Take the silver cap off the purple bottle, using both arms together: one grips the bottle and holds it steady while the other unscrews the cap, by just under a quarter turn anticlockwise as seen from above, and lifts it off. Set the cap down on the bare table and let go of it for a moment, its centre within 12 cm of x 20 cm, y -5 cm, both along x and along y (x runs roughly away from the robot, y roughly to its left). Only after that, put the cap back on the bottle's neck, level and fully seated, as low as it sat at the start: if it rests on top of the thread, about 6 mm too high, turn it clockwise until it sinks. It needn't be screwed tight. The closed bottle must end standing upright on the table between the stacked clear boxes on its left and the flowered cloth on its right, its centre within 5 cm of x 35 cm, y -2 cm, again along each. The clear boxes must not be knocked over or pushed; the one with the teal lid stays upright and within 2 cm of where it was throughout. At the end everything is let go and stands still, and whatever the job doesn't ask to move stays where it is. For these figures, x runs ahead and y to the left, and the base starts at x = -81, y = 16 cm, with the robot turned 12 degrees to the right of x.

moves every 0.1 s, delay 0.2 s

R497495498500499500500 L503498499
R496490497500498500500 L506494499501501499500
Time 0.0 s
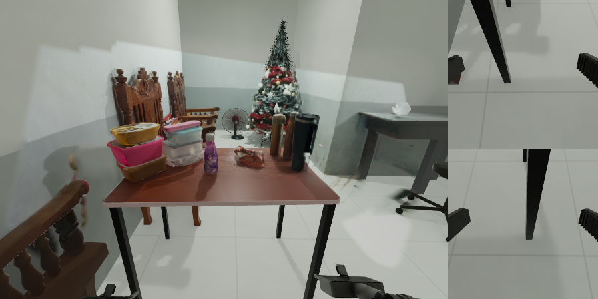C521 R601682380501568573600501498092e603639253 L406689370503565576600498498092e399641239 E500521

R495488497499498500500 L507492498
R495489496499498499500 L507493498502501500500
R496490497 L506494498
R496490497500498500500 L506494498501501499500
R495489497499497500500 L507493499
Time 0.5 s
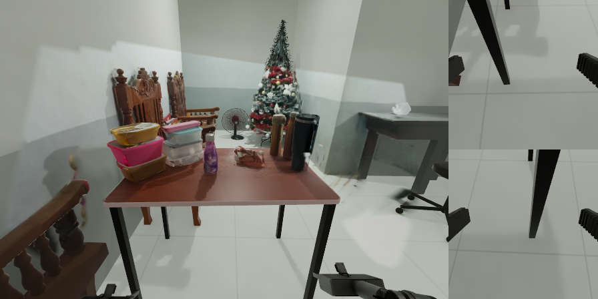C521 R598677379498569572600501501092e604639253 L408686369503564577600499497092e399641238 E500521

R495489497 L507494498501501499500
R495488497500498500500 L506494498501502500500
R495488496500497500500 L506494498501502500500
R495489496 L506493499
R495489497499498499500 L507493498502501499500
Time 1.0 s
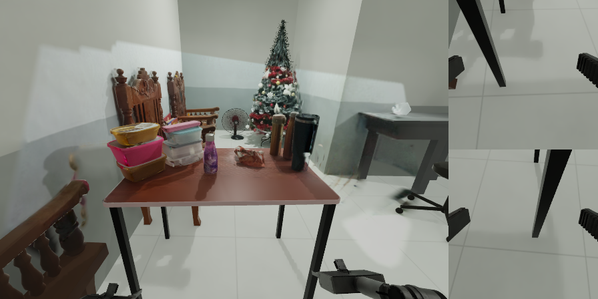C521 R594670376494570572600501507092e604638254 L412683368506562578600498495092e400641236 E500521

R495489497 L507493498
R495488497500498500500 L507494498
R495488497500497500500 L507493498501501499500
R495488497 L507492498502502499500
R495488497499498500500 L507492498
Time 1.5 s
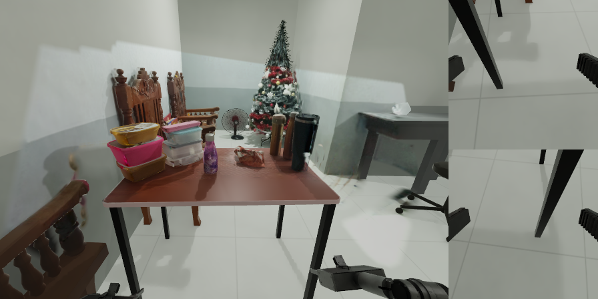C521 R591664375492570571599501511092e605638256 L415680366507561579600498493092e401641235 E500521

R495488497499498499500 L508492498
R495488497500498499500 L508492498502501500500
R495488497500498500500 L508493498
R495489497499498500500 L507493498501501499500
R495489497499498500500 L507492498501502499500
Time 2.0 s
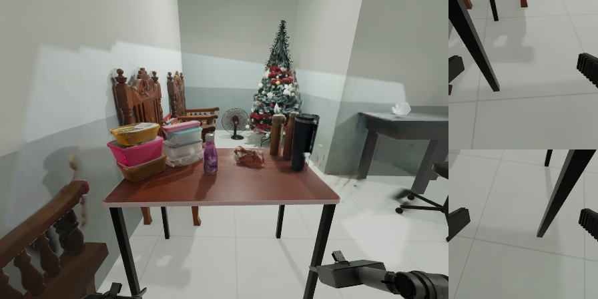C521 R587658373489571570599500515092e605637258 L419676365509559580600498491092e402641233 E500521

R496488497500498500500 L507492498
R496488497500498500500 L508493498502501499500
R495488497499498500500 L508492498
R495488497499498499500 L507493497501501499500
R495487498500498499500 L508492498501502499500
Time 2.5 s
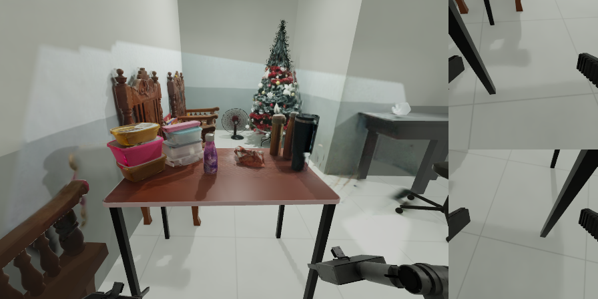C521 R584651371486572568598500520092e606636261 L422673364511557581599497489092e403641231 E500521

R495488497500498500500 L508492498502502500500
R495488497500498500500 L507492498
R495488497500498500500 L507493497501501499500
R495488497500497500500 L508492498
R495488497 L507492498502501499500
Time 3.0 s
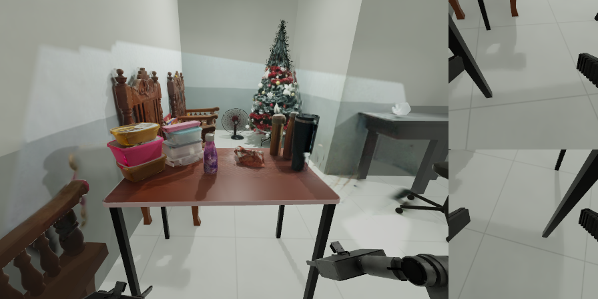C521 R581645369484572567597499524092e606635266 L426669362513556582599497486092e404641230 E500521

R495488498499498500500 L507492498
R495488498499498500500 L507493497501502500500
R495487497500498500500 L508492498
R494488497500498499500 L507492498502501499500
R495489497499498499500 L507492498
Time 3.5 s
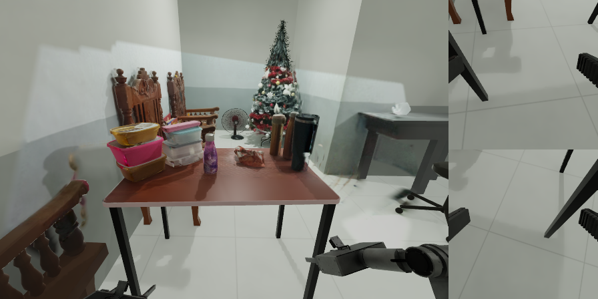C521 R578639367481573566596499529092e606633271 L430665361516554583599496484092e405641229 E500521

R495488497499498500500 L507493497501501500500
R495487498500498500500 L508492498501502500500
R494487498500498500500 L508492498502502499500
R494487497500498500500 L507492498
R495487497500498500500 L507492497
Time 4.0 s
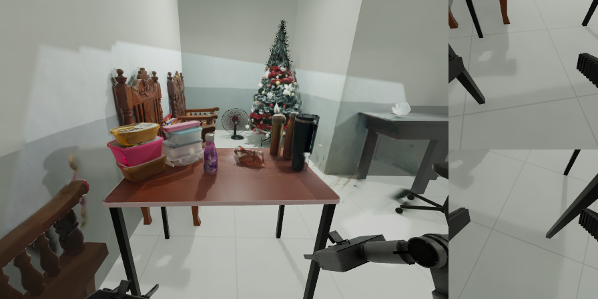C521 R575632365479574564594498533092e605630276 L433662359518552583598496481092e406641227 E500521

R495488497499498500500 L508492498501501499500
R495488497499498500500 L508492498502502499500
R495488498500498500500 L507492498
R494488498500498500500 L507492498
R494487497500498500500 L507492498502501500500
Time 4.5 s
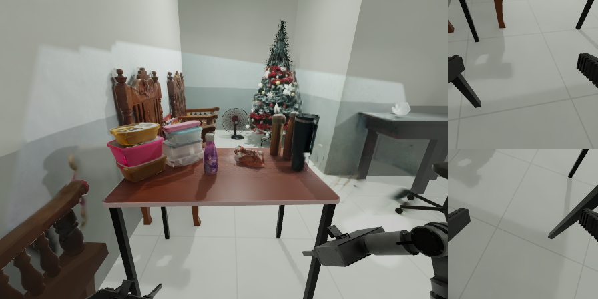C521 R572626363477574562593498537092e604627282 L437658358520550584598496479092e407641226 E500521

R494487497500498500500 L507492498
R494487497499498500500 L507493497501501499500
R494487497499497500500 L507492498501502499500
R495487498 L507492498
R495488498500498500500 L508492498502501499500
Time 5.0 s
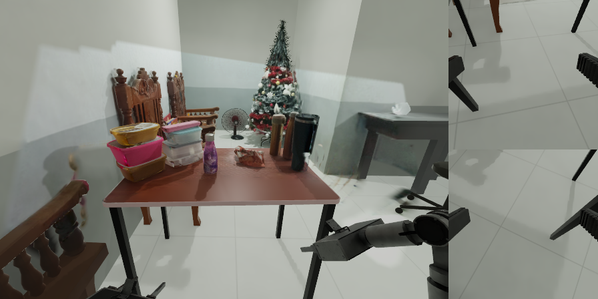C521 R568619361474575561591497542092e602623287 L441655356522549585597496477092e409641225 E500521

R494488497 L507492498
R494487497500498500500 L507493497501501499500
R494487497499497500500 L507492498502502499500
R494487497 L507492498
R494488497500498500500 L508492497
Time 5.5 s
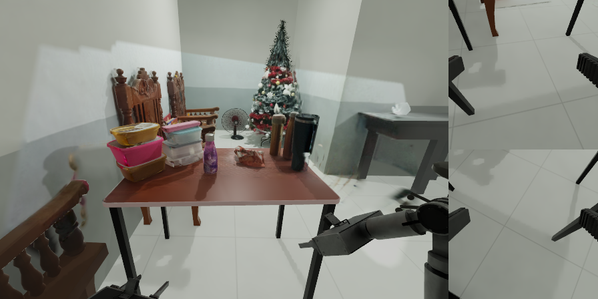C521 R565613359472576559589497546092e601618293 L444651355524547585597495475092e410641224 E500521

R494488498500497500500 L508492497501501500500
R494487497 L507492498502502499500
R494487497499498500500 L507492498
R494488497499497500500 L507492498
R494487497 L507492498502501500500
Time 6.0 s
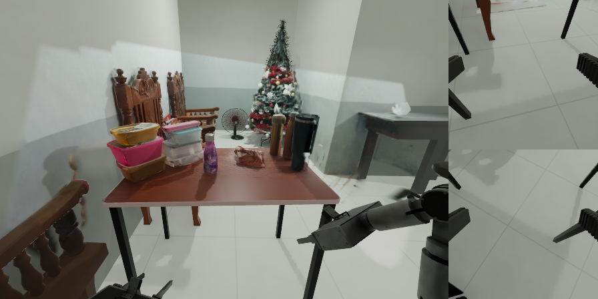C521 R562606358470576557587497550092e599613298 L448647353527545585596495473092e412641224 E500521

R494487497500498501500 L507493498e498500499
R494487497500497500500 L507493497501501499500
R494488497 L507491498502502499500
R493487497499498500500 L507492498
R493487497 L507492498
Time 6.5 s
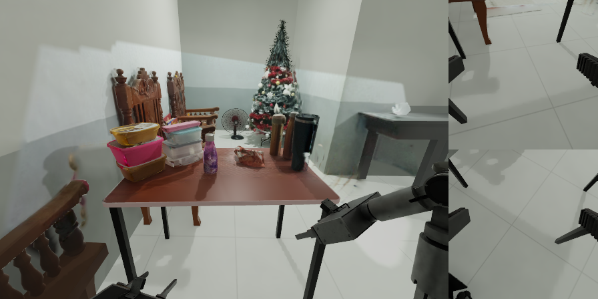C521 R559600356468576556584497554092e596607303 L452644352528543586596495471092e413641223 E500521

R494487497500498500500 L508492498501501499500
R494488497500497500500 L507492498502502499500
R490481495499496500500 L515483494503503499500
R487474493499495500500 L525475490504504499500
R485471493499494500500 L528472489505504498500
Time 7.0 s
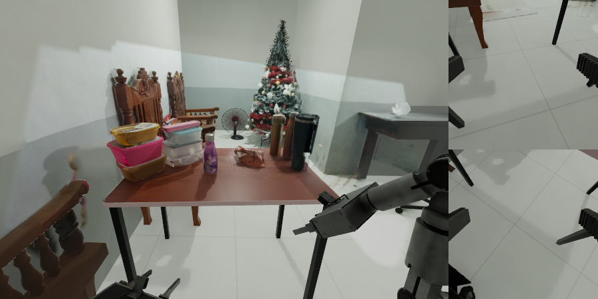C521 R555593354465578552581497558092e590599307 L457639350531540586594496467092e414640222 E500521

R485471492499494500500 L527472489505504498500
R483473490498495501500e453472494 L527472490504505498500e502478491
R485470491498495500500 L527469489504505499500e500472490
R483472491500495501500 L527469489505504499500
R490481495498497500500 L516482494503502499500
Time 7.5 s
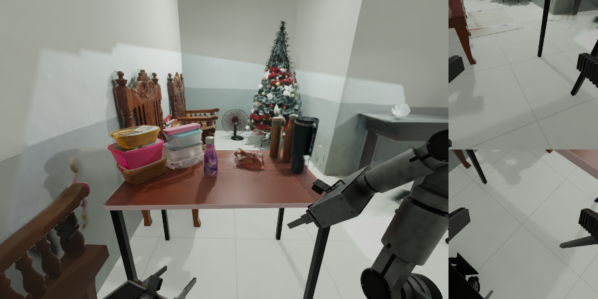C521 R547581352460579547575497567092e573589311 L471627347540532586591497459092e417636222 E500521

R492480495497497499500 L516482494502503498500
R488476493500495500500 L523474491504504498500
R491481495499497500500 L516481494503503499500
R491481495498497499500 L515482494502503499500
R488477493499495500500 L523474491504504499500
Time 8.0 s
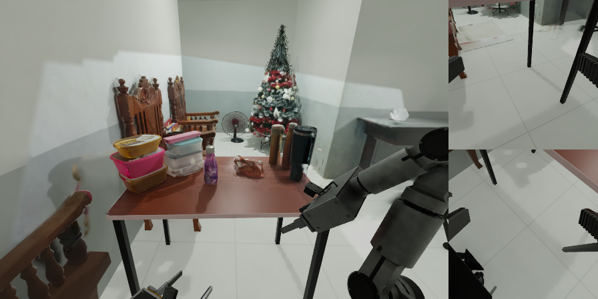C521 R541586354457579544569498572092e566592315 L481632347545526585589497454092e419639221 E500521

R492482495498497500500 L516481494503502499500e507475490
R491480495498497499500 L515481494503502499500
R487476492500495500500 L522474491504504498500
R491481495498496500500 L515481493502503499500
R492481495498497499500 L516481494502503499500
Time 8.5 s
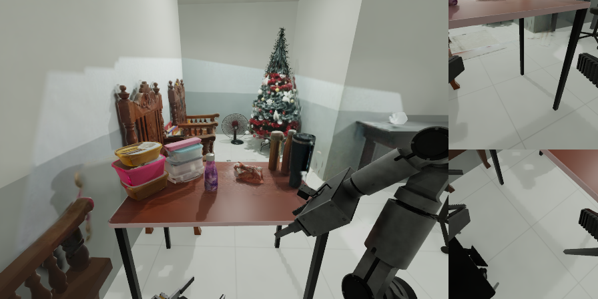C521 R536586348455580540565498576092e563592311 L491632341551521584586499448092e420637215 E500521

R488477493500496500500 L521476492504503499500
R491482495499497500500 L513482495503502499500e508476492
R491480495498496499500 L513484495502502499500
R493484495498497500500 L511487496
R495489497499498500500 L505490498
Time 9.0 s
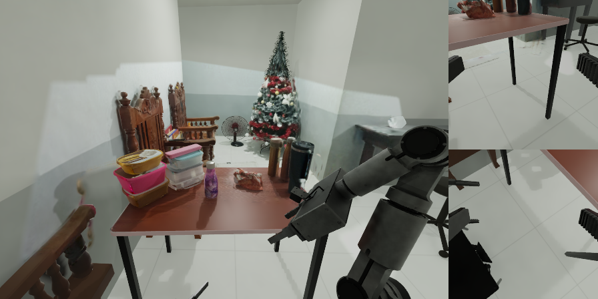C521 R535586342453581536559498581092e563591306 L503634333554517582583500445092e427636208 E500521

R497493499 L502495500501501499500
R498495499 L502496500
R498495499499499500500 L502496500
R498495499 L502496500
R498495498 L501495500
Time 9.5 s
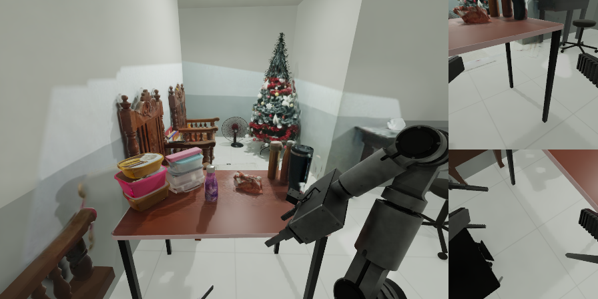C521 R532589340453581533557499582092e560592304 L504637332556515582583500444092e427636206 E500521

R497496498 L501496500
R497496499499499500500 L502496500
R498495499e504495502 L502495500
R498495499e505496502 L501496500501501499500
R499495499500499500500 L502496500
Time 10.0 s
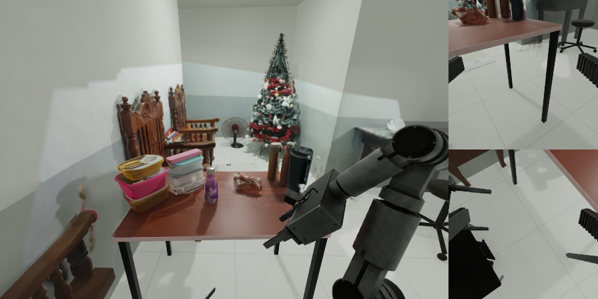C521 R526584339452582532555499584092e556587304 L501633331556515582582501443092e423631206 E500521

R498496499 L502496500
R498496499 L501496500
R499497500 L501497500
L500497500
hold
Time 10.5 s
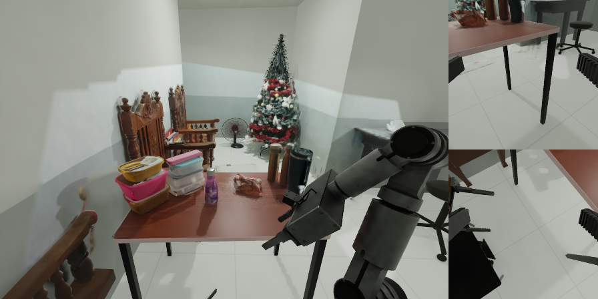C521 R529589340453582532555499583092e559593305 L504639332557515581581500442092e425636207 E500521

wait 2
B505500501
B510500502
B515500502
B518500503
B519500503
B519500503
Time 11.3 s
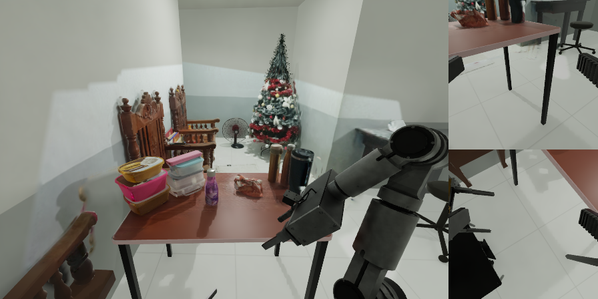C521 R528590341452582532555500583092e558593306 L504639333557514581581500442092e425636208 E500521

B519500503
B518500504
B518500504
B518500504
B518500503
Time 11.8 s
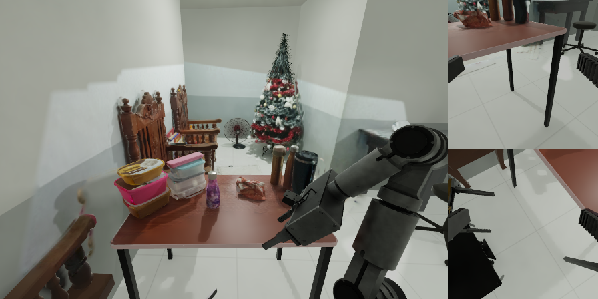C521 R527587343452582532556500583092e557591308 L503637335558514580581500442092e423634211 E500521

B519500503
B519500503
B519500503
B519500504
B518501504
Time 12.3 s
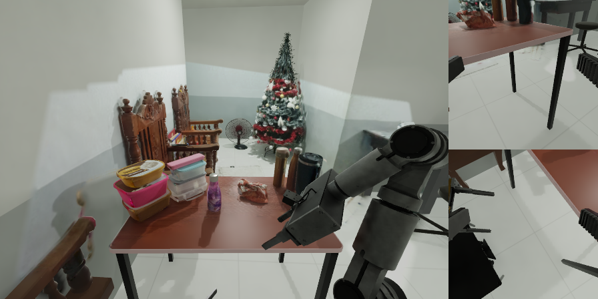C521 R531588345452582531554500584092e562592310 L507638336556514581582500443092e430635210 E500521

B518501504
B518501504
B518500504
B518500503
B519500503
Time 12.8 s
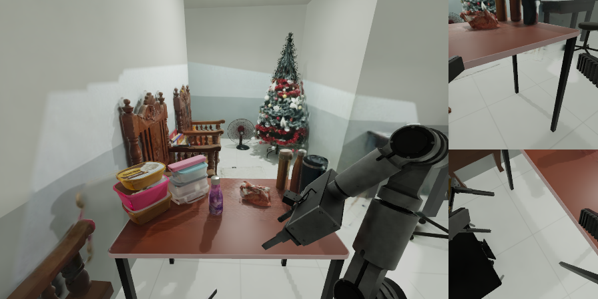C521 R530587341452582532556500583092e560591306 L506637333558514580581500442092e426634208 E500521

B519500503
B519501504
B519501504
B518501504
B518501503
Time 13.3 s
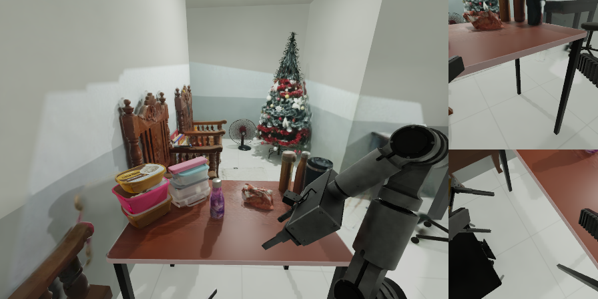C521 R528588342452582532555500583092e558591307 L504637334557514581582500442092e425634209 E500521

B518500504
B518500503
B519500503
B519500503
B519501504
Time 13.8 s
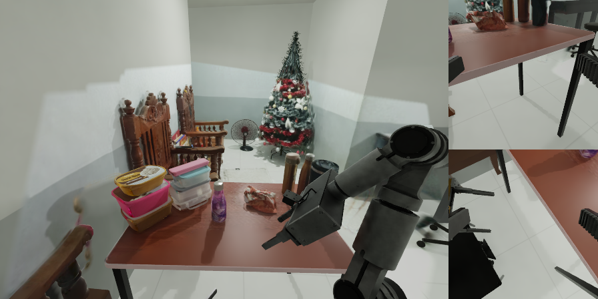C520 R530589342452582532554500584092e561592308 L506639334556514581582500443092e428635208 E500521

B518501504
B518501504
B518501504
B518500503
B519500503
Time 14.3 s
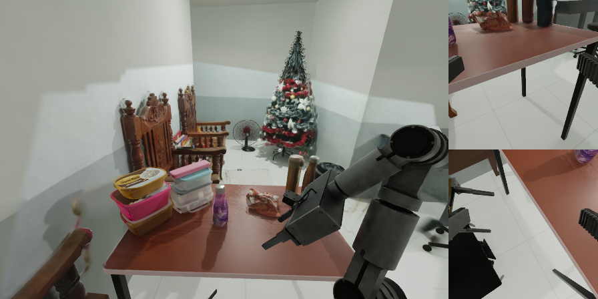C521 R529590344452582532555500584092e560593309 L505639335557514581582500443092e427636210 E500521

B519500503
B519501504
B519501504
B518501504
B518501504
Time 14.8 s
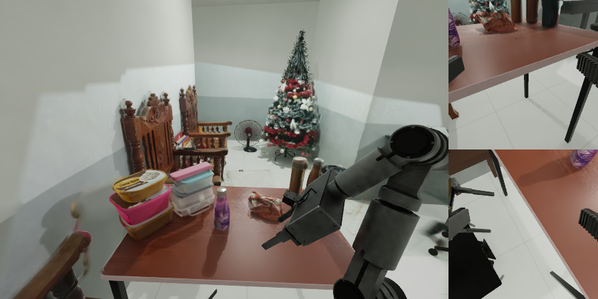C521 R529590341452582532555500584092e559593306 L505639332557514581582500442092e426636207 E500521

B518500503
B518500503
B519500503
B519501504
B519501504
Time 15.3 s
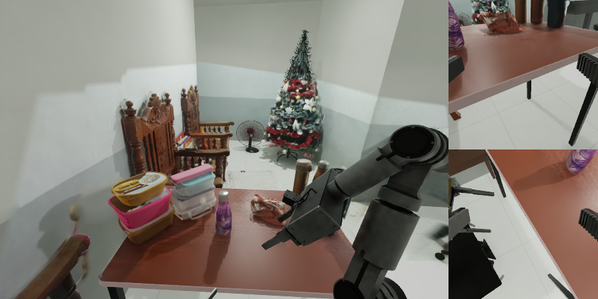C521 R528588344452582532555500583092e558592309 L504638335557514581581500442092e424635211 E500521

B518501504
B518500504
B518500503
B518500503
B519501503
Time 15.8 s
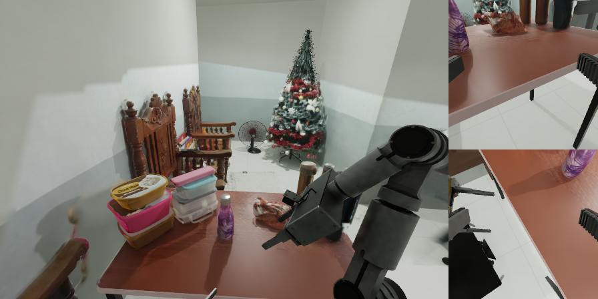C521 R526589343452582532556500583092e555592308 L501638335557514581581500442092e422635211 E500521

B519501504
B519501504
B519501504
B518500503
B518500503
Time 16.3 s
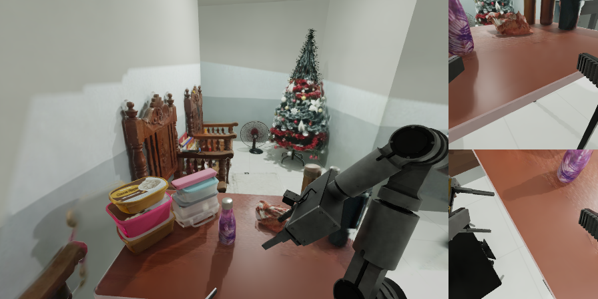C520 R528584343452582532556500583092e558588308 L504634335558514580581500442092e424631210 E500521

B518500503
B518501504
B519501504
B519501504
B519500504
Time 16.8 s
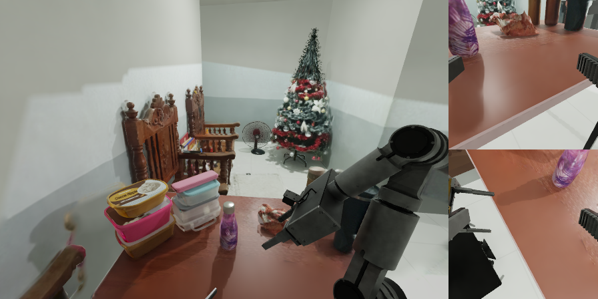C521 R528586342453582533556500583092e558590307 L504636334558514580581500441092e424633210 E500521

B519500503
B518500503
B518501504
B518501504
B518501504
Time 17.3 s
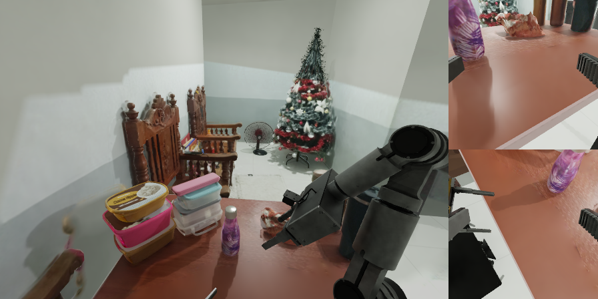C520 R529589345452582531554500584092e559592310 L504639336556514582583500444092e428636210 E500521

B519500503
B519500503
B519500503
B519501504
B518501504
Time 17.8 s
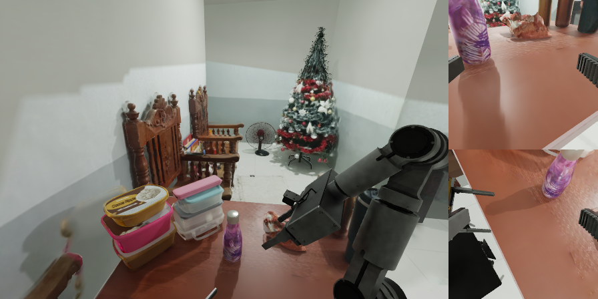C521 R526585342452582532555500583092e556588308 L502635334557514581582500442092e423631209 E500521

B518501504
B518500503
B518500503
B519500503
B519501504
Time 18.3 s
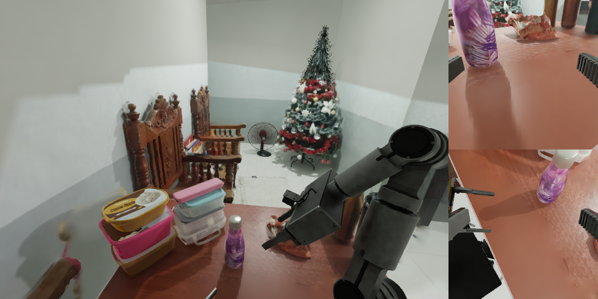C521 R531588343453582533556500583092e561591308 L507638335558514580581500441092e427634211 E500521

B519501504
B519501504
B518500504
B518500503
B518500503
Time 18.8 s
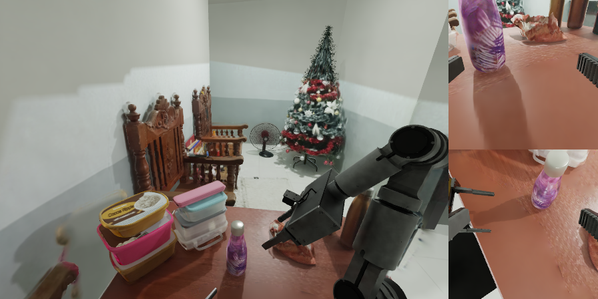C521 R525588340452582532555500584092e555591305 L501637331557514581582500442092e422634206 E500521

B518501503
B519501503
B519501504
B519500504
B519500504
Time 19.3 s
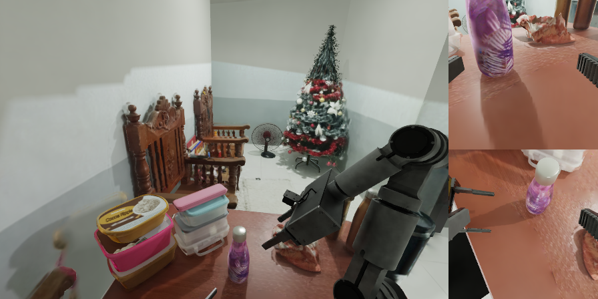C521 R529587341452582532556500583092e559590306 L505637333558514580581500442092e425633209 E500521

B518500504
B518500503
B518501503
B518501503
B519501504
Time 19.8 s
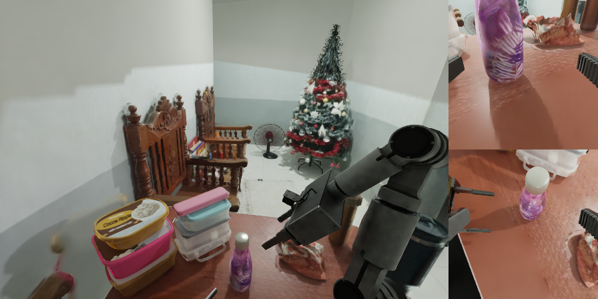C521 R526586343452582532555500583092e556589308 L502636334557514581581500442092e423632209 E500521

B519500504
B519500504
B519500503
B518501503
B513501502
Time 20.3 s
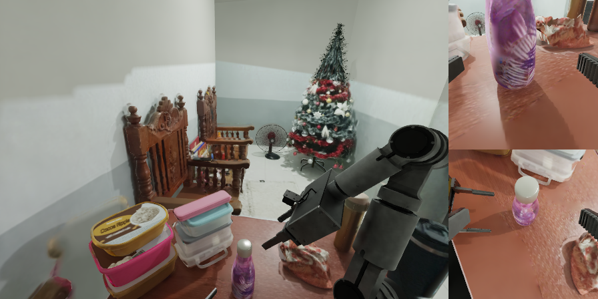C521 R530590337452582532555500584092e560593302 L506640329557514581582500442092e427637204 E500521

B508501502
hold
hold
hold
hold
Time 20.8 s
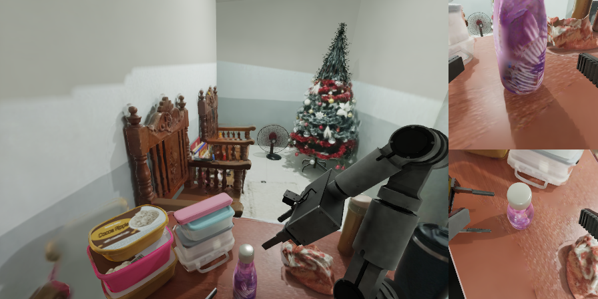C521 R531588342452582532555500584092e561591307 L507637334557514581582500443092e428634208 E500521

R496504501500505500478 L503500504
R493509502500511500478 L505501507
R494507500500508500487 L503500505
R494507501499509500500 L504501506
R493509502500513500500 L506502509
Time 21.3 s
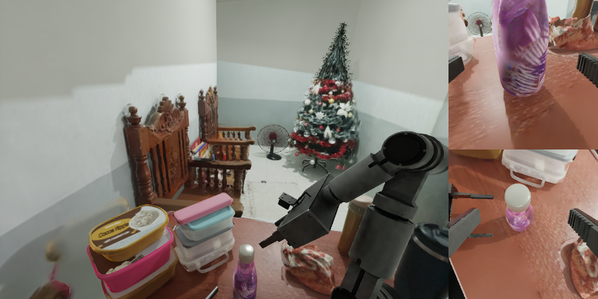C521 R529590342456582536562500578073e558594304 L508638335557514581582500443092e430635210 E500521

R493509501500511500500 L506500509
R493509502500511500500 L506500509
R492510502500513500500 L507501510
R493509501500511500500 L506501509
R493509501500511500500 L506501509
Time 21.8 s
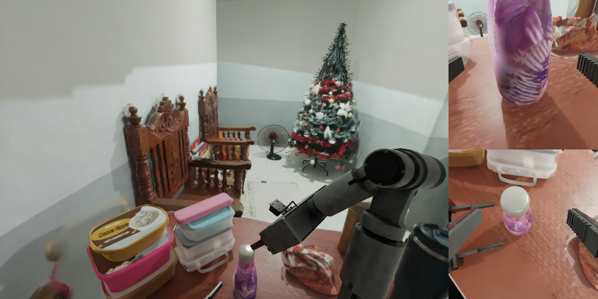C521 R525595343465582545579500562072e554599299 L511639340557515581582501443092e432635214 E500521

R492510502500513500500 L507501510
R493509502500512499500 L506500509
R493509502500511499500 L506500509
R492510502500512500500 L506501510
R493510501500512500500 L506500509
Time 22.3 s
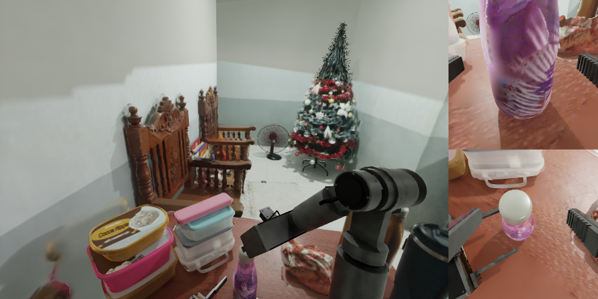C521 R522600345476582552590499543072e550603293 L514640344557515581582501443092e436636219 E500521

R494509502500509500500 L505500507
R495509503500506500500 L504500506
R496508503500505500500 L503500505
R497507503500505500500 L503500504
R497507503500504500500 L502500504
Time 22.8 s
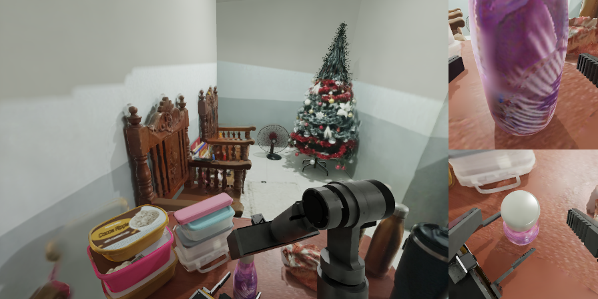C521 R519605346484582555596499528072e547606288 L517640348557515581582501443092e438636222 E500521

R497506502499504500500 L502500504
R498505502499503500500e504501503 L502500503
R498504503e506502505 L502500502
R500504503 L501500502
R500503503 L501500502
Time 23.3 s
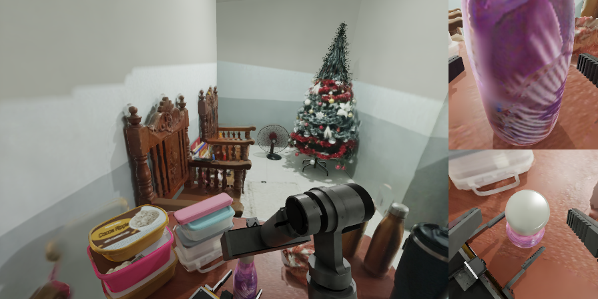C521 R517608347488582555597500522072e547607286 L518641350557515581582500443092e440636224 E500521

R500503503
R499503502 L501499501
R499503502 L501499502
R500503502e506502504
R500503502500501500500e507502505 L501500501
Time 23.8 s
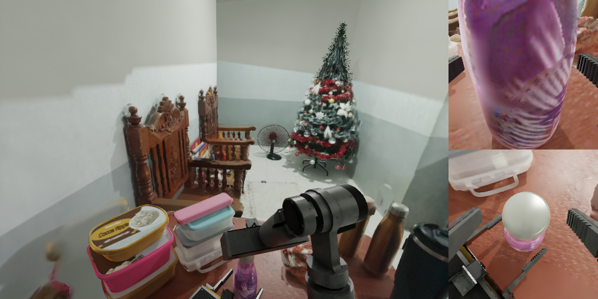C521 R517610348488582556597500522072e548608287 L518641350557514581582501443092e440636225 E500521

R500503503 L501501501
R499503503 L501500502
R499504503 L501499502
R500504502
R500502501 L500500501
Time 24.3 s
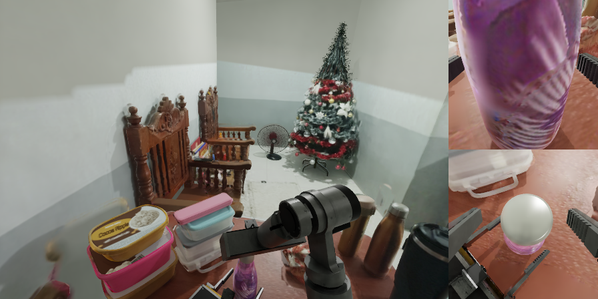C521 R516611350488582556598500522072e550609287 L519641351557514581582501443092e441636225 E500521

hold
hold
hold
hold
R500501501500500500460 L500499500501500501460
R501502502500500500460 L500500500501500501460
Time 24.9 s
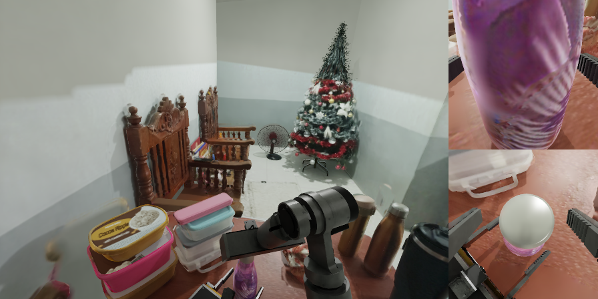C521 R516612350488582556598500522072e550610287 L519641351557515581582501443092e441636226 E500521

R501501501500500500460 L500500500500500500460
R500500500500500500460 L500499500500500500460
R500500500500500500460 L500499500500500500460
R500500500500500500460 L500500500500500500460
R500500500500500500460
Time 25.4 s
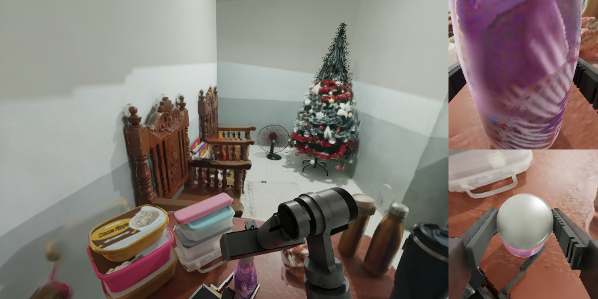C521 R517613350488582556598500522042e551610287 L519641351557514581582501443069e441636226 E500521

hold
R500499500500492500490
R499499500500484500490
R499500500500481500490
R499500500500481500490
R499500499500482501490
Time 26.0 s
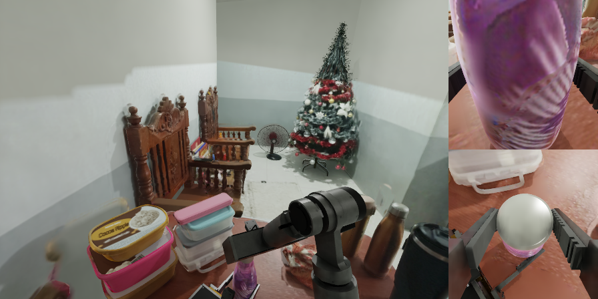C521 R516613350478582553592499540042e554611289 L519641352557514581582501443069e441636226 E500521

R499500499500482501490
R499500499500481500490
R499500499500481500490
R499500499500482500490
R500499499500482500490
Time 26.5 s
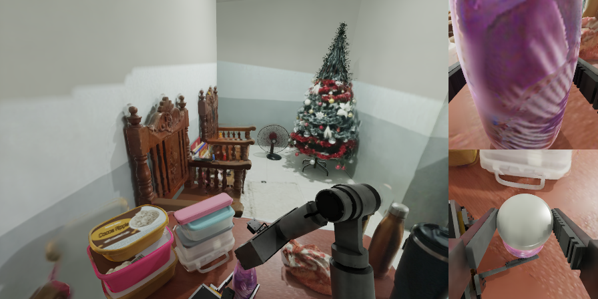C521 R515613350460582542572499569042e560611293 L519641352557514581582501443069e441636226 E500521

R500499499499481500490
R500500499499481500490
R500500499500481500490
R500500499500482500490
R500500499500482500490
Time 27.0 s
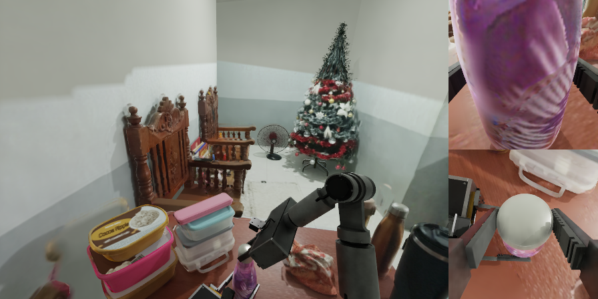C521 R515613350449582525543499590042e565609299 L519641352557514581582501443069e441636226 E500521

R500499499500481500490
R500499499499481500490
R500500499499481500490
R501499499500482500490
R501498499500482500490
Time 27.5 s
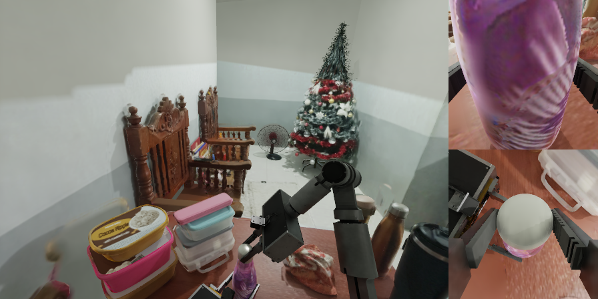C521 R515613349443582505509500600042e570604304 L519641352557514581582501443069e441636226 E500521

R500497499500489500490
R500496500e495494501
R500495500e493496499
R500495500
R500496500
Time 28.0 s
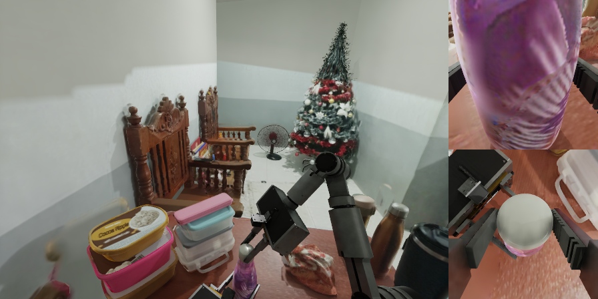C521 R515612349443582496493500600042e571599308 L519641351557514581582501443069e441636226 E500521

R500496500
R500495500
R500495500
R500495500
R500495500
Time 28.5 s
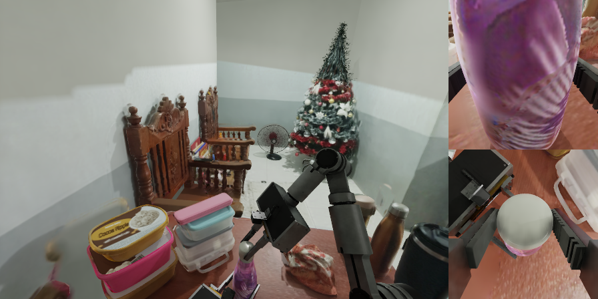C521 R515609349443582496492499600042e570598308 L519641351557514581582501443069e441636226 E500521

R500496500
R500496500
R500495500
R500495500
R500496500
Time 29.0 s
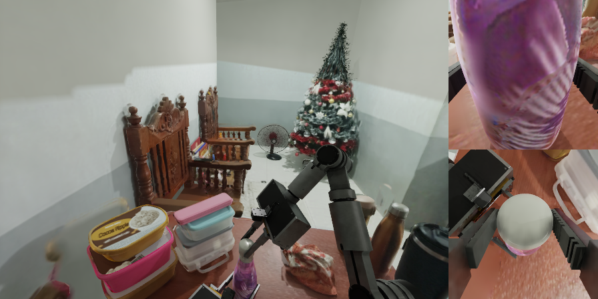C521 R515607349443582496492499600042e570596309 L519641351557514581582501443069e441636226 E500521

R500498500e495498499
Re495498498
hold
hold
R506499500500501500490
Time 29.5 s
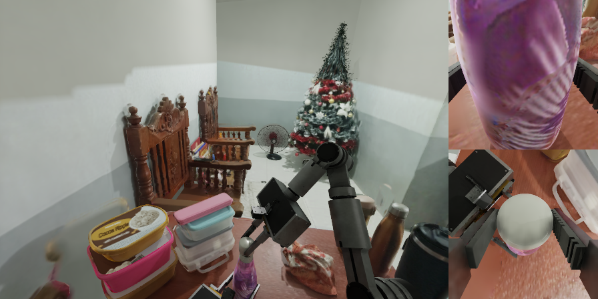C521 R515606349443582496493500600042e569595309 L519641351557514581582501443069e441636226 E500521

R512498500
R514498499500501500490
R510499499
R510499500500502500490
R513499500
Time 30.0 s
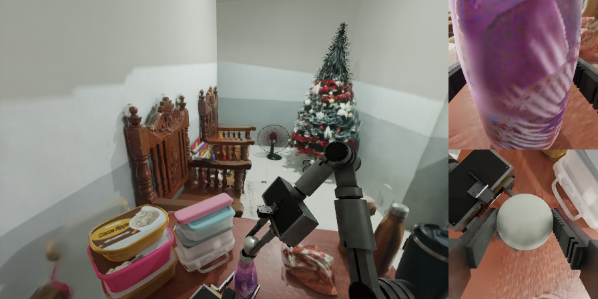C521 R519605348443582497494499600042e571596309 L519641351557514581582501442069e441636226 E500521

R514499499
R511499499499501500490
R512500500499502500490
R514501500500502500490
R514501499500502500490
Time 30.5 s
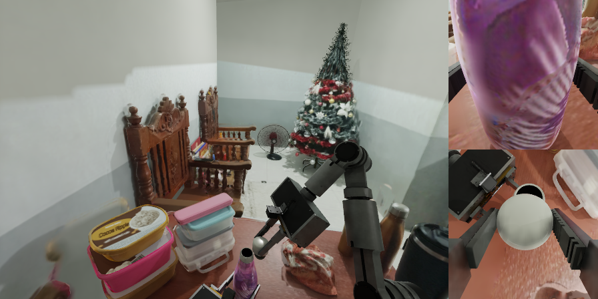C521 R525605348443582497496501600042e574597310 L519641351557514581582501442069e441636226 E500521

R511501499
R510504500500502500490
R510508500500504500490
R511509500500504500490
R508507500
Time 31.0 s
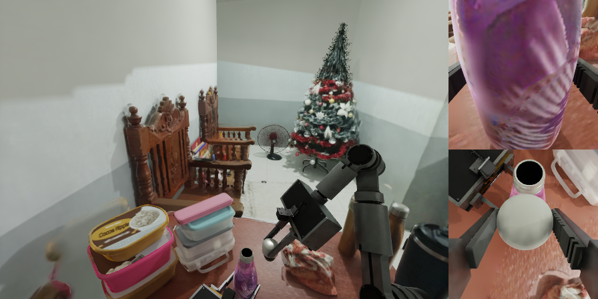C521 R532607347443582500500500600042e577600309 L519641351557514581582501442069e441636226 E500521

R505509500500502500490
R504512500500503500490e509512494
R505514499500504500490e510513494
R504511500500503500490
R503511500500503500490
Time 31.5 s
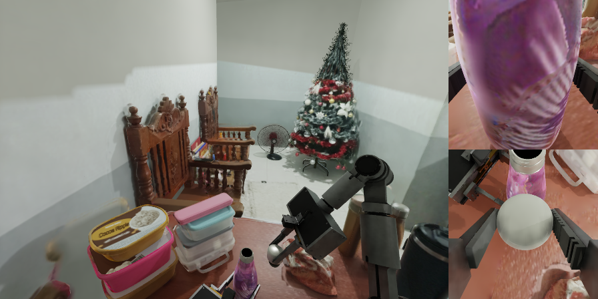C521 R535613347443582503506501600042e580605307 L519641351557514581582501442069e441636226 E500521

R503512500500503500490
R503513500500503500490
R502511500
R502511500500503500490
R503513500500504500490
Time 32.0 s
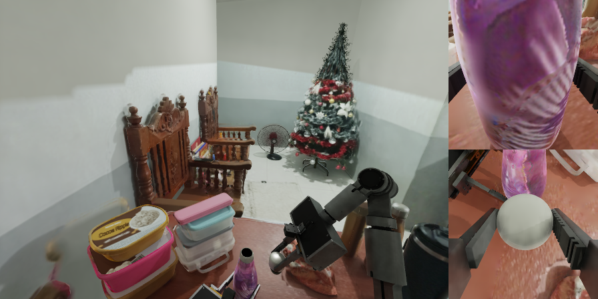C521 R536619347443582505510501599042e582611303 L519641351557514581582501442069e441636226 E500521

R503514500500503500490
R502511500500503500490
R501511500
R502513500500503500490
R502514501499504500490
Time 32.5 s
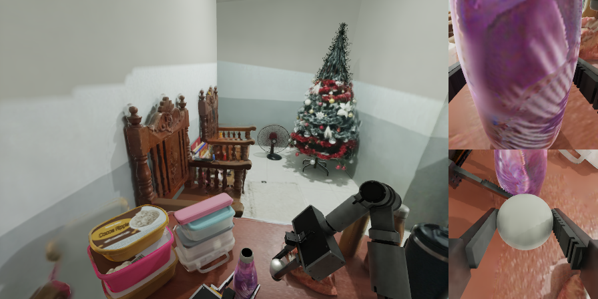C521 R537625347443582508515501599042e582616299 L519641351557514581582501442069e441636226 E500521

R502511500
R501511500500502500490e506508493
R501513500500503500490
R502514500500503500490
R501511500
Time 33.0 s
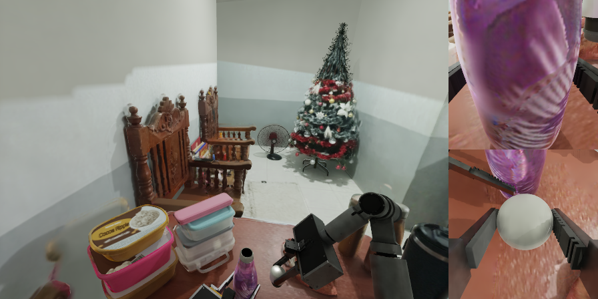C521 R538632347444582511520501598042e584620294 L519641351557514581582501442069e441636226 E500521

R501512500500502500490
R501513501500503500490
R501514500500503499490
R501511500500503500490
R501511500
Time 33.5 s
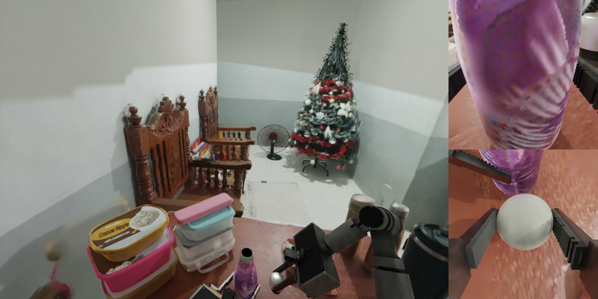C521 R538639347445582513525501597042e585625289 L519641351557514581582501442069e441636226 E500521

R501513500500502500490
R501513500500503499490
R500511500
R500506501
R501506501500502500490
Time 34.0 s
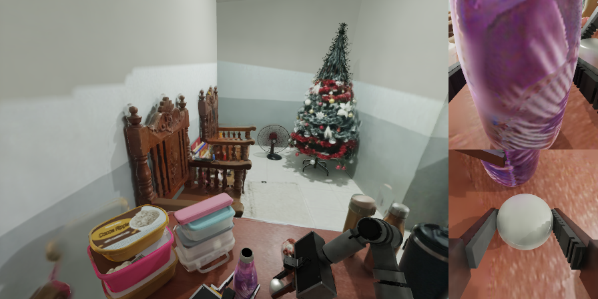C521 R538645347445582516529501596042e585628285 L519641351557514581582501442069e441636226 E500521

R501507500
R500508500
R500507500500502500490
R500507500
R501506500
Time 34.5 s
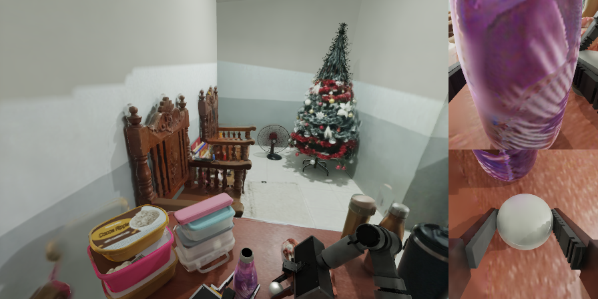C521 R538649347446582517531501595042e585629282 L519641351557514581582501442069e441636226 E500521

R501505500
R500503500
R500503501500501500490
R501504501
R501504500500501500490
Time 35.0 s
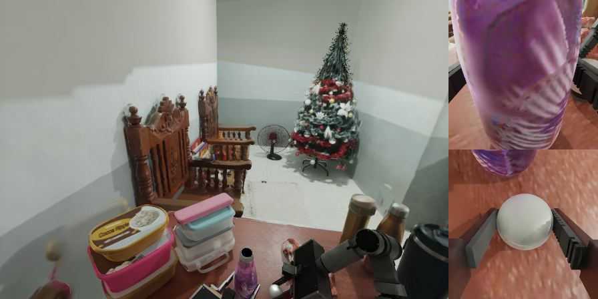C521 R538651347446582518532500595042e585631280 L519641351557514581582501442069e441636226 E500521

R500504500
R500504500500501500490
R501504500
R501504500500502500490
R501504501
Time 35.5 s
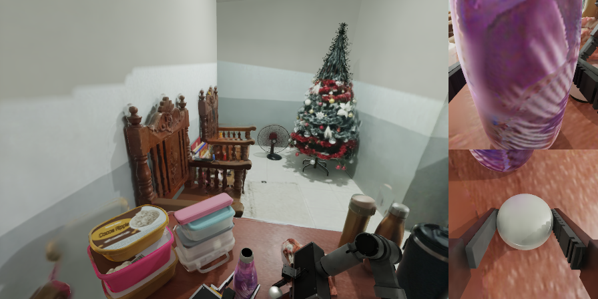C521 R538653347446582519534500594042e585632278 L519641351557514581582501442069e441636226 E500521

R500504500
R500504500
R501504500
R501501501
hold
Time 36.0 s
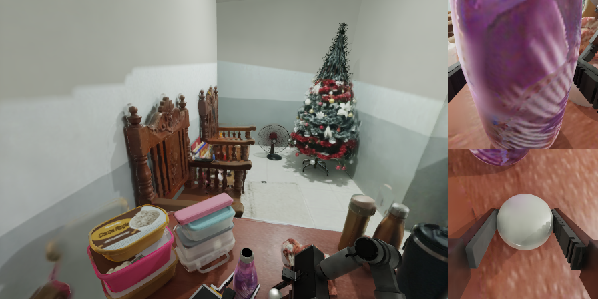C521 R538655347446582520535500594042e585632277 L519641351557514581582501442069e441636226 E500521

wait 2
R501500500500501500521
R500500500500501500521
R500501500500500500518
R500500500500500500505
hold
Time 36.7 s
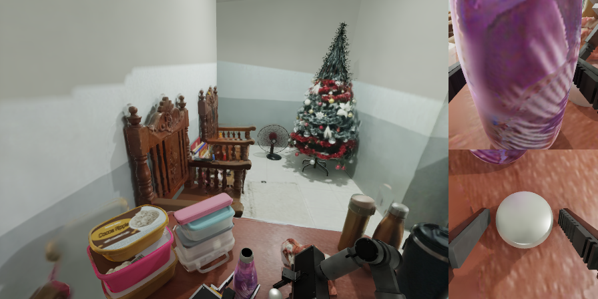C521 R538655347446582520535500594062e585633276 L519641351557514581582501443069e441636226 E500521

hold
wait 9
R500500500500500500460
R500500500500500500460
R500499500500500500460
R500499501500500500460
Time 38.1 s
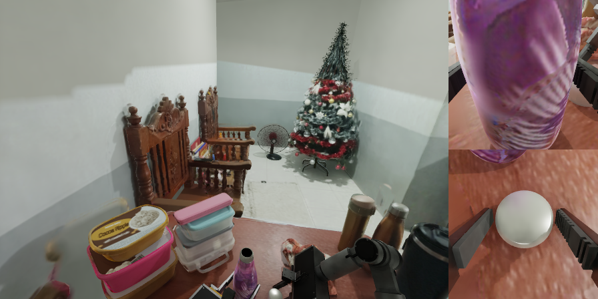C521 R538655347447582520535500594042e585633276 L519641351557514581582501443069e441636226 E500521

R500500500500500500460
R500500500500500500460
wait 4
R500487500500497500490
R500476500500494500490
R500464500500491500490
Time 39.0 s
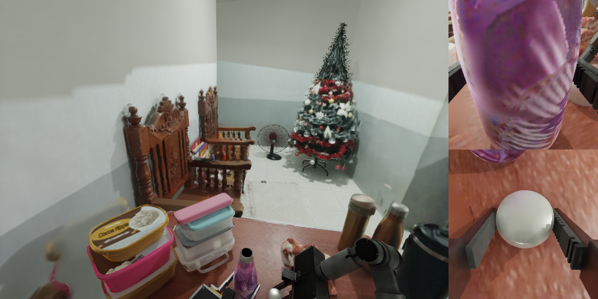C521 R538654347446582519534501594042e585631279 L519641351557514581582501443069e441636226 E500521

R499456500500489500490
R497453501501489500490
R496453501501490500490
R493455501500491500490
R491456501500491500490
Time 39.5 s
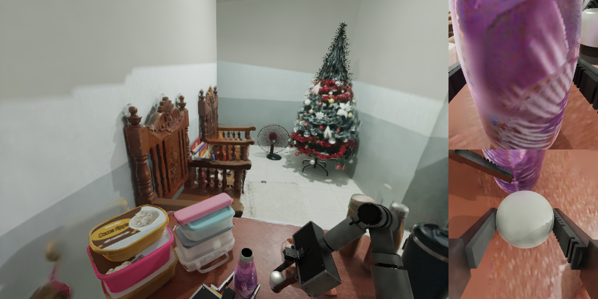C521 R538632347444582509517500599042e584620294 L519641351557514581582501443069e441636226 E500521

R490457501501491500490
R489457501501492500490
R485462501500493500490
R482467501500493500490
R484480501500495500490
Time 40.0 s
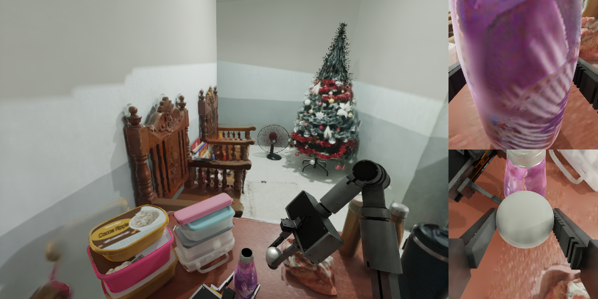C521 R532611348443582501502500600042e581604307 L519641351557514581582501443069e441636226 E500521

R487493501
R488499500500498500490
R489499500
R493498500
R494500500
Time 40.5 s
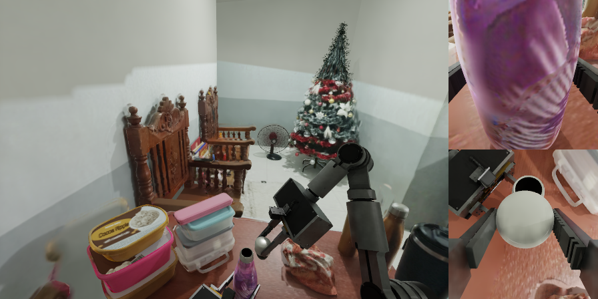C521 R525606348443582497496500600042e577597310 L519641351557514581582501443069e441636226 E500521

R493501501
R493501501500499500490
R494501500
R494500500
R495500500
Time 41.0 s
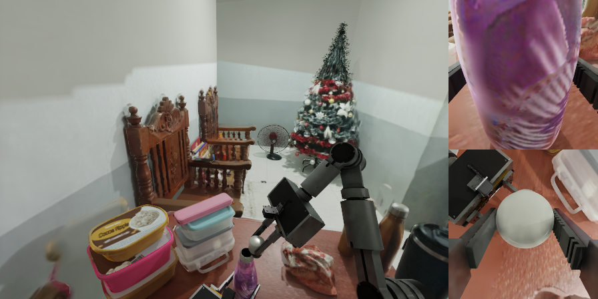C521 R521606349443582497495500600042e575597310 L519641351557514581582501443069e441636226 E500521

R496501500
R496501500500499500490
R496501500
R496501500
R496501500
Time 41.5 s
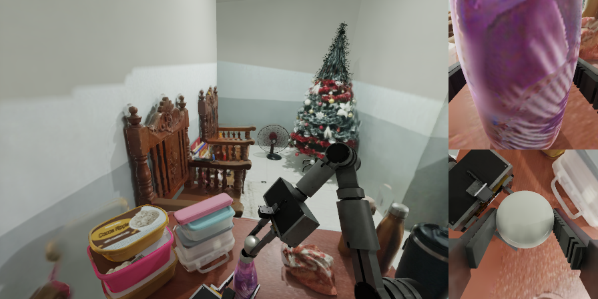C521 R519606349442582497494500600042e573596310 L519641351557514581582501443069e441636226 E500521

R496501500
R496500500
R496500500
R496501500500499500490
R496501500
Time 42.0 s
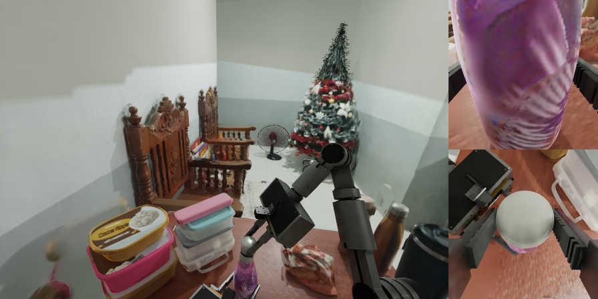C521 R517606349443582497494500600042e572596310 L519641351557514581582501443069e441636226 E500521

R498500500
hold
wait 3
R500503500
R500505500
R500505500
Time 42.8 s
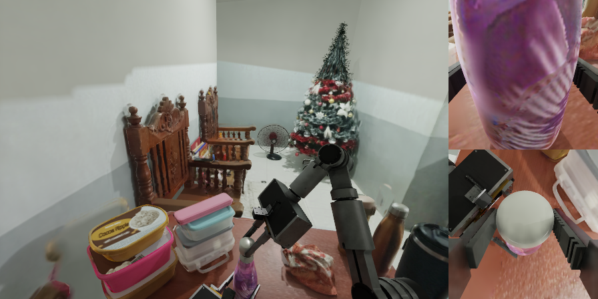C521 R516607348443582496493500600042e572597309 L519641351557514581582501443069e441636226 E500521

R500504500
R500504500
R500504500
R500504500
R500504500
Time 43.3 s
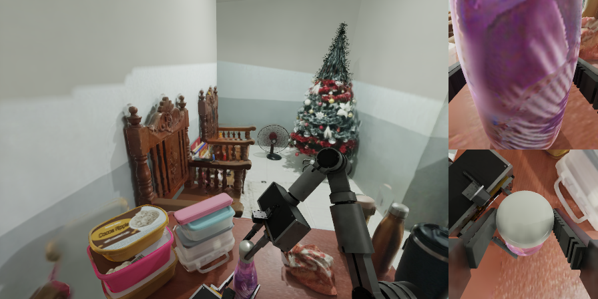C521 R516610348443582496493501600042e572598309 L519641351557514581582501443069e441636226 E500521

R500503500e494501497
R500503500e494501497
R499504499
R500504499
R500504500
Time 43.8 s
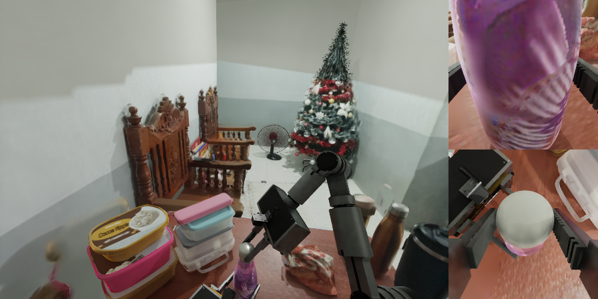C521 R516612349443582496493501600042e571600307 L519641351557514581582501443069e441636226 E500521

R500504500
R500502500500508500490
R500501501500516499490
R500501501500519499490
R500501501500519500490
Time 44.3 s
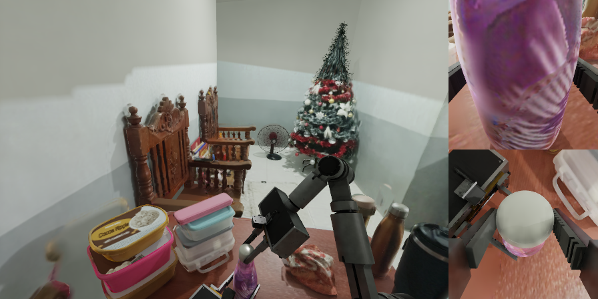C521 R516613349443582503505500600042e570603305 L519641351557514581582501443069e441636226 E500521

R500501501500519500490
R500500501500519500490
R500500501500519500490
R500500500500519500490
R500501500500519500490
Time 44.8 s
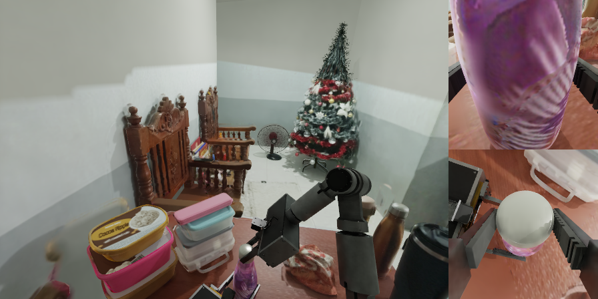C521 R516613349448582523540500592042e564608298 L519641351557514581582501443069e441636226 E500521

R500500501500519500490e484505485
R501500501500519500490e484504485
R501500500500519500490
R500500500500511500490
hold
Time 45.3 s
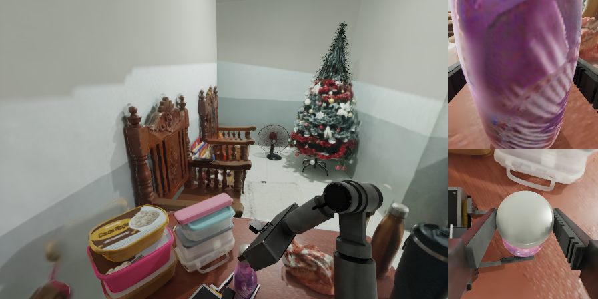C521 R516613350459582540570500572042e558611292 L519641351557514581582501443069e441636226 E500521

hold
hold
L500499500500500500524
L500499500500500500524
L500500500500500500519
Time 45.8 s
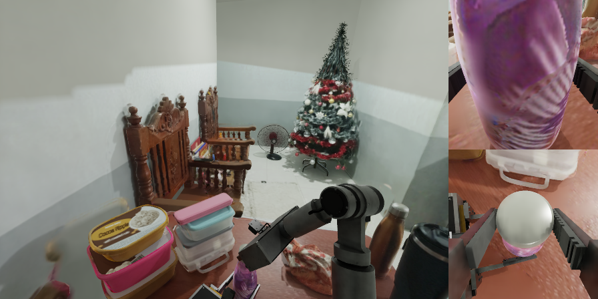C521 R516613350460582541572500570042e557612291 L519641351557514581582501443073e441636226 E500521

L500500500500500500506
hold
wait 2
R501492506 L496491494
R503484511500501500490 L492484488
R504487513500502500490 L493484489
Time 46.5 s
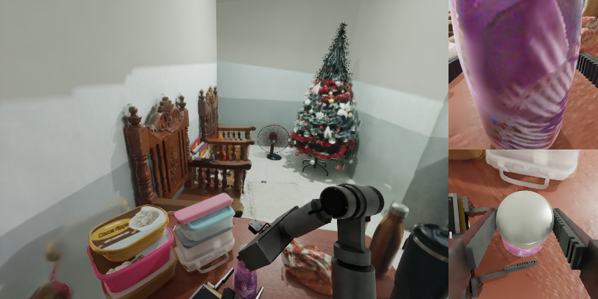C521 R516613350461583540572500570042e557611291 L518639351556514581582500443092e440636225 E500521

R503495512500502500490 L494490491
R503499512501502500490 L495490492
R503499512501502500490 L495490492
R503499511500502500490 L495490491
R502499507 L496494494
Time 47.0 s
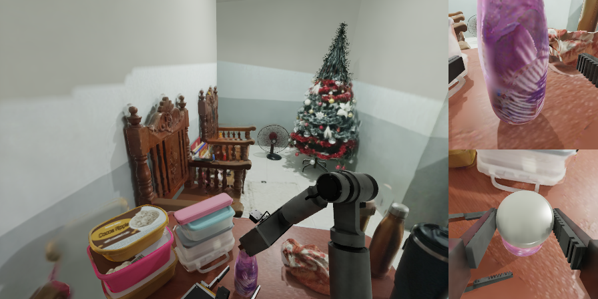C521 R518610357462583542574500567042e558607295 L515632346556514581582500443092e437636222 E500521

R503499509500502500490 L497494495
R504499512 L496492494
R504499514500503500490e497495501 L495492493
R504499514500503500490e496495501 L495492494
R502499510 L497494496
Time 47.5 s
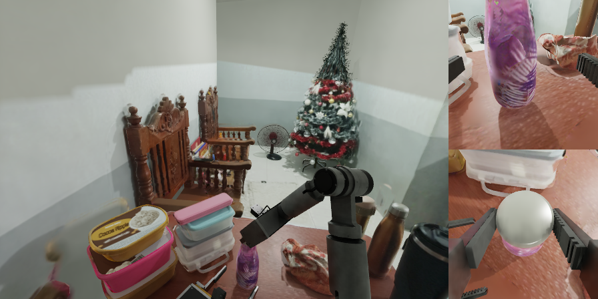C521 R520610363464583543577500564042e558606297 L513628343556514581582500443092e435636220 E500521

R502499510500502500490 L499497498
R503499512
R504499514500502500490
R504499514500503500490
R503499510
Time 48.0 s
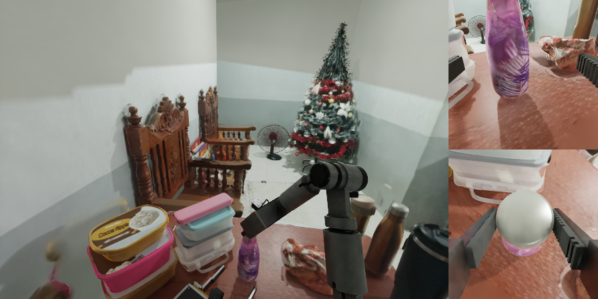C521 R521610369466583544579500562042e558604298 L512626342556514581582500443092e434636219 E500521

R503499510501501500490
R504499512501502500490
R504499514500503500490
R504499514e497493502 Le505497496
R503499510500502500490e496495500 Le505497496
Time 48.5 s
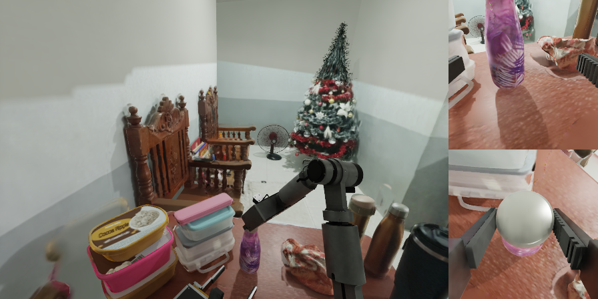C521 R523610375467583546581500559042e559602300 L512627342556514581582500443092e434636219 E500521

R502499509
R502500512500502500490
R504499514500503500490
R504499514
R503499510
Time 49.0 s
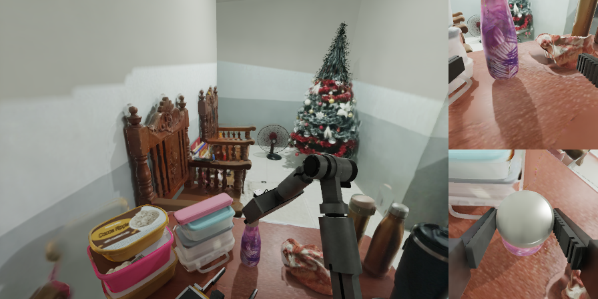C521 R524610381469583547583500555042e559599302 L512627341557515581582501442092e435636218 E500521

R502499509500502500490
R502500509
R503500509500502500490
R503500509
R502499508
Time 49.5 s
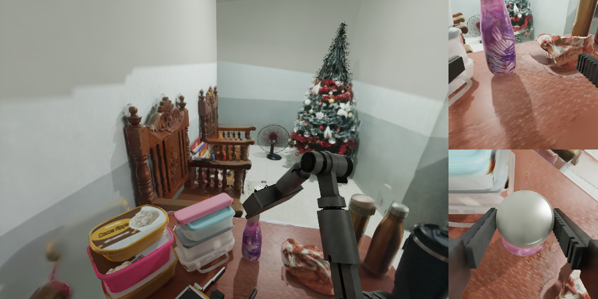C521 R526611386471583547585500553042e560597304 L512627341557515581582501442092e435636218 E500521

R502500507501501500490
R502500506e496498499 Le504497497
R501500505 Le505497496
R500501503
R500502503500501500490
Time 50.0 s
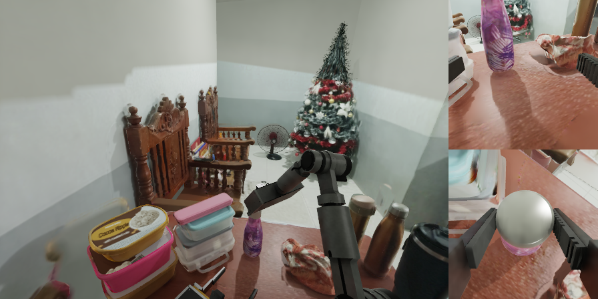C521 R528611390472583549586499551042e561596304 L512627341557515581582501442092e436636218 E500521

R501502503
R501502503
R500503503
R500503503
R501503503
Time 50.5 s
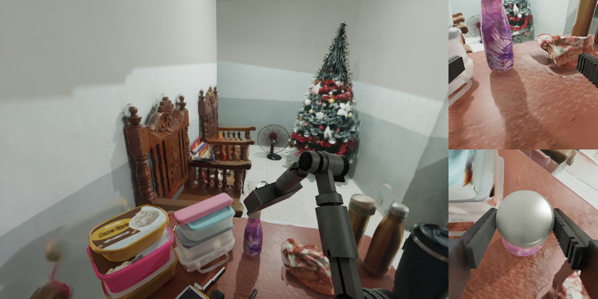C521 R527612391472583549586499551042e560596304 L512627341557515581582501442092e436635217 E500521

R501503502
R501503502
R501502503
R501502503
R500502502
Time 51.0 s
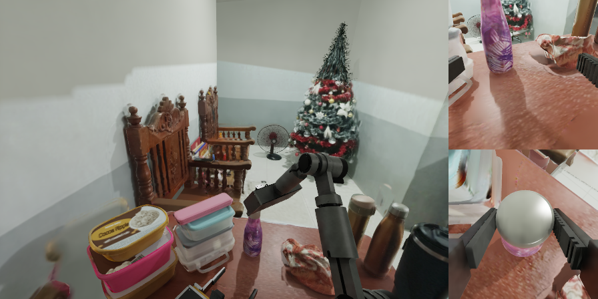C521 R528613392472582549586499550042e561596304 L512627341557515581582501442092e436635217 E500521

hold
hold
hold
hold
R500500500500500500529
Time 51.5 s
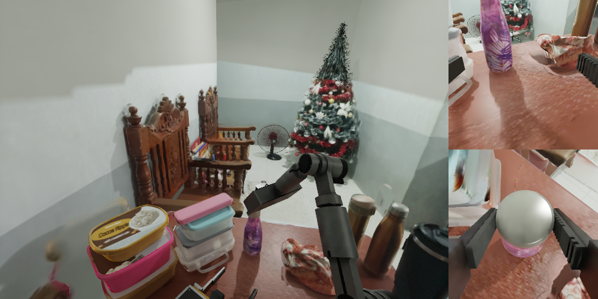C521 R528613393472582550586499551042e561596304 L512627341557515581582501442092e436635217 E500521

R500499500500501500529
R500499500500500500525
R500500500500500500512
hold
hold
hold
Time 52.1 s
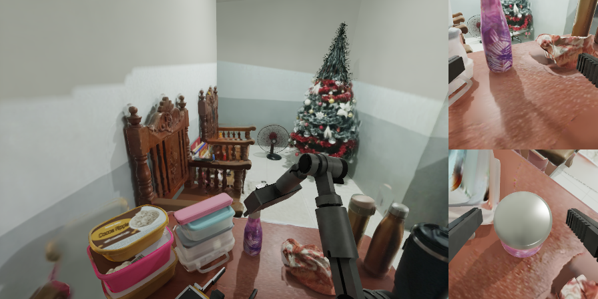C521 R528613393472582550586499550071e561596305 L512627341557515581582501442092e436635217 E500521

hold
R505490493
R509481485
R512473479
R514470475
R512472479
R510476482
R506487490
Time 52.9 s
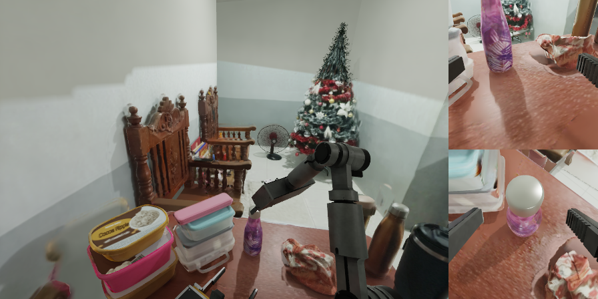C521 R533601383472582549586500550071e561595306 L512627341557515581582501442092e436635217 E500521

R502496498
hold
hold
hold
hold
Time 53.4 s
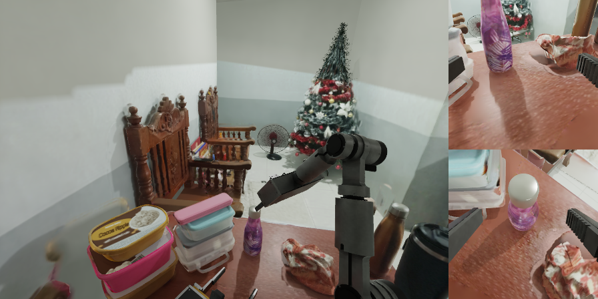C521 R535597380472582550587499550071e561593307 L512627341557515581582501442092e436635217 E500521

hold
hold
hold
hold
hold
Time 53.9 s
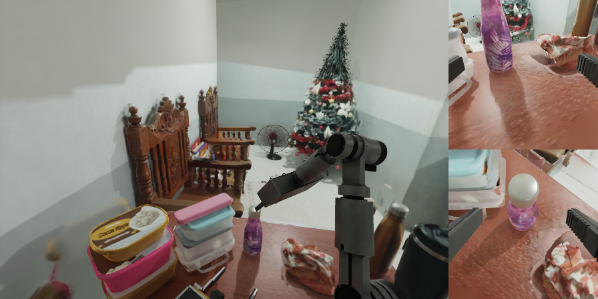C521 R535597380472582550587499550071e561593307 L512627341557515581582501442092e436635217 E500521

hold
hold
hold
hold
hold
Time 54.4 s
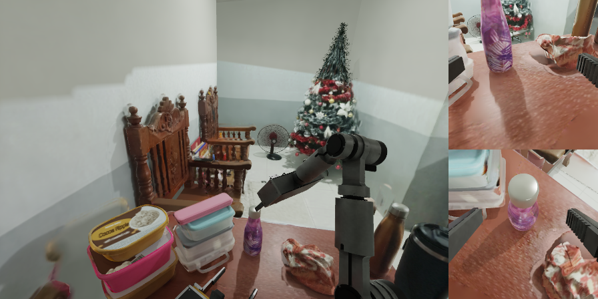C521 R535597380472582550587499550071e561593307 L512627341557515581582501442092e436635217 E500521

done
